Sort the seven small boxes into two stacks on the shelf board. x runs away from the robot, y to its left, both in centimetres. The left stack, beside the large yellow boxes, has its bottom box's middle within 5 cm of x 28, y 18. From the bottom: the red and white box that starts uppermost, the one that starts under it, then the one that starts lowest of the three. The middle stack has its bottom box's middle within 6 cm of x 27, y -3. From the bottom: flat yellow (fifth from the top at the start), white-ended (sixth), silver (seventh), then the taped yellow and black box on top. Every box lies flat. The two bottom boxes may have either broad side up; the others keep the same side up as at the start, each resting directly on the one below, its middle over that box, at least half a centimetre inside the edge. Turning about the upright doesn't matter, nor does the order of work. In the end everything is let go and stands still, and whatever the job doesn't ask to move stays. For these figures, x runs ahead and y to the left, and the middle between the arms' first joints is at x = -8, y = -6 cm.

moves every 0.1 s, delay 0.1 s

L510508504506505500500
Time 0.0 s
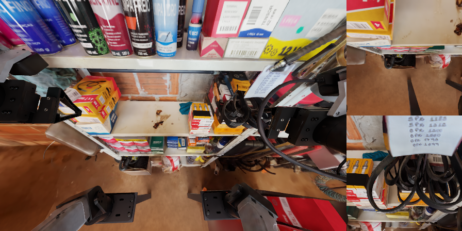C552 R567547295498555584600500503098 L429549294498588547600501502098

L521517508511510500500
L532522508515514499500
L538521508516517497500
L540521509516518495500
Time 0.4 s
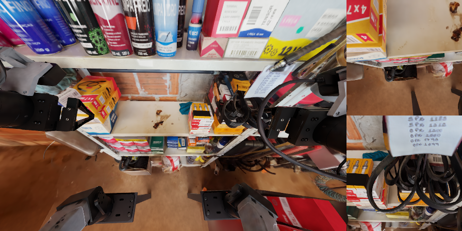C552 R567547295498555584600500503098 L436556297502580560599505489098

L541522510515518493500
L543521510514519492500
L544519510513520491500
L544518511511521490500
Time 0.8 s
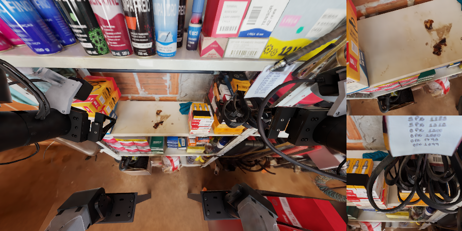C552 R567547295498555584600500503098 L448564302518567572595506471098

L544517510510522490500
L546515510510524490500
L546513509509525490500
L547511508508527491500
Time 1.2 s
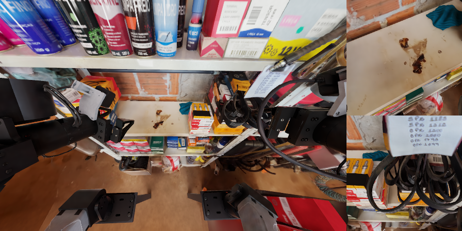C552 R567547295498555584600500503098 L460569308539555574587504452098

L547511508507528491500
L547511508505529492500
L547510507504529492500
L546508507504530492500
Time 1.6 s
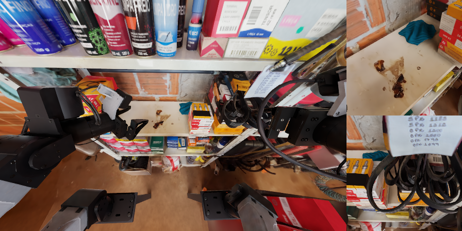C552 R567547295498555584600500503098 L473573313560546566573502432098

L546506506504530492500
L545504505503531492500
L545500505503531492500
L544491508505531492500
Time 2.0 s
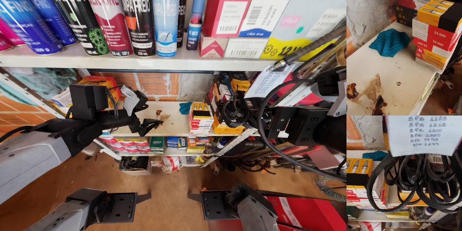C552 R567547295498555584600500503098 L485580317578543546552496415098

L543481510508531491500
L532479506508524492500
L528480504508522493500
L527479505507520493500
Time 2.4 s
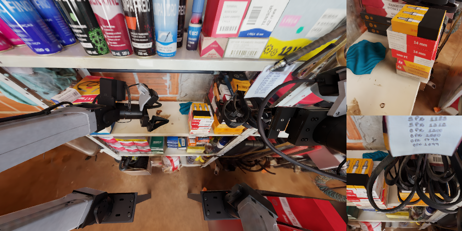C552 R567547295498555584600500503098 L495580321589537528532495405098

L527481506507520494500
L522484503506517494500
L518485502506515494500
L517484502505513495500
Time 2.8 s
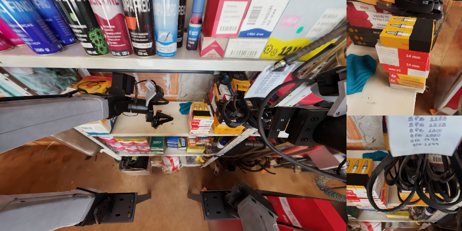C552 R567547295498555584600500503098 L500579323593534515518495402098

L516485502504512495500
L515485502505512495500
L514486502504511495500
L515486503505511495500
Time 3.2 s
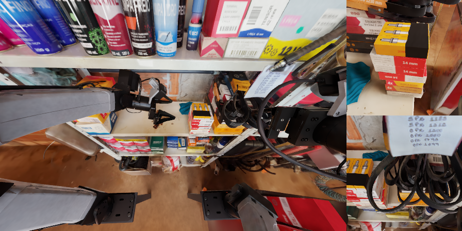C552 R567547295498555584600500503098 L503578324594533508510495401098

L514486502505510495500
L511487501504508496500
L508487499504506496500
L507487499504505496500
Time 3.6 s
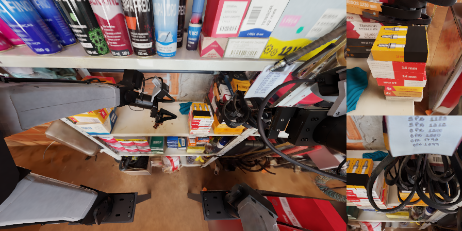C552 R567547295498555584600500503098 L505578325595532504505496400098

L507487499503505496500
L507488499503504496500
L505490499502504497500
L503495499501502498500
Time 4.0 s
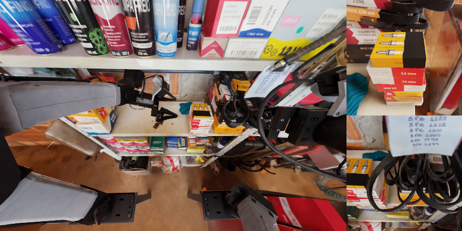C552 R567547295498555584600500503098 L507576325595530502502498400098

L501497500
hold
hold
hold
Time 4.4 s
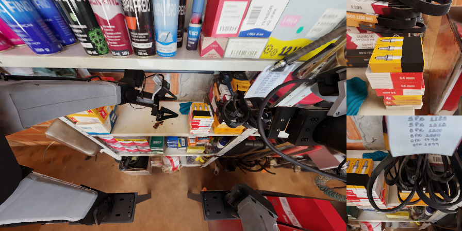C552 R567547295498555584600500503098 L507575325596529501501499400098

L511503501504500500500
L523506501508501500500
L531513497507501502500
L531523496503499504500
L529526499501497505500
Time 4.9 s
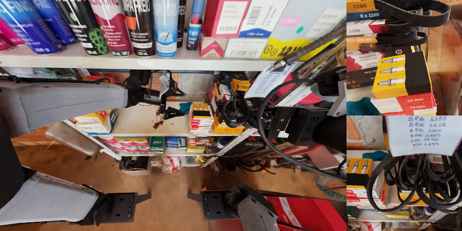C552 R567547295498555584600500503098 L517572324597524500495518402098

L529525501500496505500
L529524502498495504500
L529522503497495504500
L518520503495494504500
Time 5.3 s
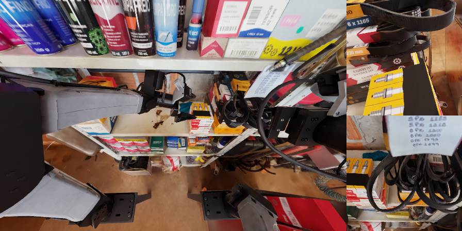C552 R567547295498555584600500503098 L529576323597525499493524403098

L515516505496494504500
L514510507498495503500
L511508507498495503500
L508505513499495502500
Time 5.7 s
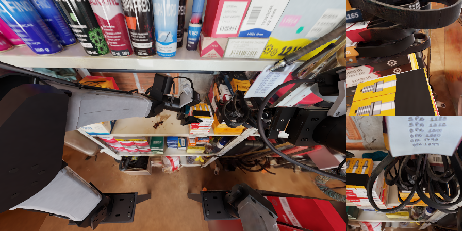C552 R567547295498555584600500503098 L534580322596527499493522403098

L504501519499495501500
L502501518499495501500
L500503515497496502500
L498503514495496502500
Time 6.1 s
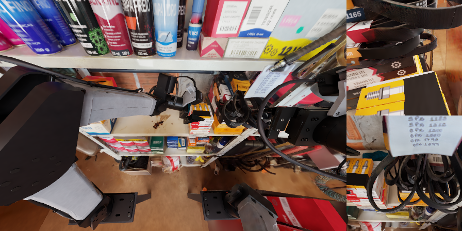C552 R567547295498555584600500503098 L536580325596527499493522403098

L497505513490496502500
L497507511486496502500
L496508508484497501500
L495507506484497501500
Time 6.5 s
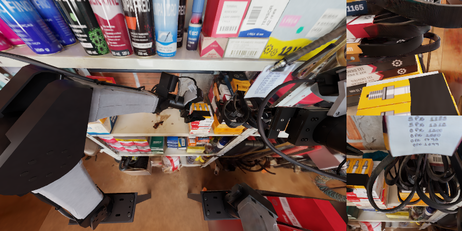C552 R567547295498555584600500503098 L538581327596529497493513401098

L494506504486497501500
L494504504488496501500
L494503506492496500500
L494503506494496501500
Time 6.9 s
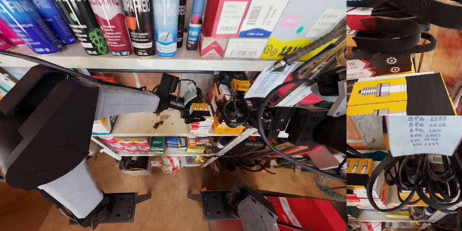C552 R567547295498555584600500503098 L538582326596529494493503400098

L494503506495497501500
L493504506496497501500
L493504507497497501500
L493504507497497501500
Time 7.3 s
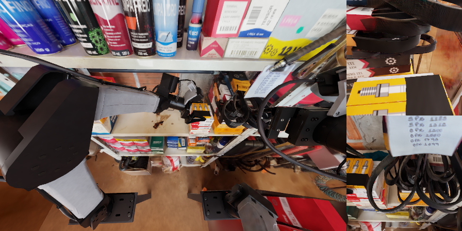C552 R567547295498555584600500503098 L537582326596528495494501400098

L495504506497497501500
L497503503498498501500
L499502502
L499502501
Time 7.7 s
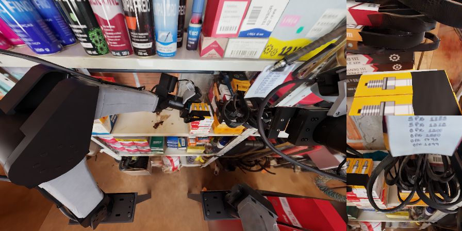C552 R567547295498555584600500503098 L536583327596529495495499400098

L499501502
hold
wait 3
L500500500500500500470
L500500500500500500470
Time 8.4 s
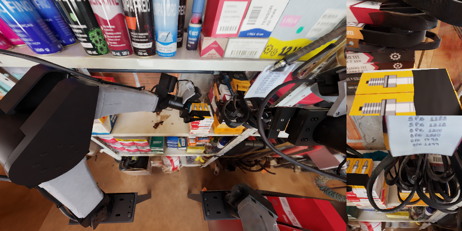C552 R567547295498555584600500503098 L536583327596529496496499400086

L500500500500500500483
L500500500500500500483
L500500500500500500483
L500497500
L500494500
L500490500
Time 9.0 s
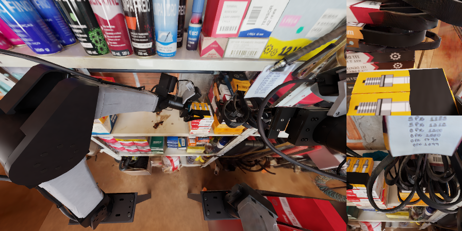C552 R567547295498555584600500503098 L536583327596529496496498400086

L500487500
L489487502
L477488504
L466488505503500498490
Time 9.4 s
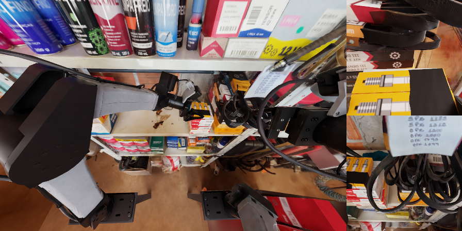C552 R567548295498555584600500503098 L534583328595530495496495400086

L460488506504500498490
L459488503505501498490
L460488500506502498490
L463492499507503497490
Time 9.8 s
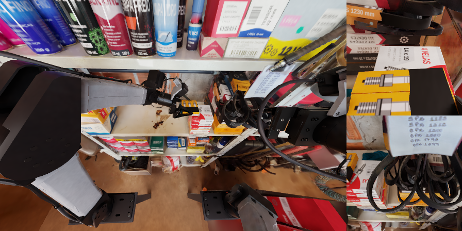C552 R567548295498555584600500503098 L520583332595531496499492400086

L466497499507503497490
L479509498507503497490
L493517496509504496490
L502529490505506495490
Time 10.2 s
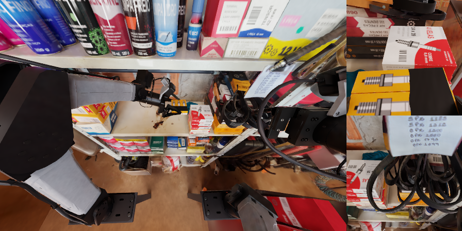C552 R567548295498555584600500503098 L511587335595531500501499400086

L503538487500505497490
L503538486499505497490
L504535487500505497490
L504534488500505496490
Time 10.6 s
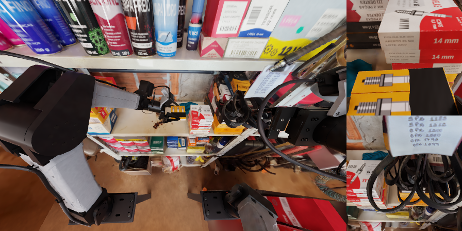C552 R567548295498555584600500503098 L511600335595532500500499400086

L505533487500505496490
L504522486499505497490
L504517485498505497490
L504513488500505496490
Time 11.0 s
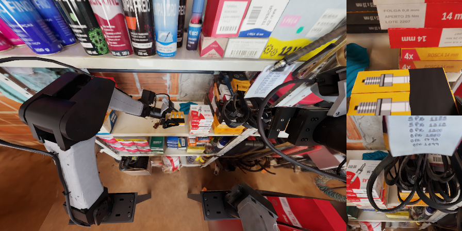C552 R567548295498555584600500503098 L511610335595532500500499400086

L504514487500505496490
L504514486499505497490
L504508486499505497490
L505504487501505496490
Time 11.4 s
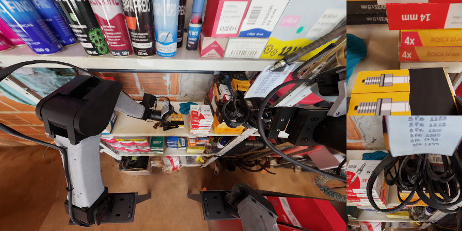C552 R567548295498555584600500503098 L511616334595532499500497400086

L505503488501505496490
L504505487500504496490
L504506486499504497490
L504506486499505497490
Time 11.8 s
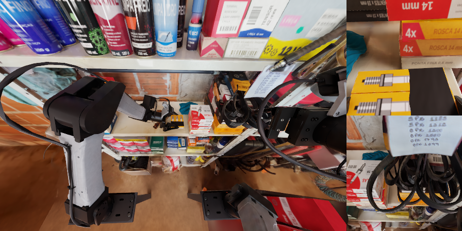C552 R567548295498555584600500503098 L511618335595531500500500400086

L504504487499504497490
L504501488499504497490
L504498488499504497490
L504497488499504497490
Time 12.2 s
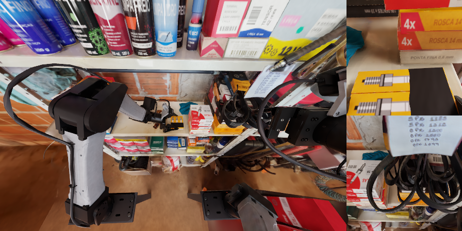C552 R567548295498555584600500503098 L511620334595531500500499400086

L504497488499504497490
L503497488499504497490
L503497489499504497490
L503497492500503498490
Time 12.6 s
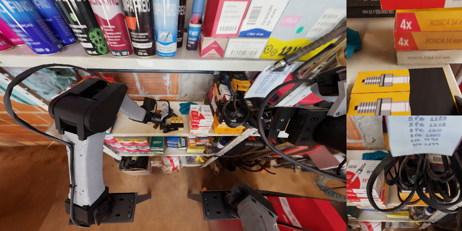C552 R567548295498555584600500503098 L511620333595530499499498400086

L503498494
L503498496
L502498498
L501498500
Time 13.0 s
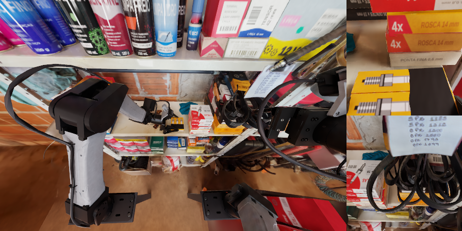C552 R567548295498555584600500503098 L512619331596529497497498400086

hold
L500498501
L500498501
L500498501
L500498501
L500498501
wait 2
L500498501
L500498501
L500498501
L500498501
L500498501
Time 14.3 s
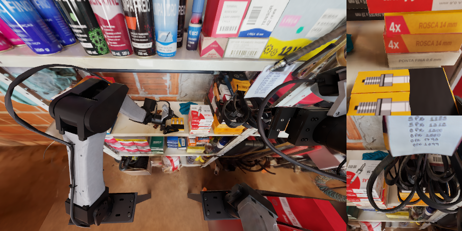C552 R567548295498555584600500503098 L512619331596529496497498400086

L500498501
L500498501501500500514
L500499501501500500513
L500499501501500500510
hold
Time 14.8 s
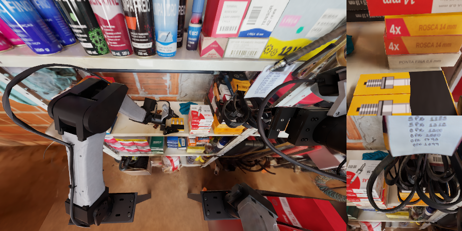C552 R567548295498555584600500503098 L512619331596529497497499400097

hold
L500502501
L500499501
L500496501
L500490501
L500483502
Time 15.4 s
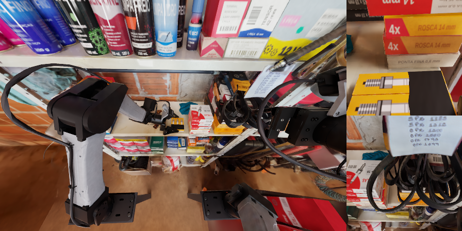C552 R567548295498555584600500503098 L512618331596529496497497400097

L500471503
L501462503502499500500
L501456504503496500500
L501453505503493501500
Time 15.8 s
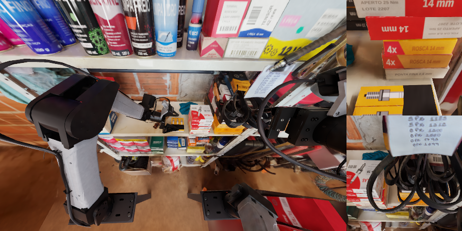C552 R567548295498555584600500503098 L512608330596529497497498400097

L500456503500490503500
L499462500497488505500
L500467499494487506500
L501468500494487506500
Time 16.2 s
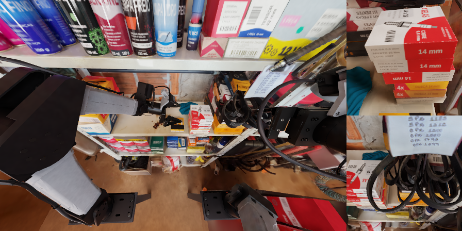C552 R567548295498555584600500503098 L513590330595530505505503400097

L511475501494493505500
L522481503496500505500
L524488508498503503500
L520493511501504501500
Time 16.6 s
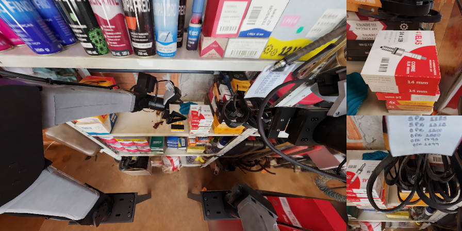C552 R567548295498555584600500503098 L518581327594534504504500400097

L513506511499503502500
L510513509498503502500
L511510508499504501500
L511507507500504501500
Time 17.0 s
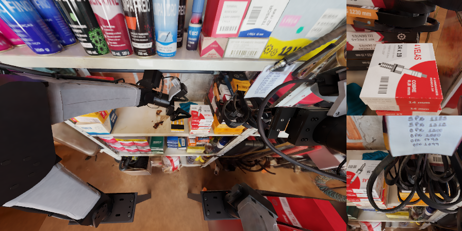C552 R567548295498555584600500503098 L521581328593535501501499400097

L512506506500505500500
L509507506500504500500
L506507506
L504507506
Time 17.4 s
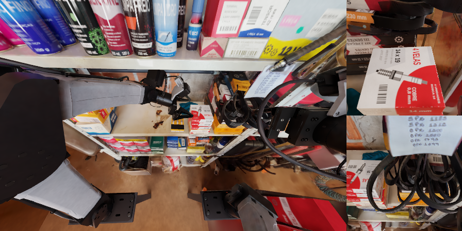C552 R567548295498555584600500503098 L524580328593536498498499400097

L504507506
L504507506
L503507506
L502507505
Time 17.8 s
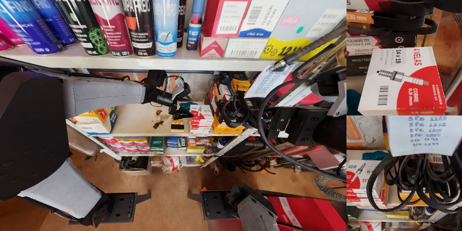C552 R567548295498555584600500503098 L524581329593536497497499400097

L501504503
L501501502
hold
hold
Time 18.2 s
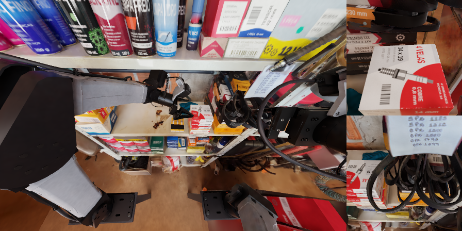C552 R567548295498555584600500503098 L525582330593536496497499400097

hold
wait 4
L507502503494500500500
L514504506488500500500
L522507506482500501500
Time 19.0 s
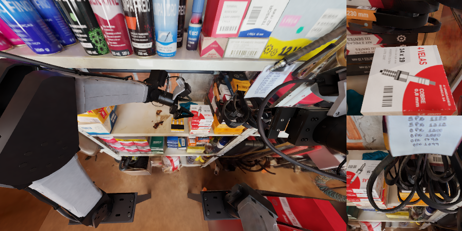C552 R567548295498555584600500503098 L527582331593535495496496400097

L526509504478499501500
L526506501481499500500
L523505499484499500500
L516501495489499500500
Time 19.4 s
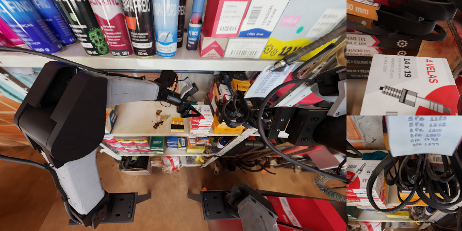C552 R567548295498555584600500503098 L535586332593535488495479402097

L509499493493498500500
L504498492496498500500
L500501490496498501500
L497503488497498501500
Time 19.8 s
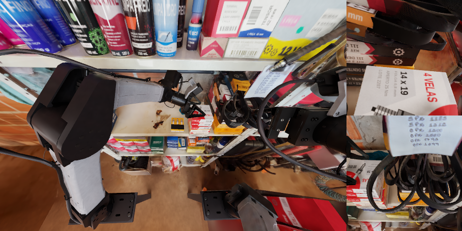C552 R567548295498555584600500503098 L538586331593534486495475403097

L496501488499498501500
L496498488502498501500
L496494489505498501500
L497493489507498501500
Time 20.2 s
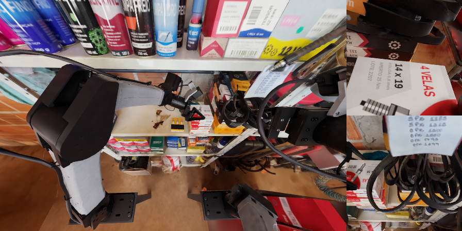C552 R567548295498555584600500503098 L538588329593534487495475403097

L497494489509498500500
L497494490510499500500
L496495490510499500500
L496497491511499500500
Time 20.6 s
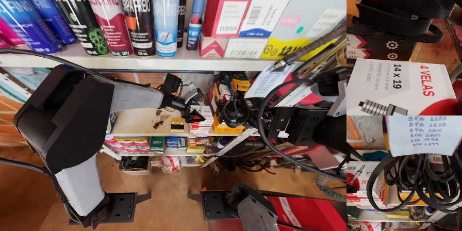C552 R567548295498555584600500503098 L538588327593534490496482402097

L496499491511499501500
L496501492510499502500
L496504492509499502500
L496506494509499502500
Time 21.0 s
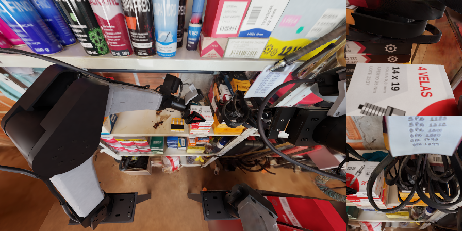C552 R567548295498555584600500503098 L538587326594534492495491401098

L496508495509498502500
L496509496507498503500
L496508497505498503500
L496503497503498502500
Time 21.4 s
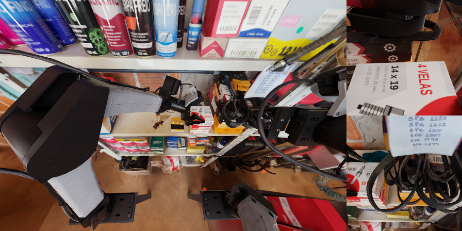C552 R567548295498555584600500503098 L538588326594534494494497400098

L495503497501498502500
L495503496501498502500
L496503496
L496500497
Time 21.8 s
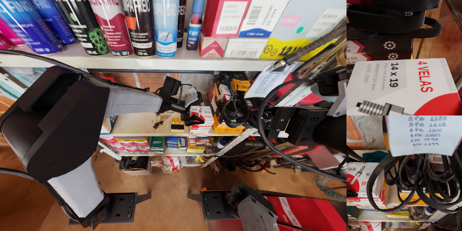C552 R567548295498555584600500503098 L538590326593536495496498400098

L498497498
L499495498
L500495499
L500496499
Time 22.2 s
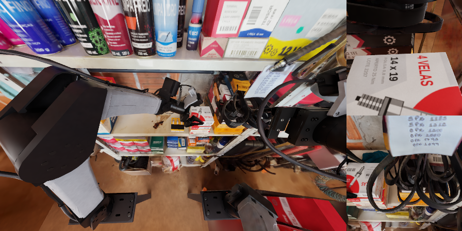C552 R567548295498555584600500503098 L537590325593536496497498400098

L501497499
hold
hold
hold
L500499499500500499481
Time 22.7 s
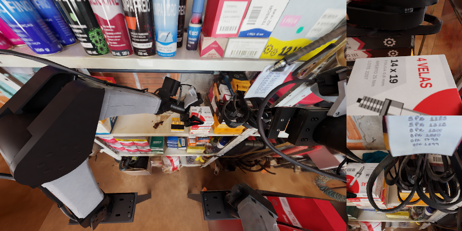C552 R567548295498555584600500503098 L537589325593536496496499400098

L500500500500500500481
L500500499499500500483
L500499500499500500483
L500500500499500500483
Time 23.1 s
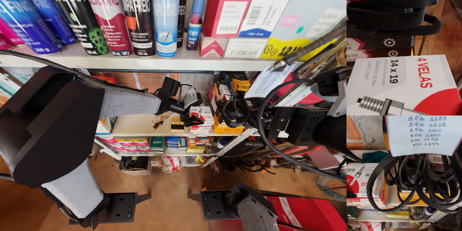C552 R567548295498555584600500503098 L537589325593536496496499400097

L500495500
L500492500
L501485500
L501480502
L490481505502494498490
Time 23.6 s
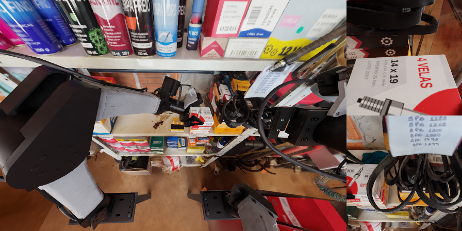C552 R567548295498555584600500503098 L536588324593538495497496400097

L478482508503488498490
L465485509502482498490
L457489512501478499490
L452494517500475500490
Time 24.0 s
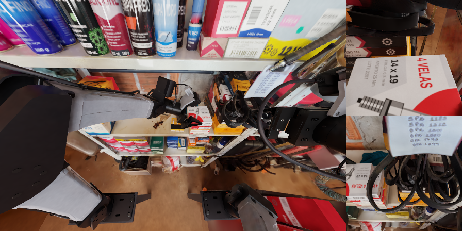C552 R567548295498555584600500503098 L529585323593536507507500400097

L451497517499474500490
L452499517499474500490
L452501517499473500490
L452503517499473500490
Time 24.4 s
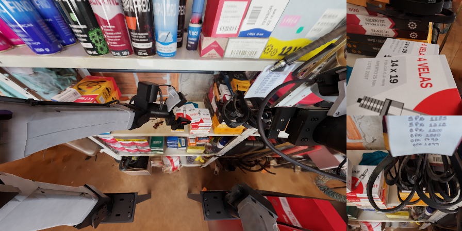C552 R567548295498555584600500503098 L515585324589536528530500405097

L451506517499473499490
L451508517499474499490
L451511516499474500490
L452512515499475500490
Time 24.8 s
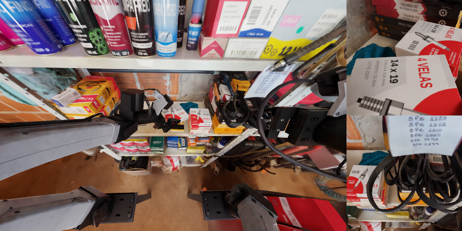C552 R567548295498555584600500503098 L501589326580537548551500414097

L452512515500475500490
L451512516500474499490
L450513515500474499490
L450513514500474499490
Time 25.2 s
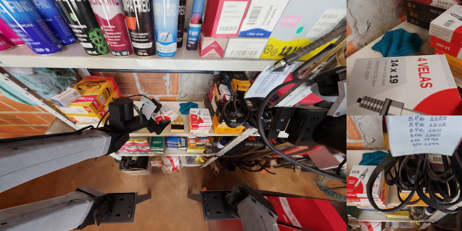C552 R567548295498555584600500503098 L488594328567537564569500427097

L450513513500474500490
L449513513500474500490
L448512513501474500490
L448513512501474500490
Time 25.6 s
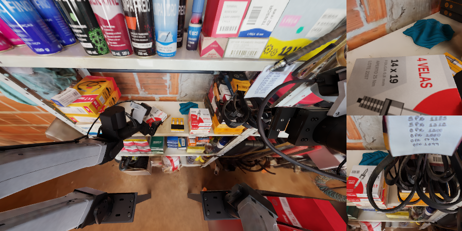C552 R567548295498555584600500503098 L475599330552537577583501444097

L448516511499474500490
L447521510498474500490
L446524509497473499490
L446524508497473499490
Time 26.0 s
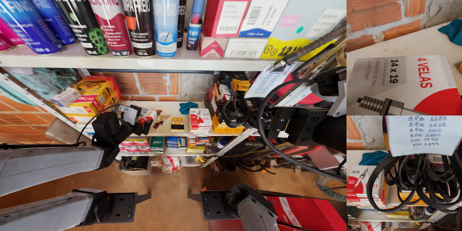C552 R567548295498555584600500503098 L462603332534535587593502463097

L448523507497475499490
L459518505497480500490
L467520504498484500490
L473520503499487500490
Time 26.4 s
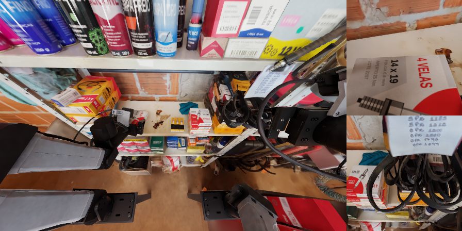C552 R567548295498555584600500503098 L452607333519535592598501479097

L475524503497487500490
L476524501496488499490
L480515502498490499490
L483514501499492500490
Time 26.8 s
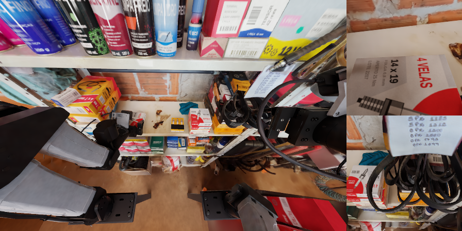C552 R567548295498555584600500503098 L449613334514536592599501485097

L485513501499493500490
L486516500498493500490
L486516500498494500490
L486515501498494500490
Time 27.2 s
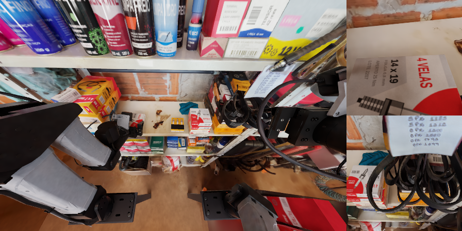C552 R567548295498555584600500503098 L448615334513536593599501486097

L487515500498494500490
L487510501499494500490
L488507501499494500490
L488506501499494500490
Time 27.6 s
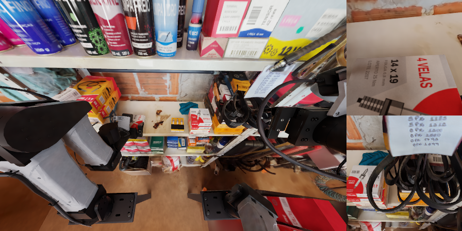C552 R567548295498555584600500503098 L448618334512537592599501486097

L488505501499494500490
L488505501499494500490
L488505501499494500490
L489504501500495500490
L492502502500497500490
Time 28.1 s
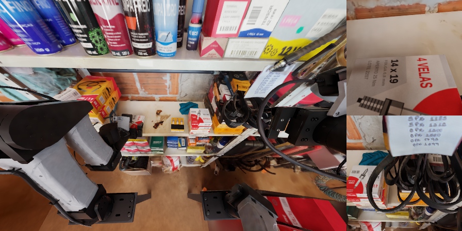C552 R567548295498555584600500503098 L446619334509537592599501490097

L496501501
hold
hold
hold
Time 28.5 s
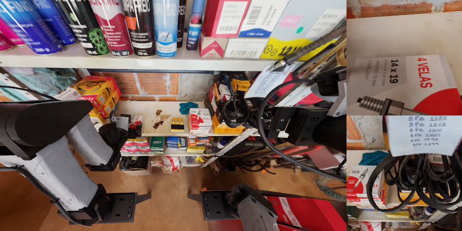C552 R567548295498555584600500503098 L445619333508537592600501491097

hold
L500499502
L500499502
L500498502
L501498502
L500498502
L500498502
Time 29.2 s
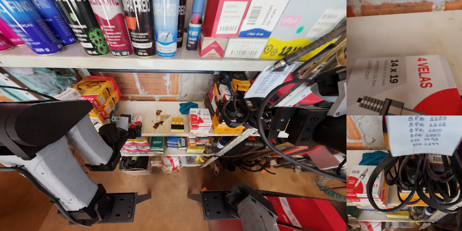C552 R567548295498555584600500503098 L445619334508538592600501491097

L501498501
hold
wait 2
L501499500500500500514
hold
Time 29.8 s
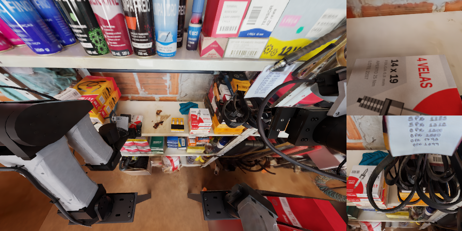C552 R567548295498555584600500503098 L445619334508538592600501491097

hold
hold
hold
hold
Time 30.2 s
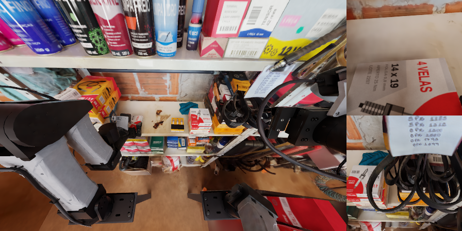C552 R567548295498555584600500503098 L445619334507537593600501492097

hold
L500502498
L500499498
L500496498
L500490499
L500486499
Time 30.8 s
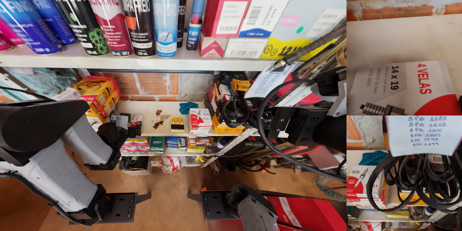C552 R567548295498555584600500503098 L445617334507538592600501492098

L501475499
L501466499
L512462502503507500500
L523463505504513499500
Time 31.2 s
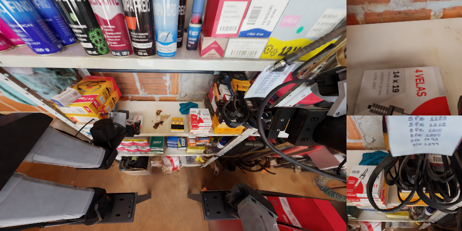C552 R567548295498555584600500503098 L445609333507539592600501492098

L537475505503520500500
L547482504502526500500
L552487503501529501500
L554487501501531501500
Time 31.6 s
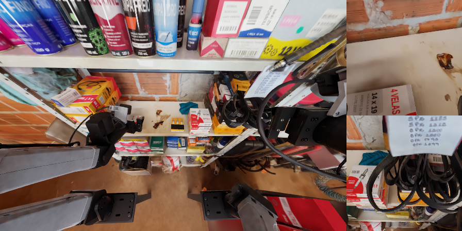C552 R567548295498555584600500503098 L455603334525540588596499473098

L555485500503532501500
L555485500503532501500
L555486499503532501500
L555489498502532501500
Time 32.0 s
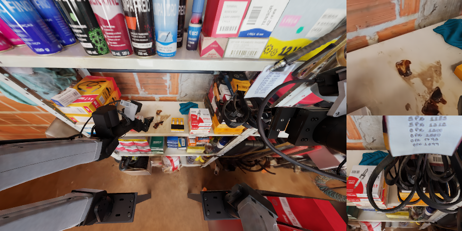C552 R567548295498555584600500503098 L473597334552538576583499444098

L554493496501532501500
L554495495500532501500
L553494495501532501500
L553492495502532500500
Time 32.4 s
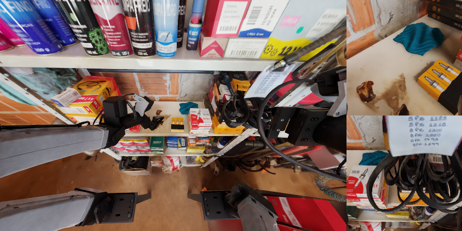C552 R567548295498555584600500503098 L486595334569539560566498425098

L552492495502532500500
L552493494502532500500
L551493494503532500500
L550493493503532499500
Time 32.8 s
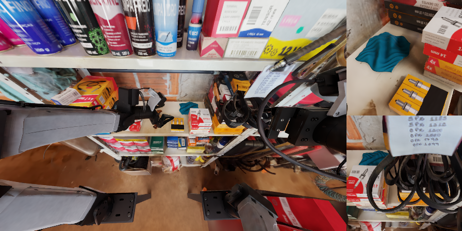C552 R567548295498555584600500503098 L501592334583541537542497409098

L536496494503524499500
L532496494504522498500
L529498494503520498500
L530499495502520498500
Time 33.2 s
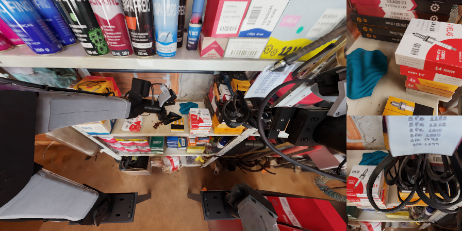C552 R567548295498555584600500503098 L511589333589540520523498403098

L525500494502517498500
L521501495502515498500
L519502495501513498500
L518503496501512499500
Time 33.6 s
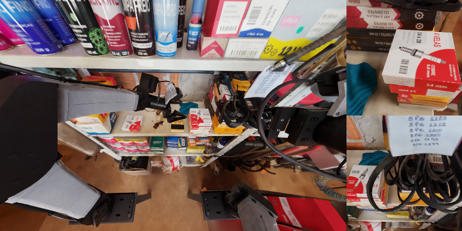C552 R567548295498555584600500503098 L517588332591540509511498401098

L516504496501511499500
L516504496501511498500
L515504497500511498500
L515505496500511498500
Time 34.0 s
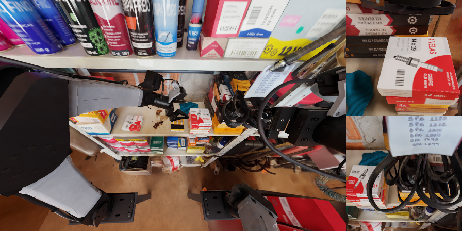C552 R567548295498555584600500503098 L520587332591540503504498400098

L513505496500509498500
L510505496500507498500
L507506496500506498500
L506507496499505498500
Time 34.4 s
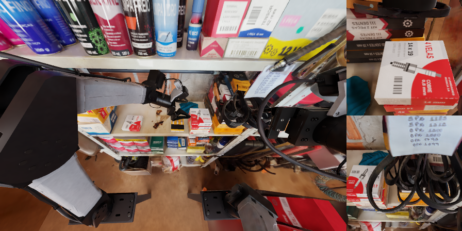C552 R567548295498555584600500503098 L522586332592540500500500400098

L506507497499505498500
L506508497498504499500
L505506497499504499500
L503503497
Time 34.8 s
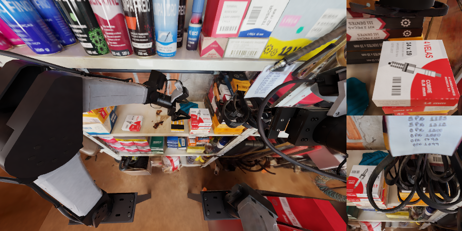C552 R567548295498555584600500503098 L523588331592540497498498400098

L502499499
hold
hold
hold
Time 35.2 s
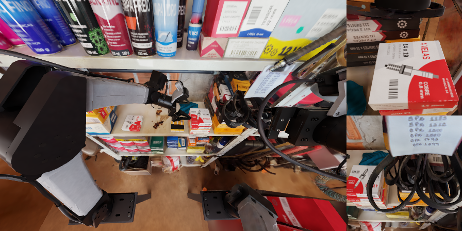C552 R567548295498555584600500503098 L523588331592538496496500400098

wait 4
L508503501493499500500
L516506502486499501500
L525509501481499501500
L529509500478499501500
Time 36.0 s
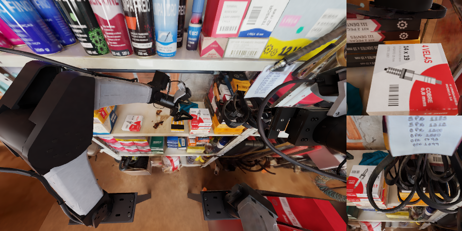C552 R567548295498555584600500503098 L528590331592539492495491401098

L527506499481499500500
L525504498484498500500
L516501495490498500500
L509499493493498500500
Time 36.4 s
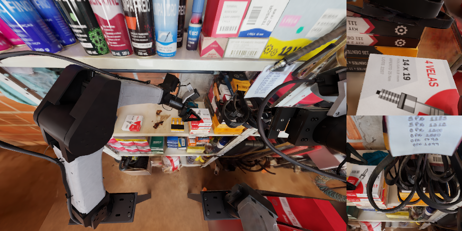C552 R567548295498555584600500503098 L537592330591538485494477403098

L503499493496498500500
L499500492496497501500
L497502490497498501500
L496501488499498501500
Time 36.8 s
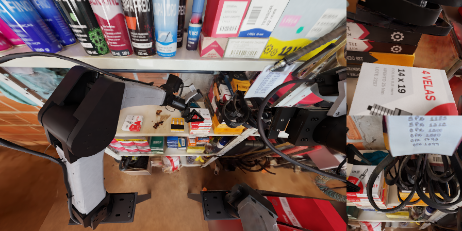C552 R567548295498555584600500503098 L538593329592537485494474404098

L496498490503498501500
L495496490504498501500
L496495489506498501500
L496495489509498500500
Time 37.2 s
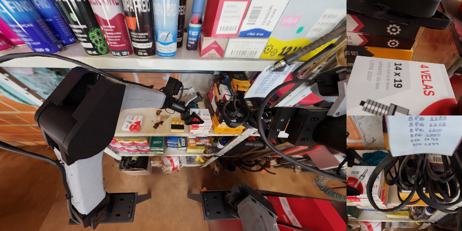C552 R567548295498555584600500503098 L538594327592538487495477403098

L497496490509499500500
L497496490509499501500
L497498491510499501500
L496500491511499501500
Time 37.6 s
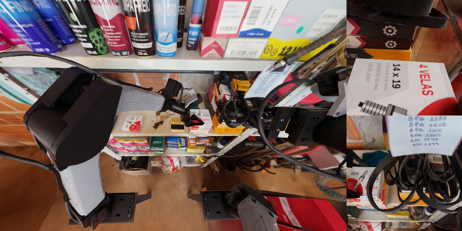C552 R567548295498555584600500503098 L538594326592537490495485401098

L496502492510499501500
L496505493509499502500
L496507494509499502500
L496509496509498503500
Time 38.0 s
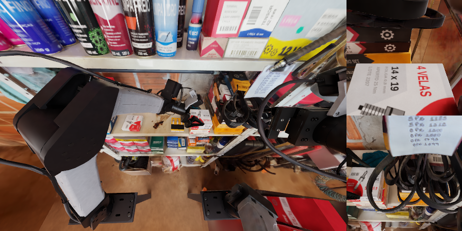C552 R567548295498555584600500503098 L538594325592537493495493400098

L496504496506498502500
L495502496504498502500
L495500496502498501500
L495499496
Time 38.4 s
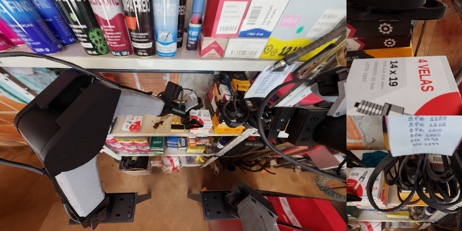C552 R567548295498555584600500503098 L538596325592538494495497400098

L495498496
L496498496
L496497497
L498496498
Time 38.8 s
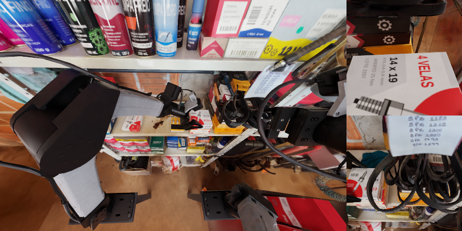C552 R567548295498555584600500503098 L537596324592539495496498400098

L499496499
L500497500
L500497500
L500497500
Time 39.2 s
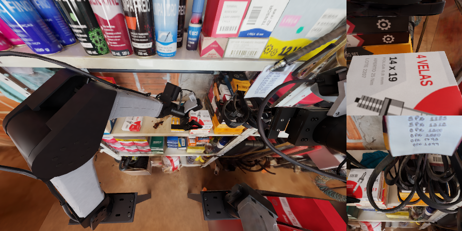C552 R567548295498555584600500503098 L537596324592539496496498400098

L501498500
hold
hold
hold
L500500500500500500481
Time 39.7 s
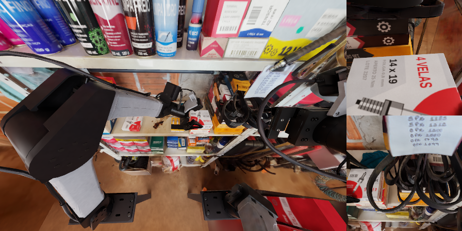C552 R567548295498555584600500503098 L537595324592539496496499400098

L500500500500500500481
L500500500500500500483
L500500500500500500483
L500501500500500500483
L500496500
L500492500
L500487501
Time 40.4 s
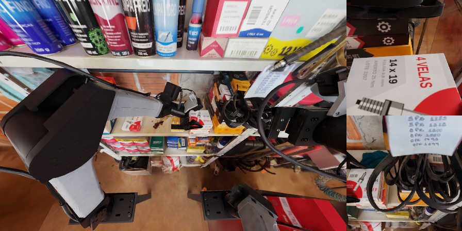C552 R567548295498555584600500503098 L537595324592540496496498400097

L500480501
L488481504501494499490
L477482507503488498490
L464486508502482498490
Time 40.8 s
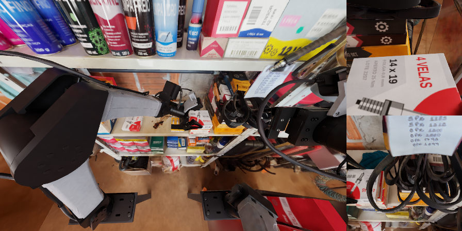C552 R567548295498555584600500503098 L535593322592540499499499400097

L455490511500478499490
L451494515498475500490
L451496515498474500490
L451497515499474500490
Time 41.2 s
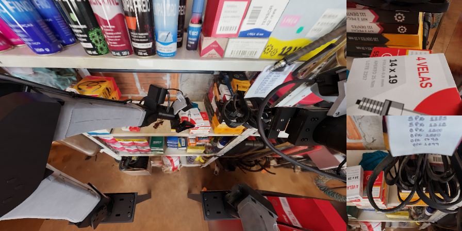C552 R567548295498555584600500503098 L519591323589539522524500403097

L451499515499474500490
L451501516499474500490
L450502516499474500490
L450503515499473500490
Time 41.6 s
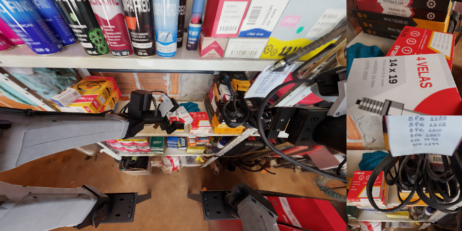C552 R567548295498555584600500503098 L507593325583540540543500410097

L450504515500473500490
L449505515500474499490
L448506515500474499490
L448507514500473500490
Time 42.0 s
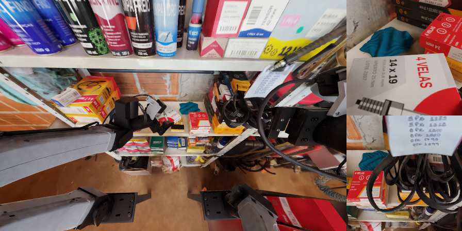C552 R567548295498555584600500503098 L492595327571540559564500423097

L449506513500474500490
L448506513500473500490
L446506513500473500490
L446506512500473500490
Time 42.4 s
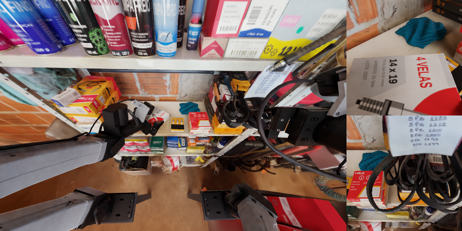C552 R567548295498555584600500503098 L476599329552541575582500443097

L446506512501473500490
L446506511501473500490
L445507510501473500490
L444507509500473500490
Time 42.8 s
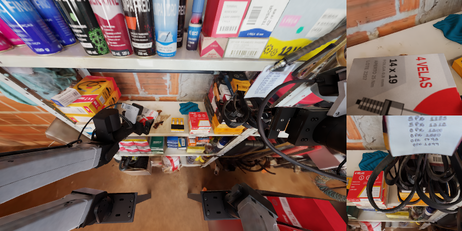C552 R567548295498555584600500503098 L464601331535540585592501461097

L446508509500474500490
L459508507499480500490
L467515505498483500490
L472520504498486499490
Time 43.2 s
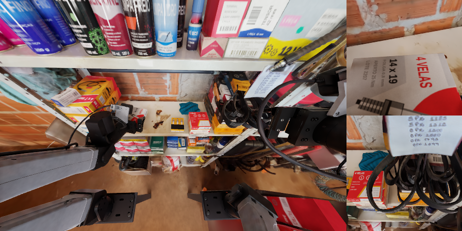C552 R567548295498555584600500503098 L453602333519538590598501479097

L473522503498487500490
L474522502497488500490
L480515501497491500490
L484513502498493500490
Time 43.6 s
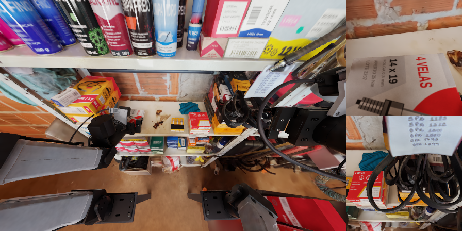C552 R567548295498555584600500503098 L448607333513539591599501486097

L487512502499494500490
L488515501498494500490
L489517500497494500490
L489515501498495500490
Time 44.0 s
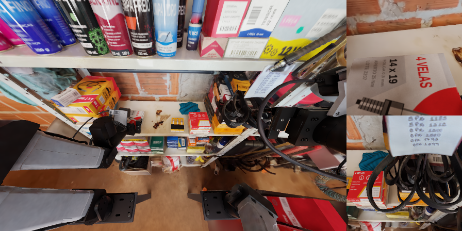C552 R567548295498555584600500503098 L448609334512538592599501487097

L489515501498495500490
L490513501497495500490
L490510500497495500490
L490506501498495500490
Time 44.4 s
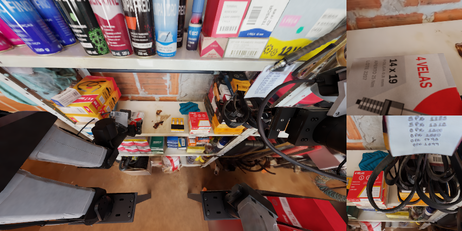C552 R567548295498555584600500503098 L448612334511539591599501487097

L490506501499496500490
L490506501499496500490
L490506501498496500490
L492505501498496500490
L494502501
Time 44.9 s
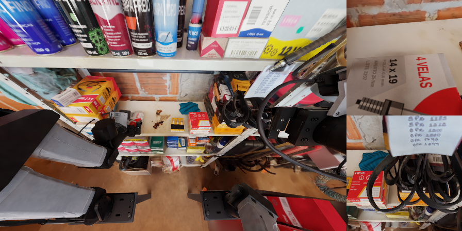C552 R567548295498555584600500503098 L446613333509540591599501490097

L496500502
L498500502
L499499502
L500499502
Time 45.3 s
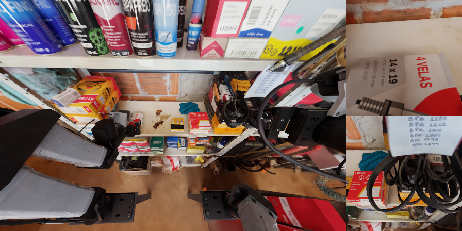C552 R567548295498555584600500503098 L445614333508541591600501491097

L500498502
L500498502
L500498502
L500498502
L500498502
L500498502
L500498502
L500499501
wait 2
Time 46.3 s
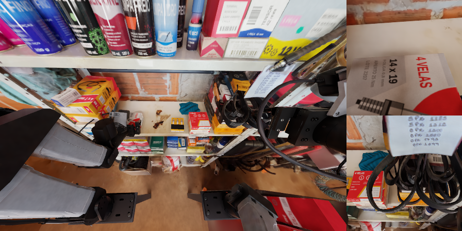C552 R567548295498555584600500503098 L445613334507540591600501492097

hold
L501500500500500500514
L500500500
hold
hold
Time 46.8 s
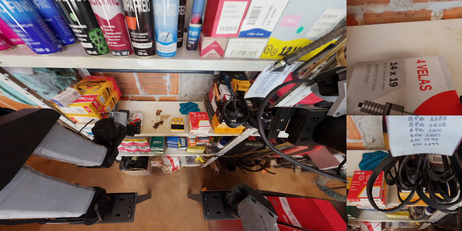C552 R567548295498555584600500503098 L445612334507539592600501492098

L501502498
L501503498
L501502498
L501502498
L501499498
L501496498
L501487499
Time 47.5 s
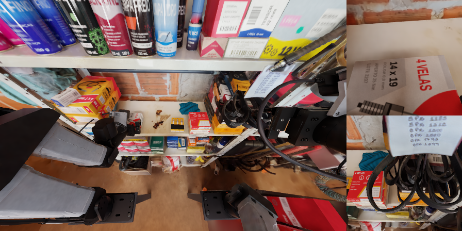C552 R567548295498555584600500503098 L445614334507542590600500492098

L500479501
L501467503504501500500
L501457504504501500500
L513455506505508500500
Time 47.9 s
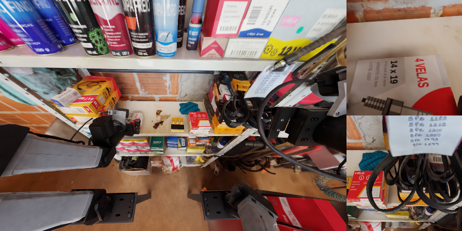C552 R567548295498555584600500503098 L445609332507545589600500492098

L525458507506514500500
L539474505505521500500
L548484502503527501500
L554489500502530501500
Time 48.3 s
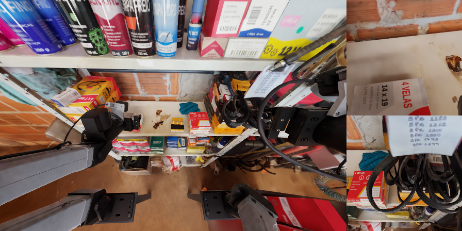C552 R567548295498555584600500503098 L452600334519542589598499479098

L556490500502532501500
L557492499502532501500
L557495497501533501500
L556495496501533501500
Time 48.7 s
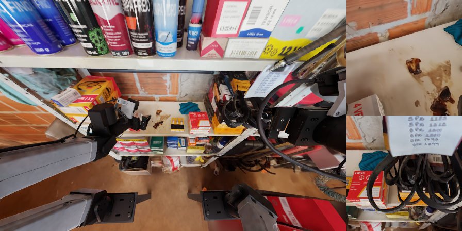C552 R567548295498555584600500503098 L467598334543542580588499453098

L556493496502533500500
L556493495503533500500
L556493493503533500500
L555494492502533500500
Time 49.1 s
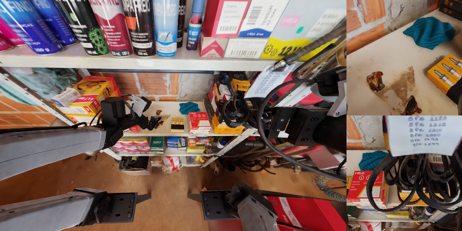C552 R567548295498555584600500503098 L482597334564543564571498430098

L555493492503532500500
L554493492503532500500
L554493492503532499500
L552493492504533499500
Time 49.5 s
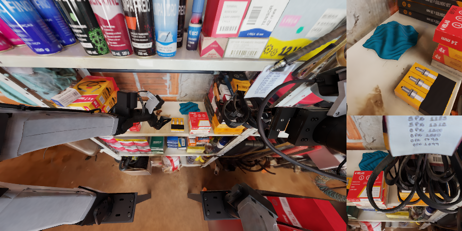C552 R567548295498555584600500503098 L497597334579545542549496413098

L551492491504532498500
L537493491505525498500
L534493491505523497500
L531494491504521497500
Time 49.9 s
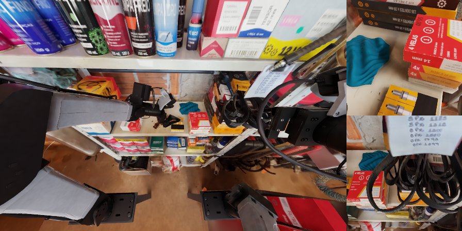C552 R567548295498555584600500503098 L509596333587545523527497404098

L532495492503521497500
L526496491503517497500
L523496492503515497500
L520497491502514498500
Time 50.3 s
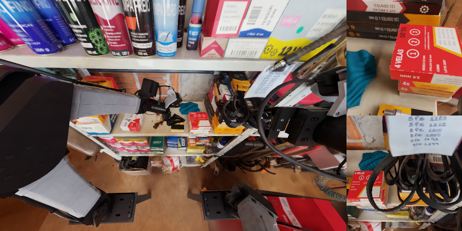C552 R567548295498555584600500503098 L516595332589544511513497401098

L519497492502513498500
L518497493503512497500
L517497493502512497500
L517498493501511497500
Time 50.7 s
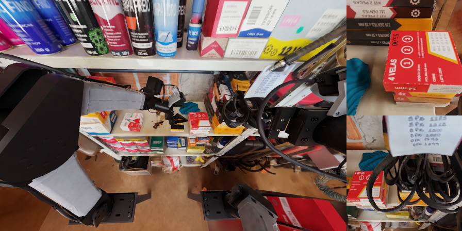C552 R567548295498555584600500503098 L520595332589545503505498400098

L517498493502511497500
L514498492501509497500
L511499492501508497500
L508499493500506497500
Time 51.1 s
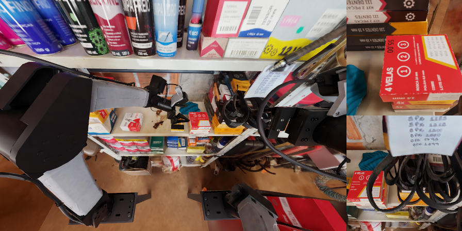C552 R567548295498555584600500503098 L522594332590544500501499400098

L507499493500506497500
L507500493500506497500
L507500494500505498500
L506500494500504498500
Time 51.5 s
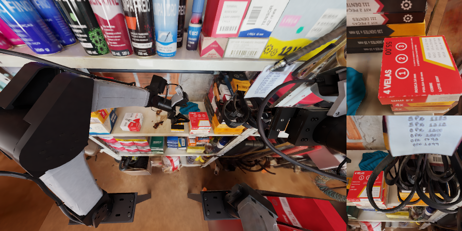C552 R567548295498555584600500503098 L523594331590543498498499400098

L504499496500503499500
L502499498
hold
hold
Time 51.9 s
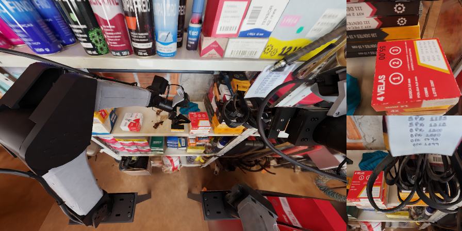C552 R567548295498555584600500503098 L524594330591542495495499400098

hold
L508503500493499500500
L515506500487498500500
L524508499481496500500
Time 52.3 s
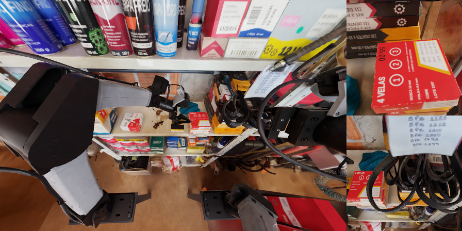C552 R567548295498555584600500503098 L526595330591542494495496400098

L529509498478494501500
L528506499481494501500
L525505500484494501500
L515504499489494501500
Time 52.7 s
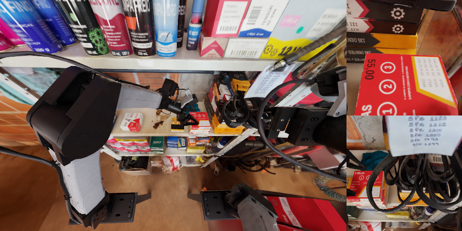C552 R567548295498555584600500503098 L536597328591540488496480402098

L508503497492494502500
L502503495494495502500
L499505493496495503500
L496506492497496503500
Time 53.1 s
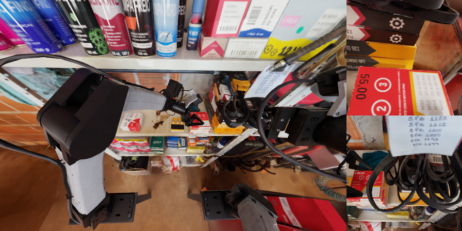C552 R567548295498555584600500503098 L539597327591539488498475403098

L496504491499496503500
L495501491502496502500
L496499490503497502500
L496498489505497502500
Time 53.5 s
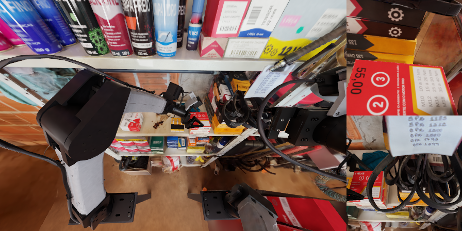C552 R567548295498555584600500503098 L539600326591540490499477403098

L496498490507498502500
L496498490508498501500
L496498491509498501500
L496498492509498502500
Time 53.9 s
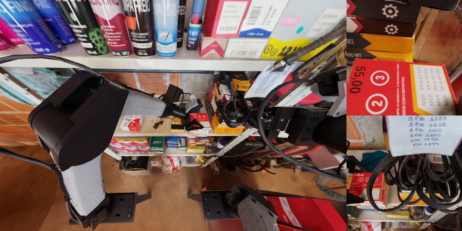C552 R567548295498555584600500503098 L539600325591540493500484401098

L496500492509498502500
L496502493509499502500
L496504493509499503500
L495506495509498503500
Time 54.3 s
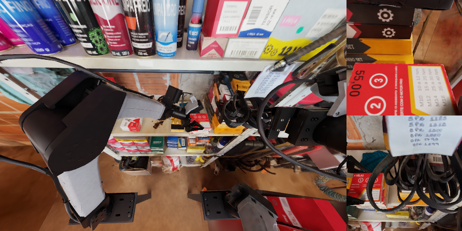C552 R567548295498555584600500503098 L539600324591540496499491400098

L495505496508498502500
L495503496506498502500
L495500497503498502500
L495499497502498502500
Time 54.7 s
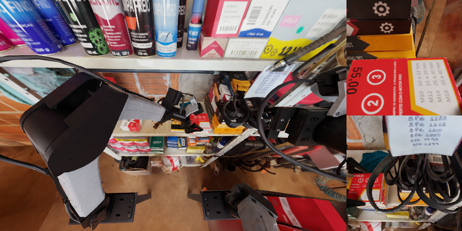C552 R567548295498555584600500503098 L539602324591541498499497400098

L495499497502498501500
L495499497501498501500
L496497497
L498496498
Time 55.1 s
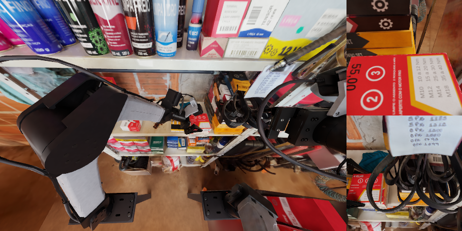C552 R567548295498555584600500503098 L538602323591542500500498400098

L499496499
L500497499
L500497500
hold
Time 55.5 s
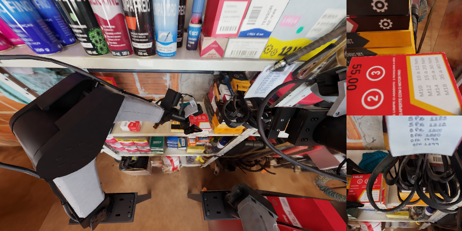C552 R567548295498555584600500503098 L538602323591542500501499400098

hold
hold
hold
L500500500500500500481
L500500500500500500481
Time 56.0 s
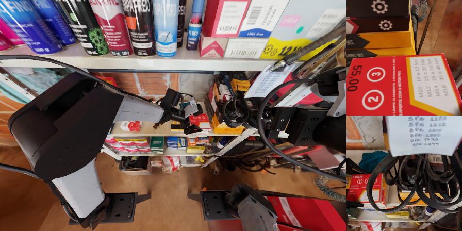C552 R567548295498555584600500503098 L538601323591542500501499400097

L500500500500500500483
L500500500500500500483
L500500500500500500483
L500494500
L500488500
L501479501
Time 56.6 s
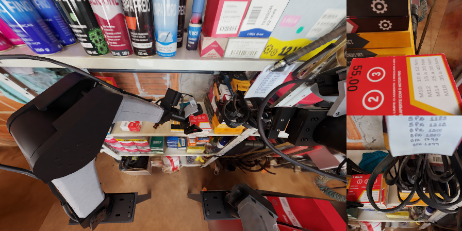C552 R567548295498555584600500503098 L537601322590543500501497400097

L502471503
L491472507504494498490
L480474512506488497490
L467480512505482497490
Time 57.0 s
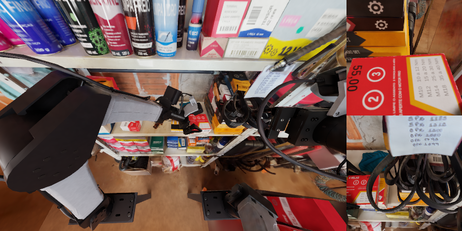C552 R567548295498555584600500503098 L535597321590544503504498400097

L457490513501478498490
L452496516499475500490
L452497517499475500490
L453495517501475499490
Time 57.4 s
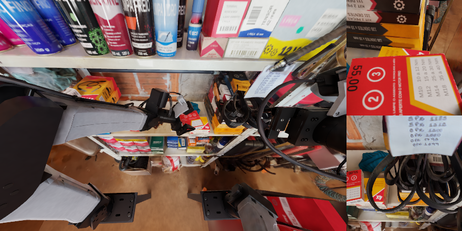C552 R567548295498555584600500503098 L522595322587544521525498403097

L452495517501475499490
L451497516500475500490
L451497517501475500490
L451497517502475499490
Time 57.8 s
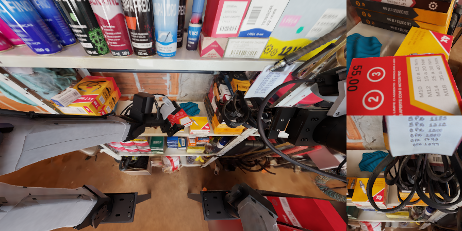C552 R567548295498555584600500503098 L507596324580544541546499411097

L451497517502475499490
L450499515501474500490
L450499515501474500490
L449498516502474500490
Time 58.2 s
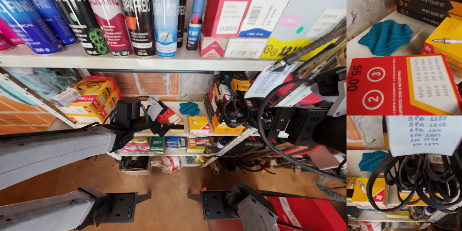C552 R567548295498555584600500503098 L493596326568544558565499424097

L448498516502474499490
L447498515502474499490
L447499514501474500490
L447498514502474500490
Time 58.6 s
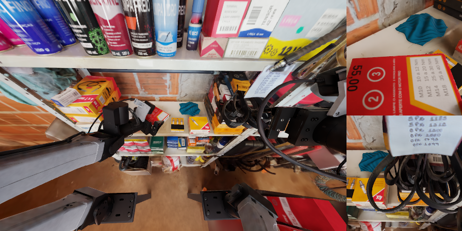C552 R567548295498555584600500503098 L478597328553544573581499442097

L447498513502474500490
L446499512502474500490
L445499512502474500490
L445498511502474500490
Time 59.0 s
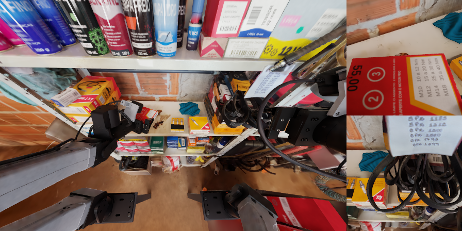C552 R567548295498555584600500503098 L462598331532545584594500465097

L447498510502475500490
L459497508502481501490
L467502507503484501490
L472507506503486501490
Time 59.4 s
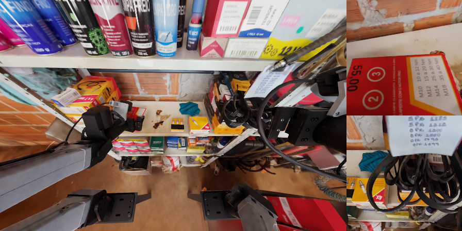C552 R567548295498555584600500503098 L452598332519544588598500479097

L473513505501487500490
L474518503498488500490
L480517503498490500490
L485513504499493500490
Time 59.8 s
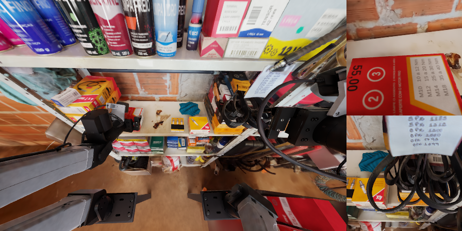C552 R567548295498555584600500503098 L448602333512542590599500486097

L487513503499494500490
L488513502499495501490
L488513502499495501490
L489513502499495501490
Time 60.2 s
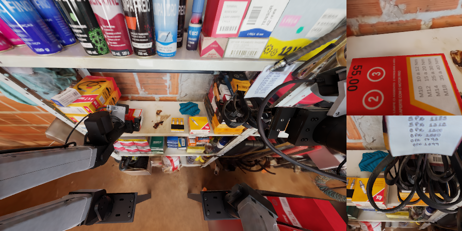C552 R567548295498555584600500503098 L448605333512542590599500487097

L489510502499495501490
L489507502499495501490
L489504503500495501490
L489503503500495501490
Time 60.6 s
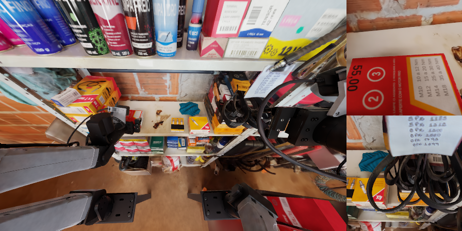C552 R567548295498555584600500503098 L448606333512543590599500487097

L490504503500495501490
L491503502499496500490
L494501501
L496499501
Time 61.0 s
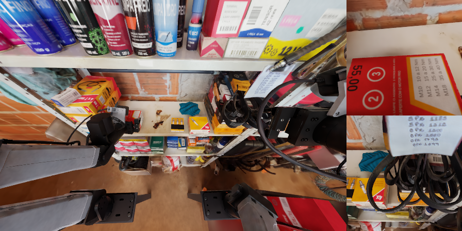C552 R567548295498555584600500503098 L445607333508543590600501491097

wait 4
L501499502
L501499502
L501499502
L501498502
L501499502
L501499502
L501499502
L501499501
L501499501
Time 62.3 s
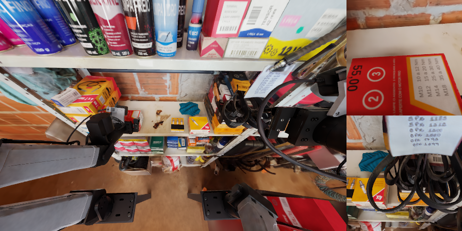C552 R567548295498555584600500503098 L445607334507544590600500492097

hold
hold
hold
L500499500501500501514
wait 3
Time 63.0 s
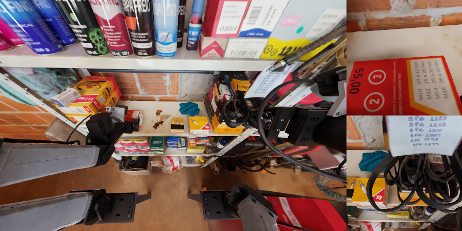C552 R567548295498555584600500503098 L445607334507542590600500492098

L500502499
L500502499
L499502499
L499499499
L499496499
L500489499
L500481500
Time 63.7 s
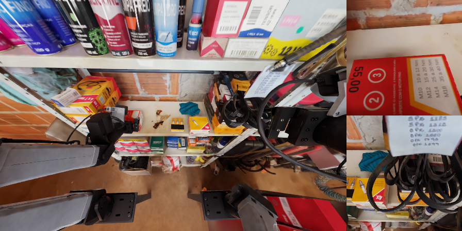C552 R567548295498555584600500503098 L445608333507545589600500492098

L501466502503501500500
L501457503503501500500
L514457502504508500500
L527463502505514500500
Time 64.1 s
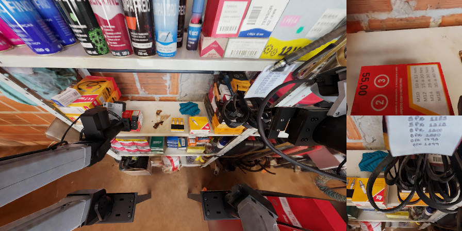C552 R567548295498555584600500503098 L444598334507546589600501492098

L540480498502521500500
L549491495500527500500
L553494494500529500500
L556494494500530499500
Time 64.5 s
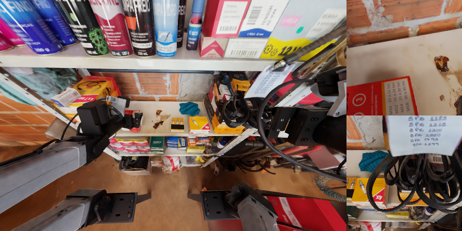C552 R567548295498555584600500503098 L456594333524546586596501473098

L557497493500531499500
L556500492499531500500
L555501491498531500500
L555499490499531500500
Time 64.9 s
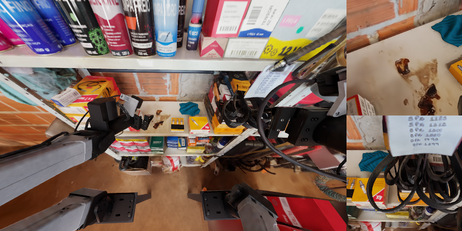C552 R567548295498555584600500503098 L471594332546547575585501447098

L554499490499531500500
L554500488499531500500
L554501488500531499500
L553501487500531499500
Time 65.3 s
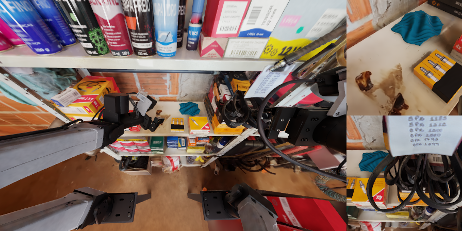C552 R567548295498555584600500503098 L487595330564549559567501426098

L552504486499531499500
L552504486500530499500
L551504486500530499500
L549504485500530499500
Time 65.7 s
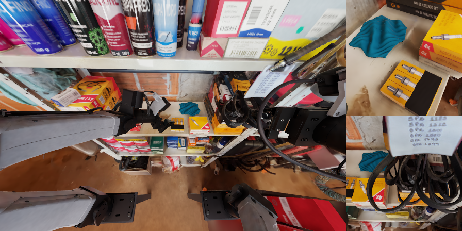C552 R567548295498555584600500503098 L502597328577551538544500410098

L535501487500523498500
L531500488501521498500
L529501488500519498500
L531502488500519498500
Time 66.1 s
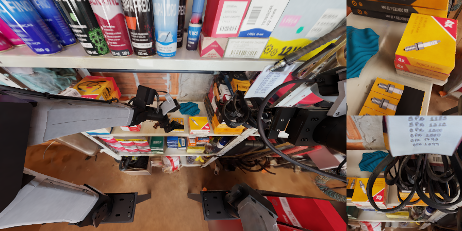C552 R567548295498555584600500503098 L512599327582552522526500403098

L525502488500516498500
L521501489500514498500
L518500490499513498500
L517501490499512498500
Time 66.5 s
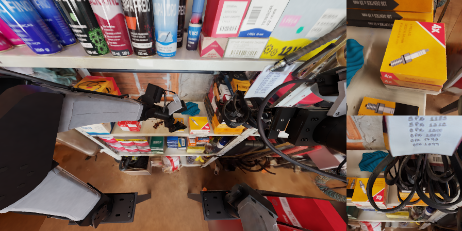C552 R567548295498555584600500503098 L518600326584553513515501401098

L515501490499511497500
L514501489498510497500
L514501489498510498500
L515501489498510498500
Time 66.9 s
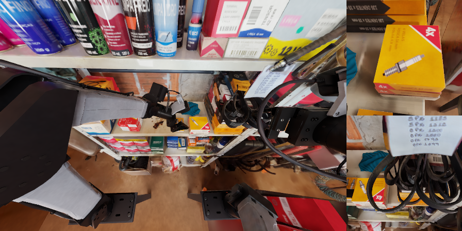C552 R567548295498555584600500503098 L521600325584553508509501400098

L512500490498509497500
L509500491498507497500
L506500491497505497500
L505500491497505497500
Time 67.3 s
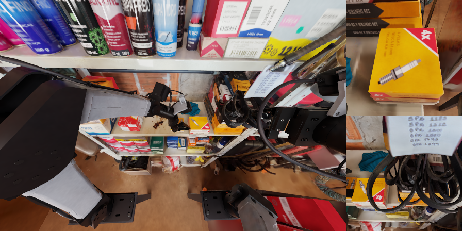C552 R567548295498555584600500503098 L523601325584553505505502400098

L505500491497505498500
L505500491497504498500
L505499493498503498500
L503499495498502498500
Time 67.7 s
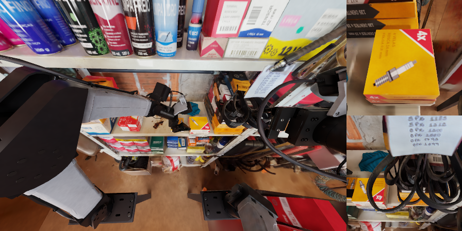C552 R567548295498555584600500503098 L524601323585552502502500400098

L501500497
hold
hold
hold
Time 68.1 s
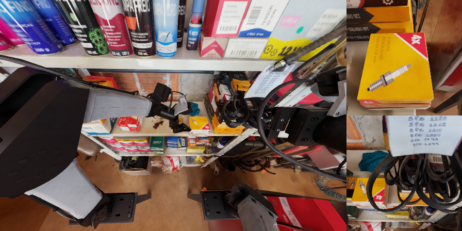C552 R567548295498555584600500503098 L524600323586551500501499400098

hold
L510504501505500501500
L520508500509501501500
L527513499510501502500
L526517499508499503500
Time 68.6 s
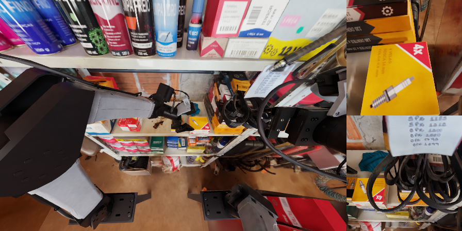C552 R567548295498555584600500503098 L531600323588548502497510401098

L515516501504497504500
L511514503502496504500
L511510506501496504500
L509508505501496503500
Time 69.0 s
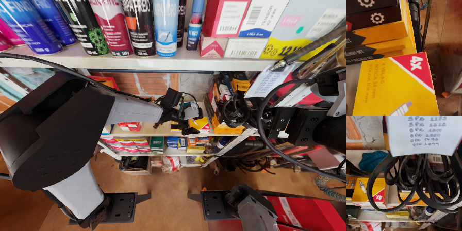C552 R567548295498555584600500503098 L537604322587549503496514401098

L507503510501497502500
L504500515501496501500
L502500515501496501500
L499502512498497502500
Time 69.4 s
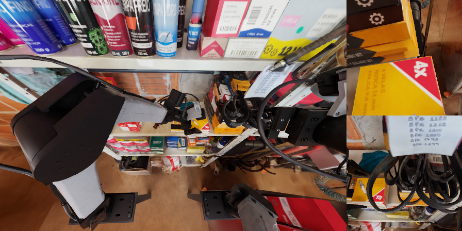C552 R567548295498555584600500503098 L539604323587550504496515401098

L498502511496497502500
L498504509493497501500
L498505507490497501500
L497507503488497501500
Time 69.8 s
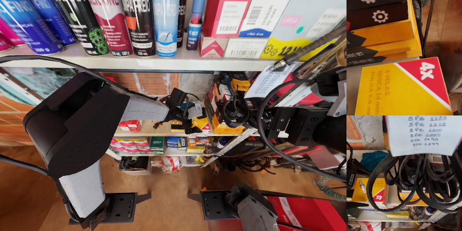C552 R567548295498555584600500503098 L540606324586552501496509401098

L496506502488497500500
L496502504492497499500
L496500506495497499500
L495499507497497500500
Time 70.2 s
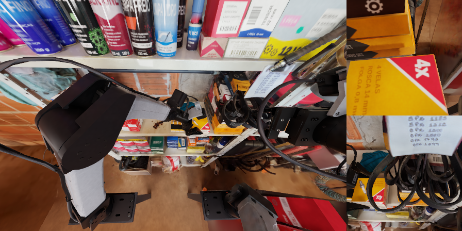C552 R567548295498555584600500503098 L540608322586552497496501400098

L495498507498498500500
L495498508
L495498508
L496499506
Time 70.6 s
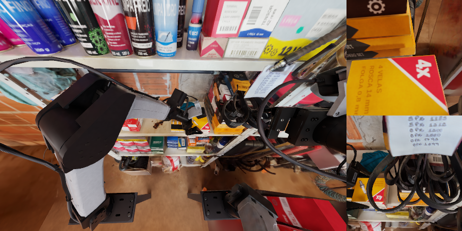C552 R567548295498555584600500503098 L540607324586551497497500400098

L498501503
hold
hold
hold
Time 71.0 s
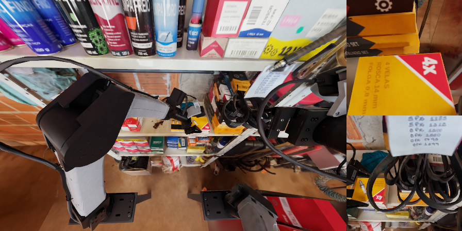C552 R567548295498555584600500503098 L539608324586552498498499400098

hold
hold
L500500500500499500467
L500500500500499500467
L499500500500499500483
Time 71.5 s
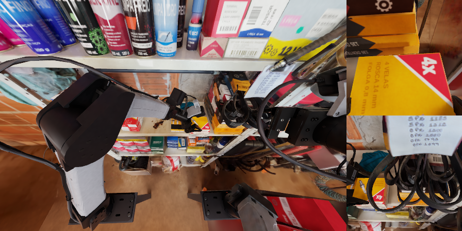C552 R567548295498555584600500503098 L539607324586552497498499400083

L499500500500500500483
L499500500500500500483
L499494500
L499488500
L500479500
L500471500
L490472502502493499490
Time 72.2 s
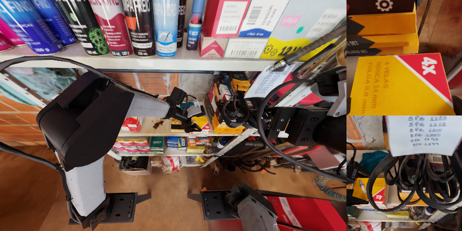C552 R567548295498555584600500503098 L539607324585553496498496400083

L481473503504486498490
L472475504504479498490
L467479503503476499490
L466483504501474499490
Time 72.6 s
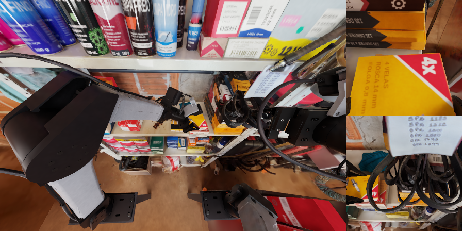C552 R567548295498555584600500503098 L532604325584553512515499401083

L465486504501473499490
L464487505501473499490
L463487506501472500490
L463486507502472500490
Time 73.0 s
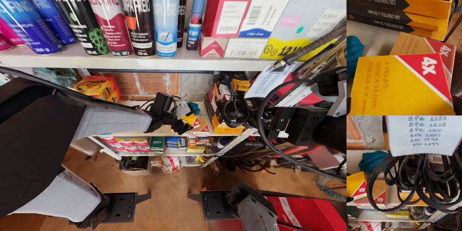C552 R567548295498555584600500503098 L520604326576554535543498410083

L463486508503471499490
L462487509504471499490
L460489509503471499490
L459491508503470500490
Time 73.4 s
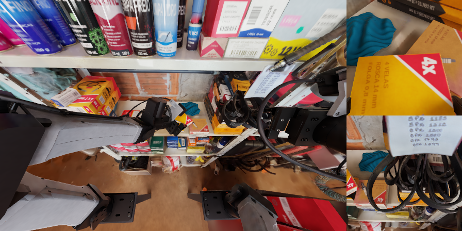C552 R567548295498555584600500503098 L511604327566555552563499422083

L459490508504470499490
L459490508504470499490
L459490508504470500490
L459490507505470500490
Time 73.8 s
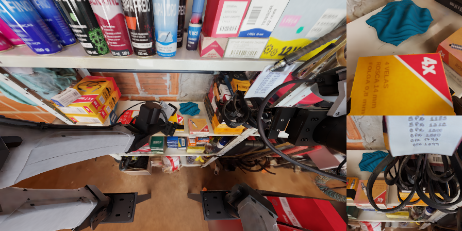C552 R567548295498555584600500503098 L500605329549556567581499442083

L458490506505470500490
L458491505505470500490
L458491505505470500490
L461500504505472500490
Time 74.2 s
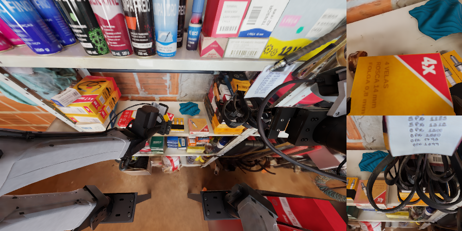C552 R567548295498555584600500503098 L487606331525555579595501470083

L464509502505475500490
L474508500504482501490
L482518497501489502490
L488518497502493502490
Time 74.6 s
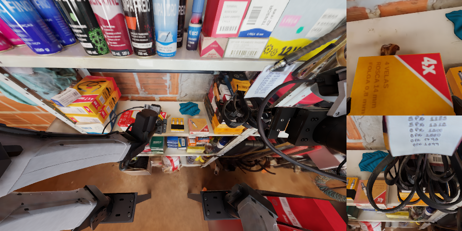C552 R567548295498555584600500503098 L481609333513553584599500484083

L492520497501496502490
L493519495500497503490
L494512496501497503490
L494508496501497502490
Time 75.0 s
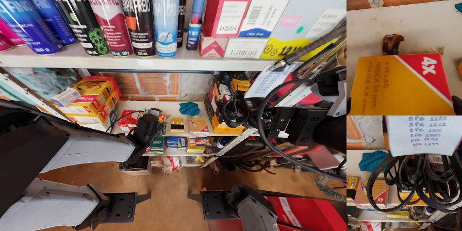C552 R567548295498555584600500503098 L480615332512553584599500485083

L494507497502497502490
L494508496501497502490
L494509496501498503490
L494509496501498503490
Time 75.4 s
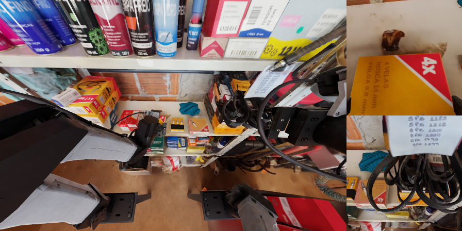C552 R567548295498555584600500503098 L480618333512553584599500486083

L495507496501498503490
L495505496501498503490
L495501496501498503490
L495499497502498503490
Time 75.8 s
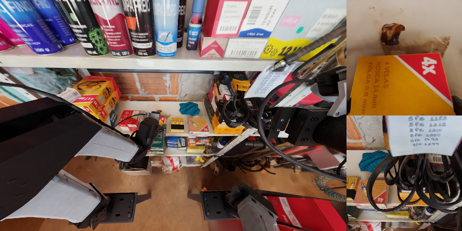C552 R567548295498555584600500503098 L480620332512553584599500486083

L494499497502498503490
L494499497501498503490
L494499496501498503490
L496498497501498503490
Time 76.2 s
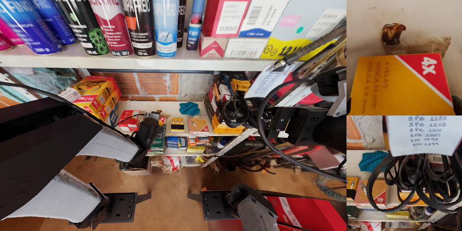C552 R567548295498555584600500503098 L479620332511553584599501487083

L498497498
L499497499
L501497499
L501497499
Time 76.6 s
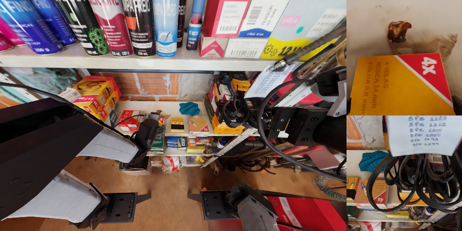C552 R567548295498555584600500503098 L479620332508553585599502489083

L501497500
L501497500
L502497501
L502498501
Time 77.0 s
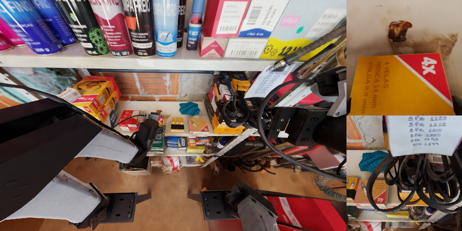C552 R567548295498555584600500503098 L478620332508553585599503489083

L502498501
hold
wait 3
L501499501501500499516
L501499501500500499516
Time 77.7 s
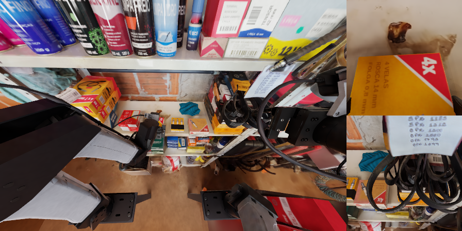C552 R567548295498555584600500503098 L479620332508552585599503488086

L501500500500500499512
L500503499
L500504499
L500504499
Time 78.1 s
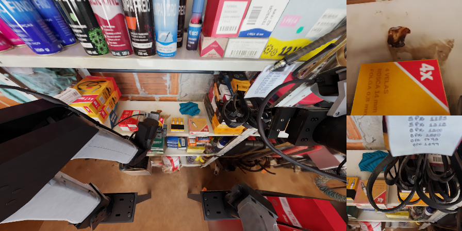C552 R567548295498555584600500503098 L479618332509551586599502488097

L500501499
L500498499
L500490500
L501482502
L506469503502503498500
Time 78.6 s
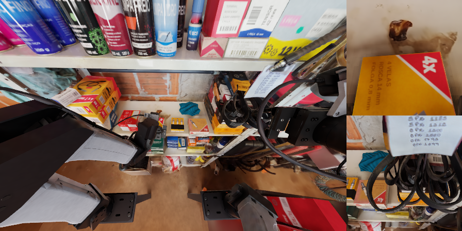C552 R567548295498555584600500503098 L478618330508554584599504488097

L509461504502506498500
L520464505503514497500
L528472504504521497500
L531488500501526499500
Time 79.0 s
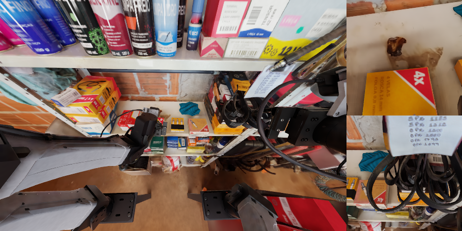C552 R567548295498555584600500503098 L482608331516552584598502479097

L532495497499529500500
L532494498500529500500
L533493498501530499500
L533494497500530499500
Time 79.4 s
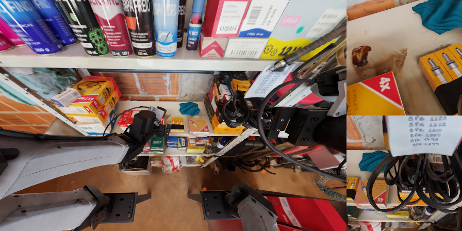C552 R567548295498555584600500503098 L491607329538553576589502454097

L532497497500531500500
L533500496499531500500
L532501495499531500500
L532500494499531500500
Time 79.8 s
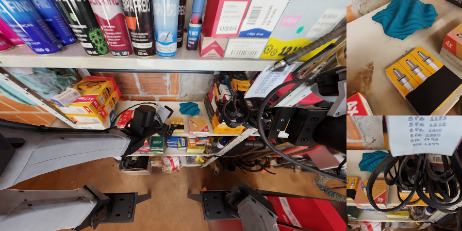C552 R567548295498555584600500503098 L501607327558554561572501431097

L531498494500531499500
L531497494501531499500
L530498494501531498500
L529498494501531498500
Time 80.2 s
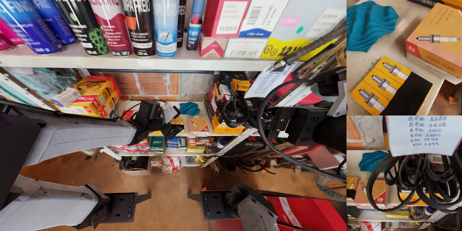C552 R567548295498555584600500503098 L510607325572556541549500413097

L528498494501530498500
L520496496502522497500
L518496497502520496500
L516498496501519497500
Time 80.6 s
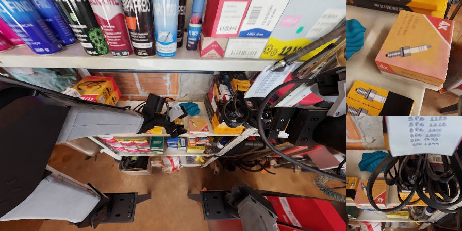C552 R567548295498555584600500503098 L518606323580556521526499403097

L517500496500519498500
L514499497501516497500
L512498498502514497500
L511499498501513497500
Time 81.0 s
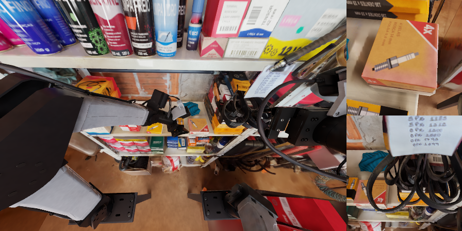C552 R567548295498555584600500503098 L521606323582557511514499401097

L512500497500513497500
L513501497500513497500
L513501496500512497500
L510501496500510497500
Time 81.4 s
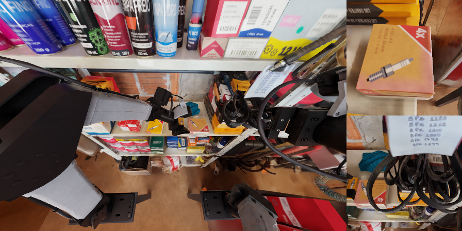C552 R567548295498555584600500503098 L523606322582557504505500400097

L507500497499507497500
L505501498499505497500
L505501498499504497500
L504502498498503498500
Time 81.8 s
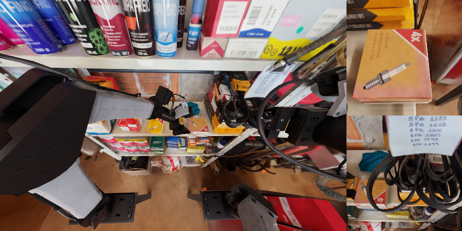C552 R567548295498555584600500503098 L524605322583556502501501400097

L504503498498503498500
L503502499498503498500
L502501499
hold
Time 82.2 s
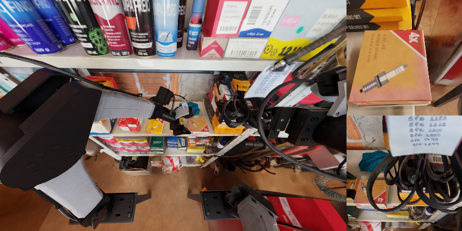C552 R567548295498555584600500503098 L525606321584555498499499400097

hold
hold
hold
hold
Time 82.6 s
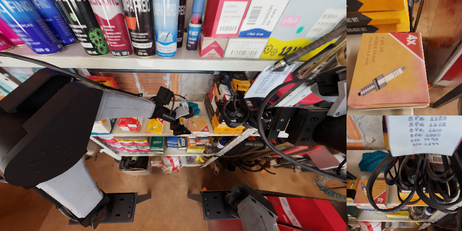C552 R567548295498555584600500503098 L525605321584554498498499400097

L509504502505499500500
L518508503509500500500
L525512501510500501500
L525518499507499504500
L515516501504497504500
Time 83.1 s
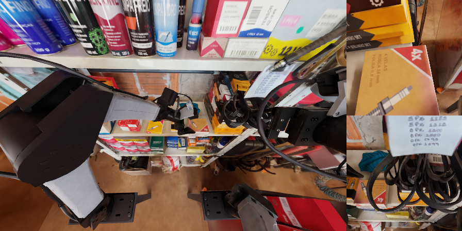C552 R567548295498555584600500503098 L533606322586552501494512401097

L512512504503496503500
L513507507503496502500
L511505505501496502500
L508503508500496502500
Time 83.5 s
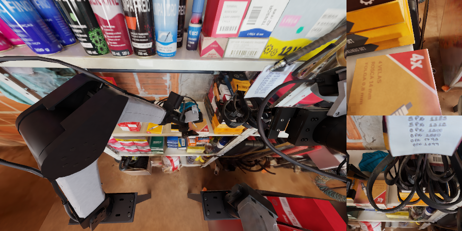C552 R567548295498555584600500503098 L538610321585553502493515401097

L505501513500496501500
L503501513500496501500
L500504509497496502500
L498505507495496502500
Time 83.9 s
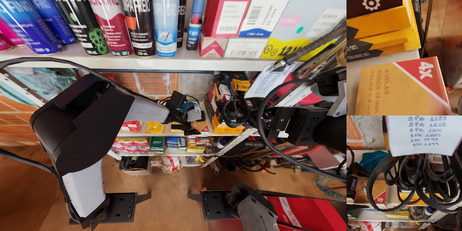C552 R567548295498555584600500503098 L539609324585553503494515401097

L498506507492496501500
L498508505489497501500
L498509502488497501500
L497508501489497500500
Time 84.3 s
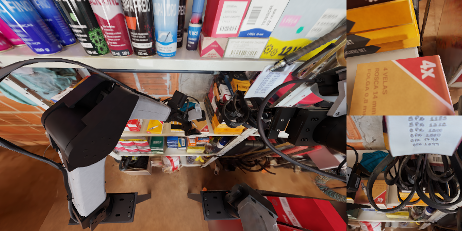C552 R567548295498555584600500503098 L540612324584555499494507400097

L496505501491497500500
L496503503493497500500
L496502503495497500500
L496503503496497500500
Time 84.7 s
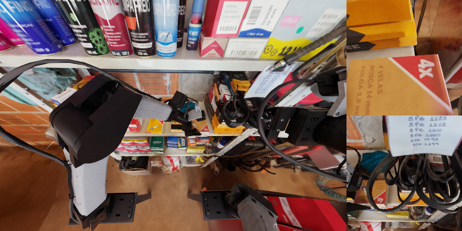C552 R567548295498555584600500503098 L540613323584555496494502400098

L495502503497497500500
L495503503497497500500
L496502503498498500500
L497503501
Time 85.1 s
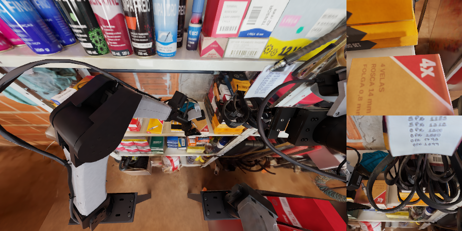C552 R567548295498555584600500503098 L540613324584555496496500400098

L498502500
hold
L499502499
L499502499
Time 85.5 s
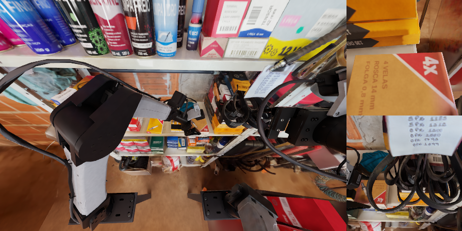C552 R567548295498555584600500503098 L540613324584554497496500400098

L499502499
L499502498
L499502498
L499502498
L499502499
hold
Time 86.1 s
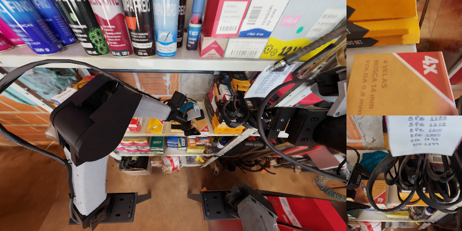C552 R567548295498555584600500503098 L539613324584555497496499400098

hold
hold
L500500500500500500472
L500500500500500500472
L500500500500500500483
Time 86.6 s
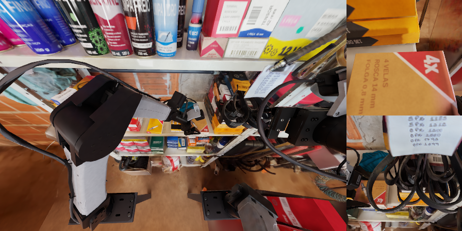C552 R567548295498555584600500503098 L539613324584555497496499400088

L500500500500500500483
L500500500500500500483
L500494500
L500488500
L500479500
L500470501
L492470503502493499490
L484472507504486498490
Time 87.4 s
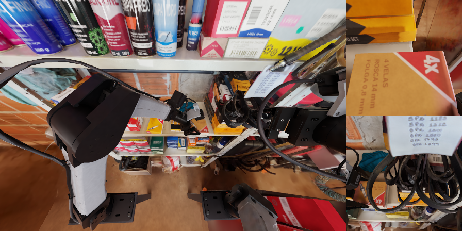C552 R567548295498555584600500503098 L538613323582557495497496400088

L475474508504479498490
L470473511503474498490
L469473512503472498490
L469474513503472498490
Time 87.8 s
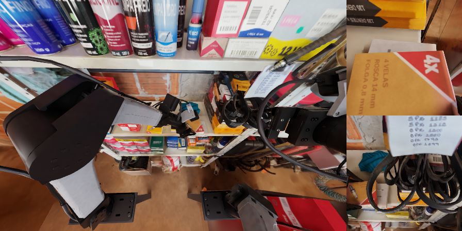C552 R567548295498555584600500503098 L528612323581557514518498402088

L469476514503471498490
L468476515503471498490
L467476515503470498490
L466476516504470498490
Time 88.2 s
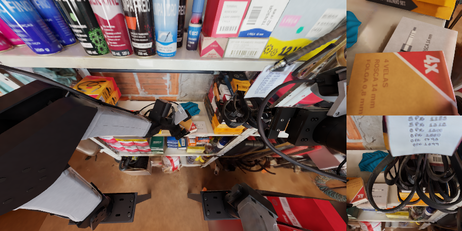C552 R567548295498555584600500503098 L518612324574559534543497410088

L466475517505470498490
L465476517506470498490
L464476517506469497490
L463476517506469497490
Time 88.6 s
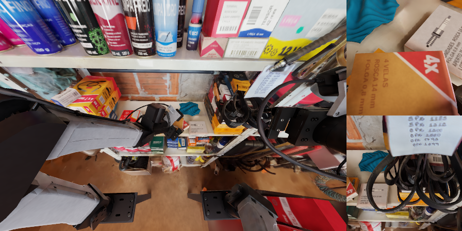C552 R567548295498555584600500503098 L506612325559560554568499427088

L463477517506468498490
L462476517507468498490
L462475517508468498490
L462475515508469497490
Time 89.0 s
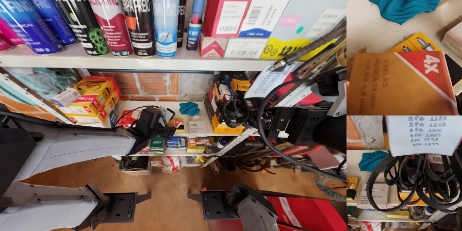C552 R567548295498555584600500503098 L496612327543561566583500445088

L462475514508468497490
L462476513508469498490
L472477512507476498490
L476484510507480498490
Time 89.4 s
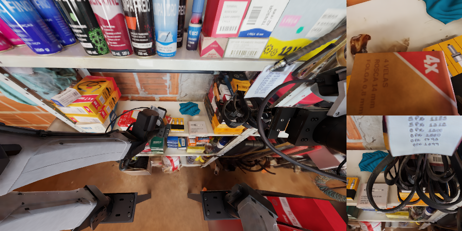C552 R567548295498555584600500503098 L486611329524561576595502468088

L479488509507482498490
L480491508507483498490
L483493508506485499490
L487496507505489499490
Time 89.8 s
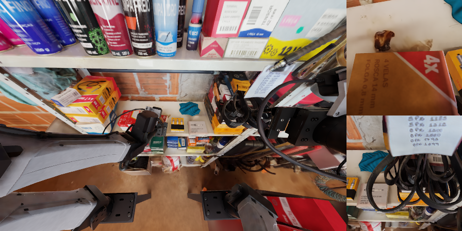C552 R567548295498555584600500503098 L481612330514558580598502481088

L491498506505492500490
L493498505505494500490
L494498505504494500490
L495498505504495500490
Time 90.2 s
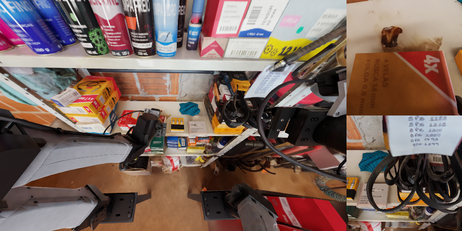C552 R567548295498555584600500503098 L480614330513558581599501483088

L495498505504495500490
L495498504503495501490
L494497503502495501490
L494497503502496502490
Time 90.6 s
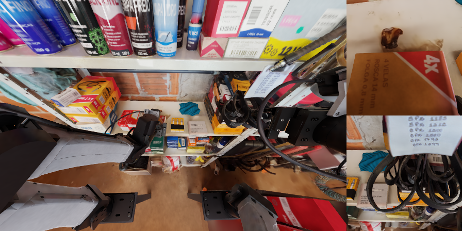C552 R567548295498555584600500503098 L480615331513556582599500484088

L494496503502496502490
L494497502502496502490
L494496502502496502490
L494497502502496502490
L496497502502497501490
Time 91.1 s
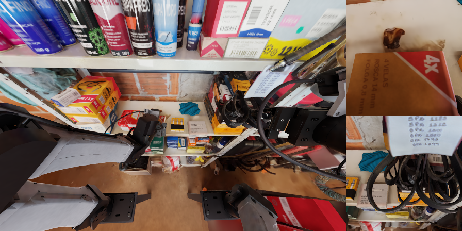C552 R567548295498555584600500503098 L479615331511556582599502486088

L499497501
L499497501
L500497501
L500498501
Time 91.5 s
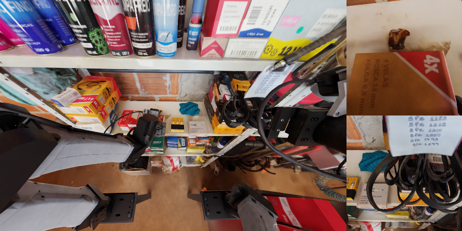C552 R567548295498555584600500503098 L478614331508555583599503489088

L502498501
L503499500
L503499500
L503499500
L503499500
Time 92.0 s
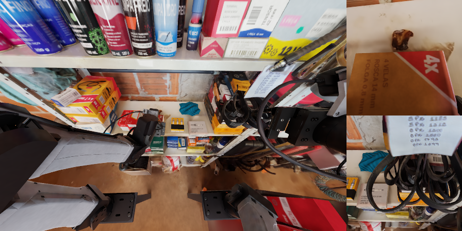C552 R567548295498555584600500503098 L478614332508555583599503489088

L503499500
L503499500
L502499500
L502499500
hold
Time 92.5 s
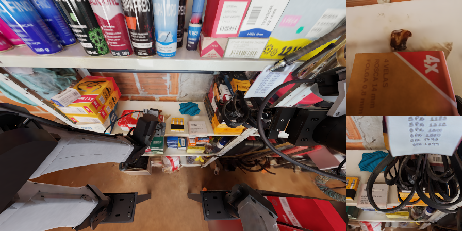C552 R567548295498555584600500503098 L478614331509555583599502488088

hold
hold
L500499501500500500514
L500499501500500500512
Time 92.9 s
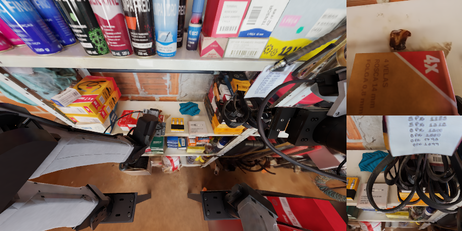C552 R567548295498555584600500503098 L478614331509555583599502488089

L500499501500500500509
hold
hold
hold
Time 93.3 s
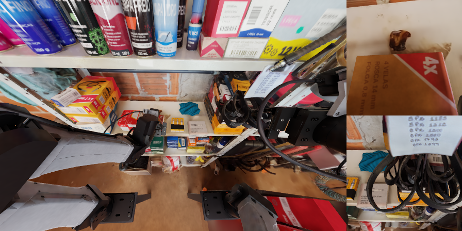C552 R567548295498555584600500503098 L478614332509555583599502488097

L501496500
L501493500
L501485502
L502478504
L506468505503502498500
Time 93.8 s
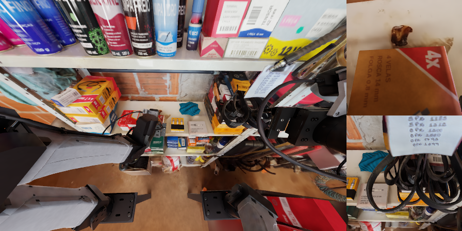C552 R567548295498555584600500503098 L478613330508557582599503488097

L509461505503505498500
L517466504503512498500
L525475503502519498500
L529489499500524500500
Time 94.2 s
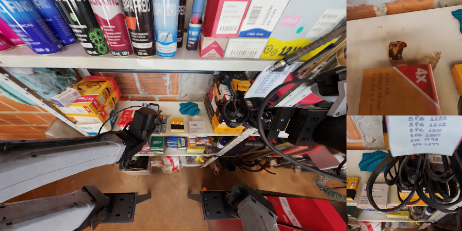C552 R567548295498555584600500503098 L481604331516555582598502480097

L529495497499526500500
L530495498500527500500
L531494498500528500500
L532496498500528500500
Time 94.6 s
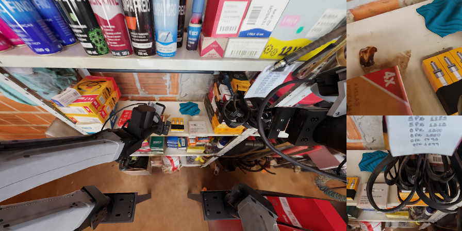C552 R567548295498555584600500503098 L491603329538556573589501454097

L532500497499528501500
L531505496499528501500
L530505495499528501500
L529505495499529501500
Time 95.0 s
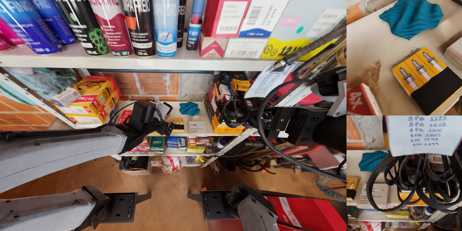C552 R567548295498555584600500503098 L498604328553558562576501435097

L530504495499529500500
L530504495500529500500
L530505494500529500500
L529505493500528500500
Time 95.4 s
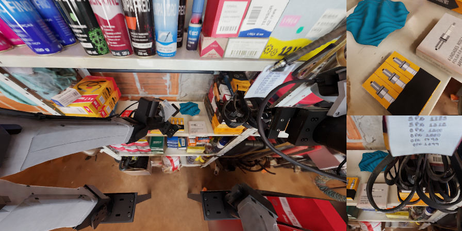C552 R567548295498555584600500503098 L507606326567560544555500417097

L528505494501528499500
L528506494501528499500
L528507493501528499500
L520505494501521498500
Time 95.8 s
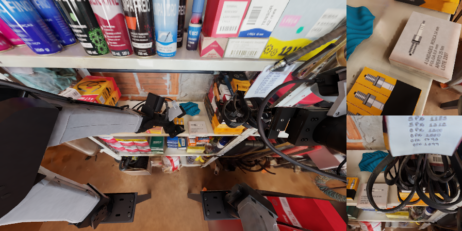C552 R567548295498555584600500503098 L515608325575562525533498406097

L519504494502520497500
L518504494501518498500
L518506495501518498500
L515505495501515498500
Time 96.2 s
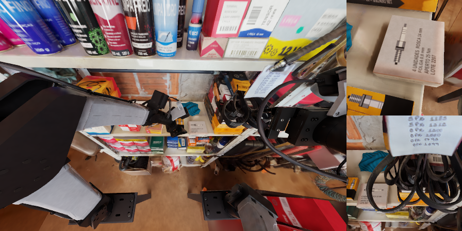C552 R567548295498555584600500503098 L519610324578561513517499402097

L515504494500513498500
L514504494500513498500
L515505494500513498500
L515506494500513498500
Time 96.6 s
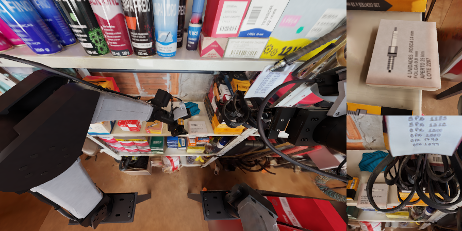C552 R567548295498555584600500503098 L521610324579561506507500400098

L515506493499512498500
L512504494499509498500
L509503495499506498500
L507502495499505498500
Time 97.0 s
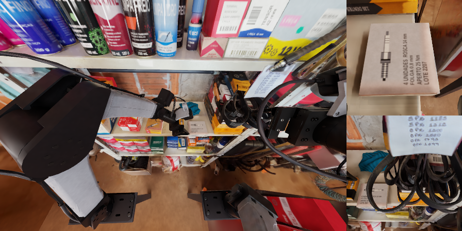C552 R567548295498555584600500503098 L523611323579561501501500400098

L506503495498504499500
L506503495498504499500
L506503496498503498500
L505503496499503499500
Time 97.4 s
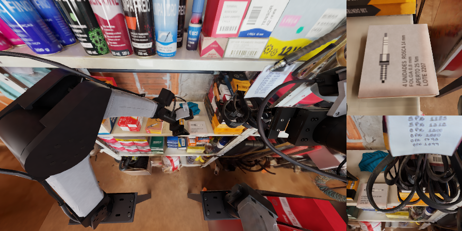C552 R567548295498555584600500503098 L524611322579561499499500400098

L503502497
hold
hold
hold
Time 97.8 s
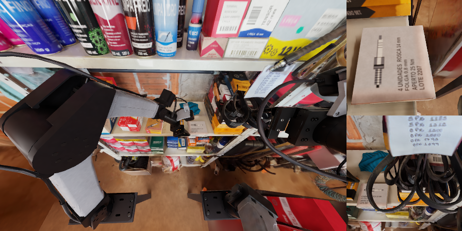C552 R567548295498555584600500503098 L525612322580560497497499400098

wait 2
L508504500504499503500
L517507500508498507500
L525510501511497509500
L525512504511494510500
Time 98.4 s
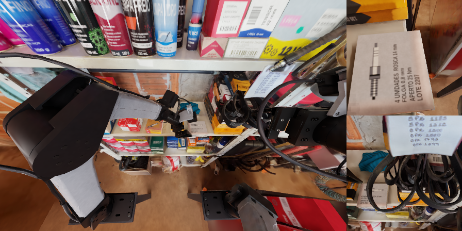C552 R567548295498555584600500503098 L531613319578563499493506400098

L514510509507493508500
L510509511505492506500
L510507513504492504500
L508505510503493503500
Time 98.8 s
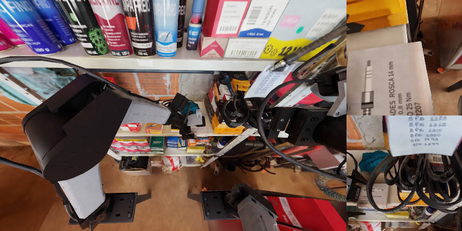C552 R567548295498555584600500503098 L537615320575566505494514401098

L505503512501494502500
L502501516501494501500
L500501516501495501500
L497502513498495501500
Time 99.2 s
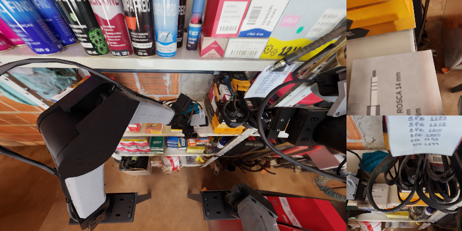C552 R567548295498555584600500503098 L540616322574567507495515401098

L496503511496495502500
L496505508492496501500
L496507508489496501500
L495508506489496500500
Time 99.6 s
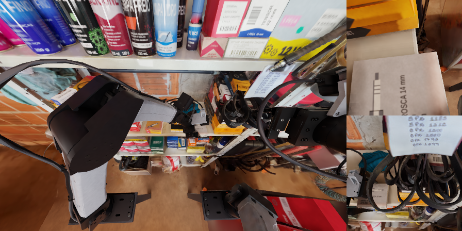C552 R567548295498555584600500503098 L540617322573569503495509401098

L495507505490496499500
L493508502491496500500
L494505503493496500500
L494504503495496500500
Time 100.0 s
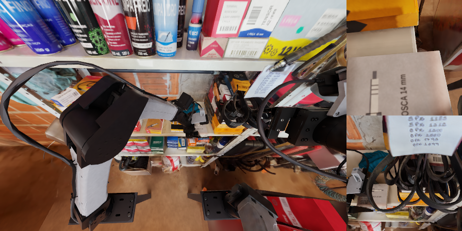C552 R567548295498555584600500503098 L541619323573568499496503400098

L494504503496496500500
L494504503496496500500
L494504503496496500500
L494504503496497500500
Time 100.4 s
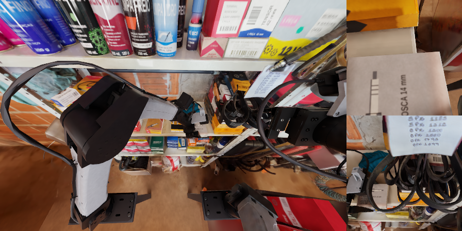C552 R567548295498555584600500503098 L541619322573568498496502400098

L494504503497497500500
L495502503
L497501501
L498501500
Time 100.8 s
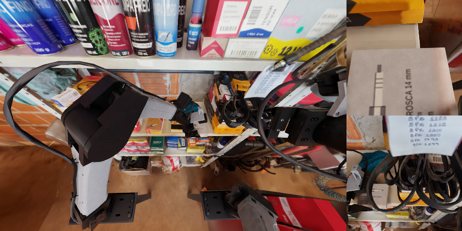C552 R567548295498555584600500503098 L539619324573568498499499400098

hold
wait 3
L499501499
hold
hold
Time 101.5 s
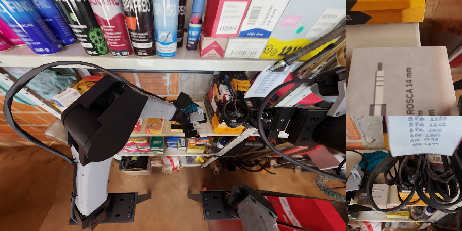C552 R567548295498555584600500503098 L539620323573568498499498400098

hold
L500500500501500500472
L500500500501500500472
L500500499500500501483
L500500499500500501483
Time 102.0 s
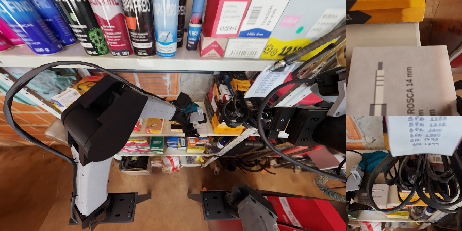C552 R567548295498555584600500503098 L539620323573568499499499400088

L500500499501500501483
L500493500
L500488500
L500478500
L501469502
L497459505503495499490
L492451509505490497490
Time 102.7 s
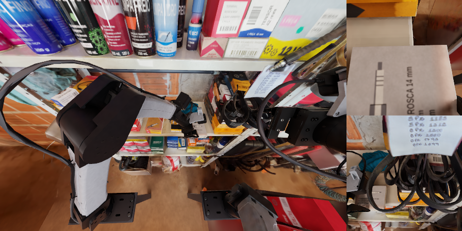C552 R567548295498555584600500503098 L537619321570571496500494400088

L485444512506483496490
L477442512505478495490
L472450514505475496490
L469459513503473497490
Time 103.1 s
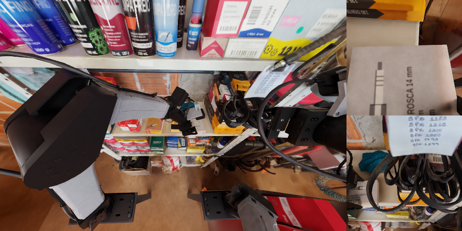C552 R567548295498555584600500503098 L530608323570571511517498402088

L468469512503472498490
L467474512503471497490
L466477513503470497490
L465478514503470497490
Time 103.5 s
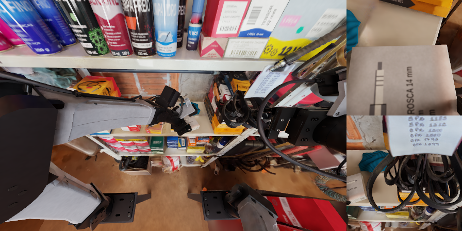C552 R567548295498555584600500503098 L519605324564571529542498409088

L465479515504470497490
L465478515505470497490
L464479515505469498490
L463479515505469498490
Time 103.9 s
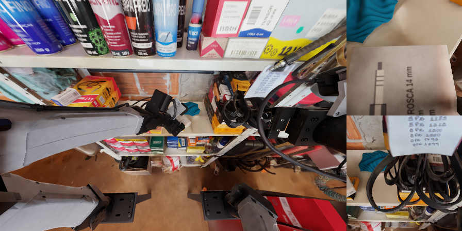C552 R567548295498555584600500503098 L508605325553572544565499424088

L463478516506469497490
L461479516506469497490
L461479516506468497490
L461479515506468498490
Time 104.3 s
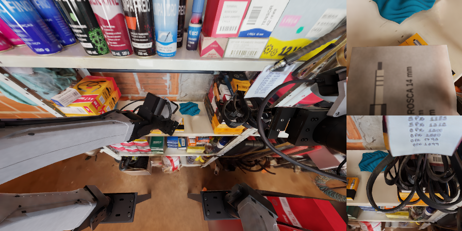C552 R567548295498555584600500503098 L497604327538573557583500444088

L460479514506468498490
L459480513506468498490
L469481512507476498490
L473487511507479499490
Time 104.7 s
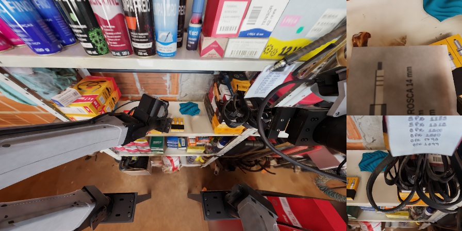C552 R567548295498555584600500503098 L487604329521573565595501468088

L477492509507482499490
L478493509507483499490
L481492510506485499490
L486493510506489499490
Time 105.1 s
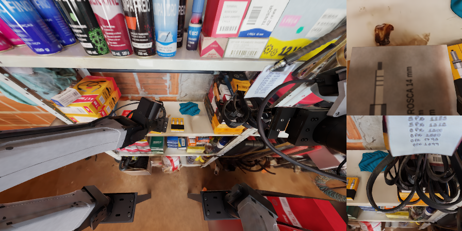C552 R567548295498555584600500503098 L481606329512572569598502481088

L490494509506492499490
L493498507505494500490
L494501506503494500490
L494501507503495500490
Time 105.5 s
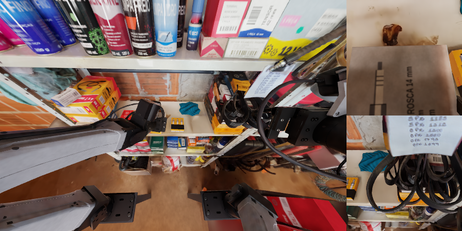C552 R567548295498555584600500503098 L480607329511571570598502483088

L495501507504495500490
L495497507504495500490
L494497506503495501490
L494497505502496501490
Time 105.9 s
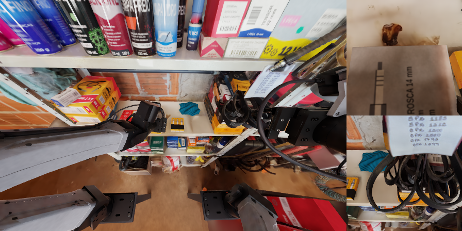C552 R567548295498555584600500503098 L480608330511570571599500484088

L494497505502496502490
L494497505502496502490
L494497505502496502490
L494497505502496502490
L495497505502497502490
L496497504502497501490
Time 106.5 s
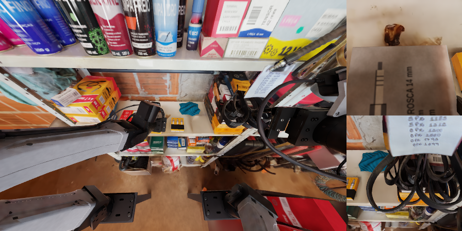C552 R567548295498555584600500503098 L480608330510569572599501486088

L497497503
L499497503
L500498502
L501498502
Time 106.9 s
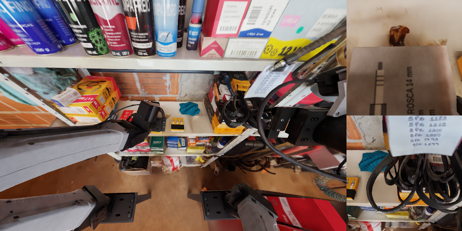C552 R567548295498555584600500503098 L479608331508569572599502488088

L501498501
L501498501
L501498501
L501498501
L501498501
L501498501
L501498501
L501498501
L502498501
L502498501
L502498501
L502498501
L502498501500501500514
L502498500500501500512
L502498500500501500509
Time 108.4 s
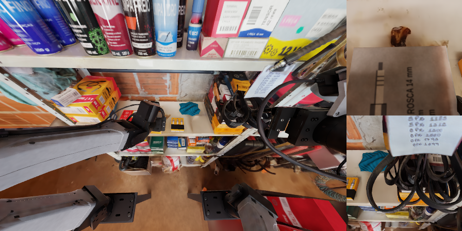C552 R567548295498555584600500503098 L479607332507568573599502488097

L500503497
L500504496
L500504496
L500501497
L500498496
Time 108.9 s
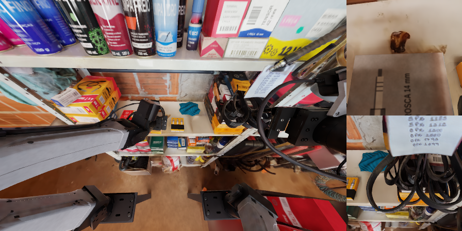C552 R567548295498555584600500503098 L479607332507568573599502488097

L501490498
L502482500
L506467502503501497500
L509458502505500497500
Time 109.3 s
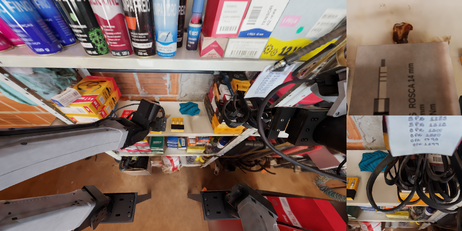C552 R567548295498555584600500503098 L478606330505571570599504488097

L521464498507500496500
L531474493509498497500
L538489487508497497500
L536495486509494497500
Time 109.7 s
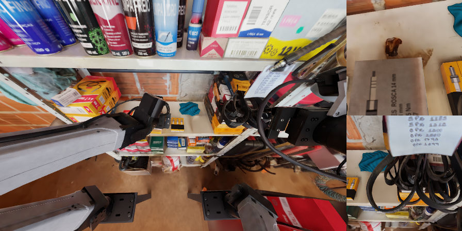C552 R567548295498555584600500503098 L486598328508566574599504486097

L533503489509493497500
L530510488508492498500
L527518488507492498500
L524521488507492498500
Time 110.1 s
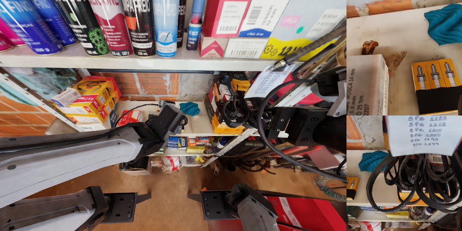C552 R567548295498555584600500503098 L498599324508559580599504488097

L513517491504493499500
L509518491503494500500
L509517493504495499500
L512519491503496499500
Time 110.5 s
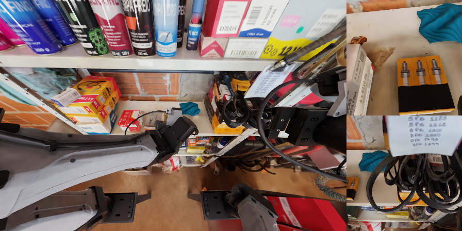C552 R567548295498555584600500503098 L504604322505555584600503492097

L507518491502496500500
L506514492502497500500
L505512494502497499500
L505512494
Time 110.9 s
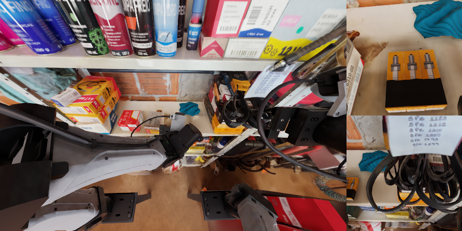C552 R567548295498555584600500503098 L506608321503553585600504494097

L505512494
L506510493502498499500
L507509494
L506509494
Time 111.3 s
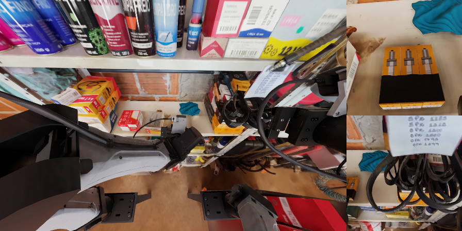C552 R567548295498555584600500503098 L508610320502552585600504495097

L504507495
L504504496
L504502497
L504502497
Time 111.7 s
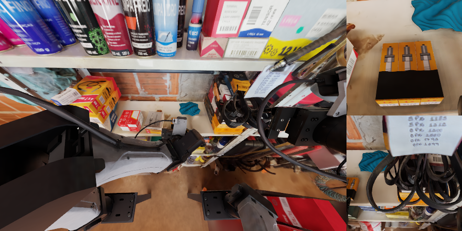C552 R567548295498555584600500503098 L508612319501552585600504496097

L504502497
L504502497
L503502497
L502500499
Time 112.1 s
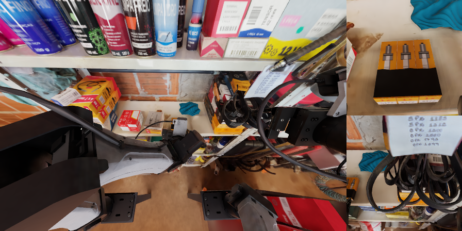C552 R567548295498555584600500503098 L509612319502552586600504496098

hold
hold
hold
hold
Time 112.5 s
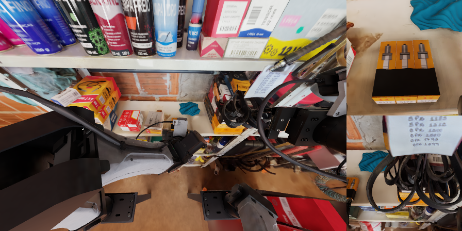C552 R567548295498555584600500503098 L509612319502551586600502497098

hold
L502502512
L504503523500501500500
L503504521
L499509520498502503500
L500511518498503503500
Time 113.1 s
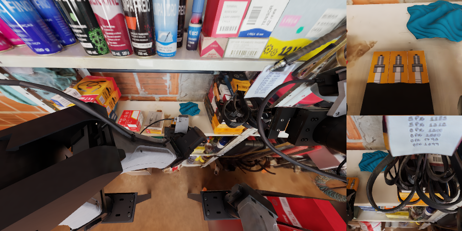C552 R567548295498555584600500503098 L511612324502550587600500497098

L500512518498503503500
L499511516498503503500
L499508511498503503500
L498508509498503503500
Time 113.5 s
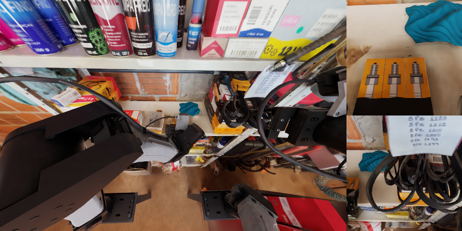C552 R567548295498555584600500503098 L512615329503550587600501496098

L498509508498502502500
L497511508498502502500
L497511508498502502500
L496511507498502502500
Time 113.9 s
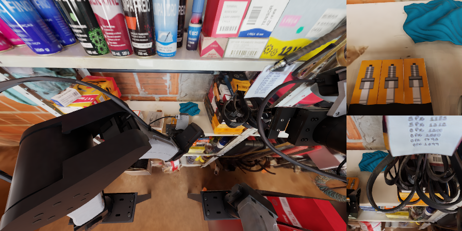C552 R567548295498555584600500503098 L512617330503550587600501496098

L496509506498502502500
L496507505498502502500
L496505504498501502500
L496504504498501502500
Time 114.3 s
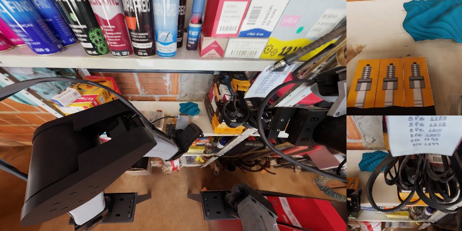C552 R567548295498555584600500503098 L512619331503550587600501495098

L496503504498501502500
L496504503498501502500
L497503502
L499503501
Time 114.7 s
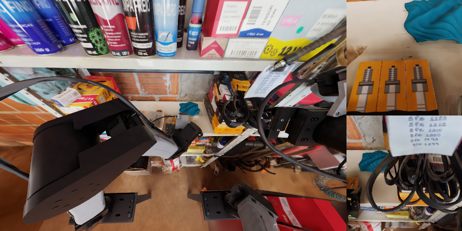C552 R567548295498555584600500503098 L512619332503550586600502495098

hold
hold
hold
hold
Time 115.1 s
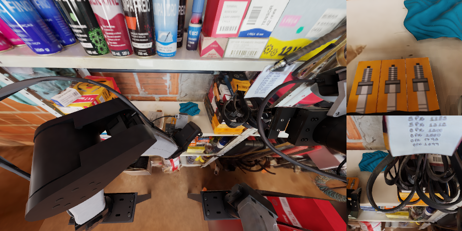C552 R567548295498555584600500503098 L512620332503551586600503494098

hold
L499500500500500500460
L499500500500500500460
L500500499500500500479
L500500499500500500484
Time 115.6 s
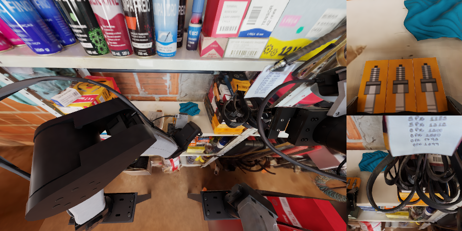C552 R567548295498555584600500503098 L512620332503551586600503494074

L500500499500500500484
L500500499500500499484
L500494499
L500488499
L500479499
L500470499
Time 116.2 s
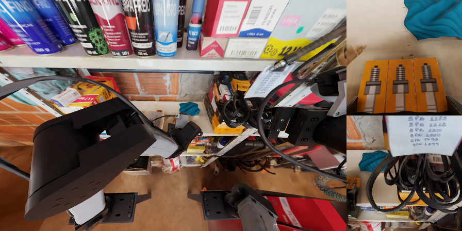C552 R567548295498555584600500503098 L511619332502553585600505494074

L497460501502500497490
L496451503504500495490
L493442506506500494490
L490439506506500494490
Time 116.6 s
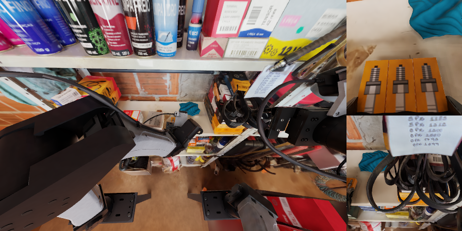C552 R567548295498555584600500503098 L509612330502555583600507493074

L483444504505501495490
L479448503505501496490
L472457501504502497490
L466469498503503498490
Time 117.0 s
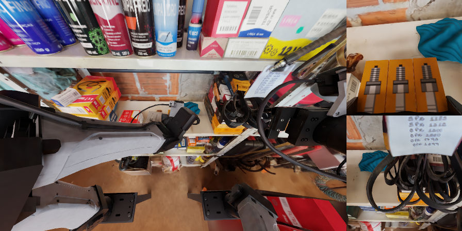C552 R567548295498555584600500503098 L503598332504553585600503493074

L461481496502503500490
L461488495502504500490
L462491495502505500490
L465491495502505499490
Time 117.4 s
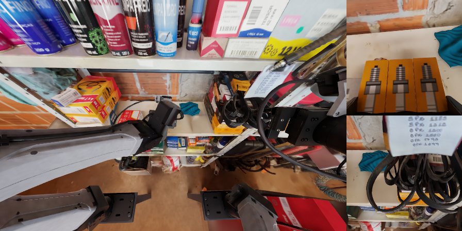C552 R567548295498555584600500503098 L489595332505553584600503493074

L477491496502505499490
L485497496503505499490
L490502496503505499490
L488506495502504500490
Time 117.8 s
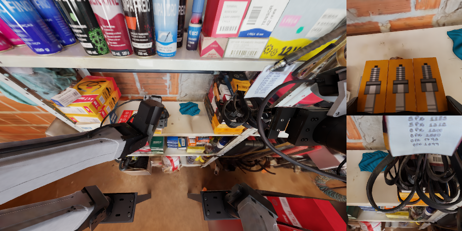C552 R567548295498555584600500503098 L482596332507553584599503490074

L489504496502503499490
L494498497503502499490
L497497497503502499490
L499498498503502498490
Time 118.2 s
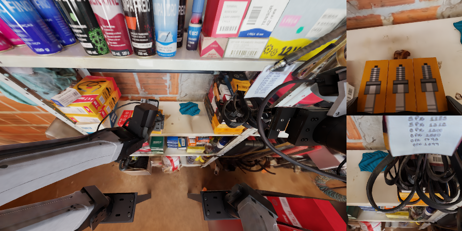C552 R567548295498555584600500503098 L479599331508554584599503488074

L499501498503501498490
L498504498
L498507497
L498509496
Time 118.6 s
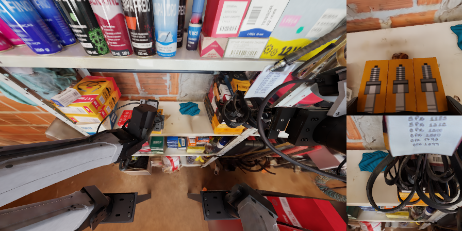C552 R567548295498555584600500503098 L479600332509552585599502488074

L498506497
L498503497
L498501498
L498500498
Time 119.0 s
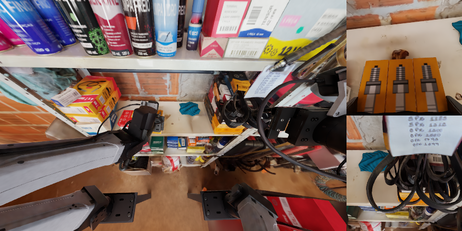C552 R567548295498555584600500503098 L479601331509552585599502488074

L498500498
L498500498
L498500498
L499500498
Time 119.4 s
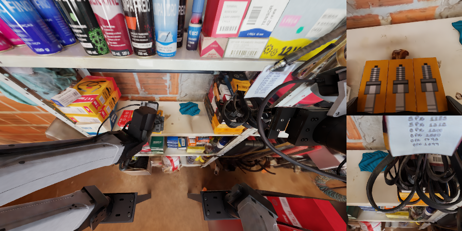C552 R567548295498555584600500503098 L479602331510552585599502488074

L499499498
hold
hold
hold
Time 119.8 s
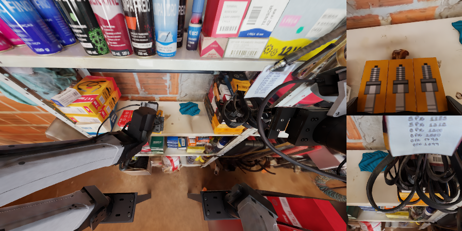C552 R567548295498555584600500503098 L479602331510552585599502488074

hold
hold
hold
L500499500500500500526
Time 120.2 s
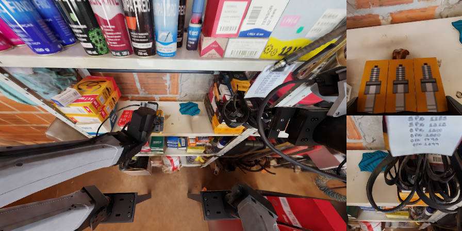C552 R567548295498555584600500503098 L479602331510552585599502488074

L500499501500500500526
L500499501500500500517
hold
hold
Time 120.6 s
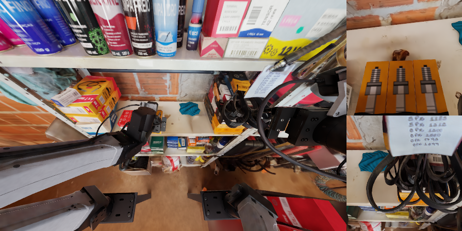C552 R567548295498555584600500503098 L478601331510552585599502488097

hold
L501498501
L501495501
L501490501
L502482503
L502471496503500498500
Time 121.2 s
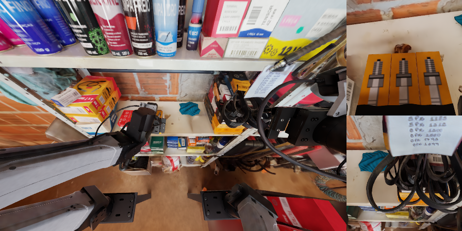C552 R567548295498555584600500503098 L477602329508555583599504488097

L502462490505500498500
L498460482507498497500
L494464476509496497500
L489473471508494497500
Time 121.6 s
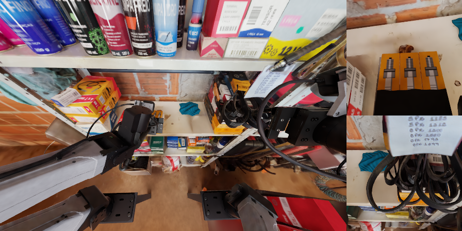C552 R567548295498555584600500503098 L475592323509551585599503488097

L483484466506493498500
L480491464505492499500
L481490466506492499500
L486493478505493499500
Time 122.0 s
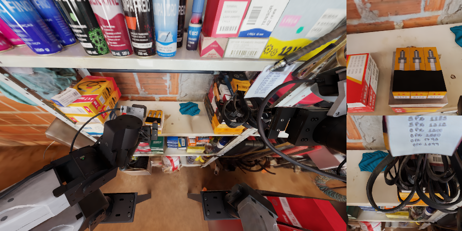C552 R567548295498555584600500503098 L470586311506546589600503492097

L487494481504493499500
L487497481503494500500
L488497480503494500500
L490495486504494499500
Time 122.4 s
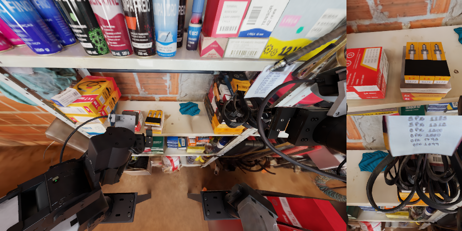C552 R567548295498555584600500503098 L466583304503543590600503495097

L491496489503495499500
L492498490503495500500
L494497491503496499500
L495497492502496499500
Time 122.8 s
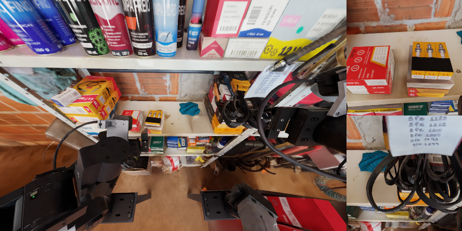C552 R567548295498555584600500503098 L464582301501540591600503498097

L494497493502496499500
L496496493503497499500
L496493493503497498500
L497494495503497498500
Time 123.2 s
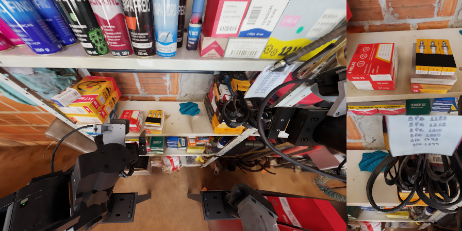C552 R567548295498555584600500503098 L462582298499540592600504499097

L499494499503497498500
L500493500503498498500
L500494500502498498500
L501495500
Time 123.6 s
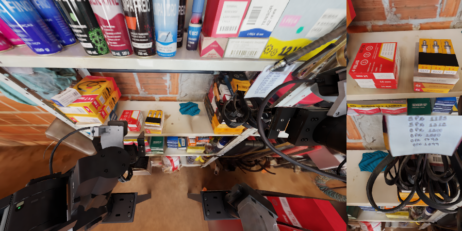C552 R567548295498555584600500503098 L461582298498539592600503501097

L501495500
L501495500
L501496501
L501496501
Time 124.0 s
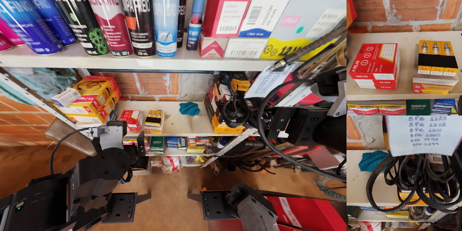C552 R567548295498555584600500503098 L461581298497538592600502502097

L501497501
L501498501
hold
hold
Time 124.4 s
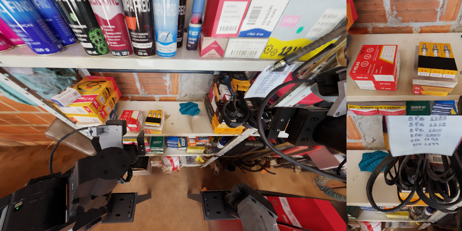C552 R567548295498555584600500503098 L462580298497538592600502502097

hold
hold
hold
hold
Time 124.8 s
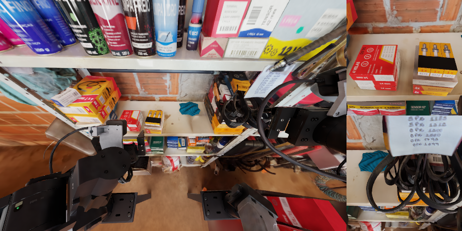C552 R567548295498555584600500503098 L462580298497538592600502502097

hold
hold
hold
hold
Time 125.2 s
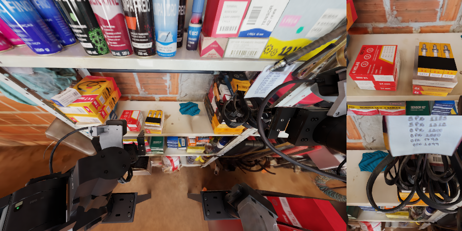C552 R567548295498555584600500503098 L462580298497538592600502502097

hold
hold
hold
hold
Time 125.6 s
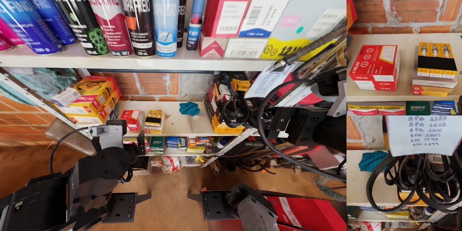C552 R567548295498555584600500503098 L462580298497538592600502502097

done
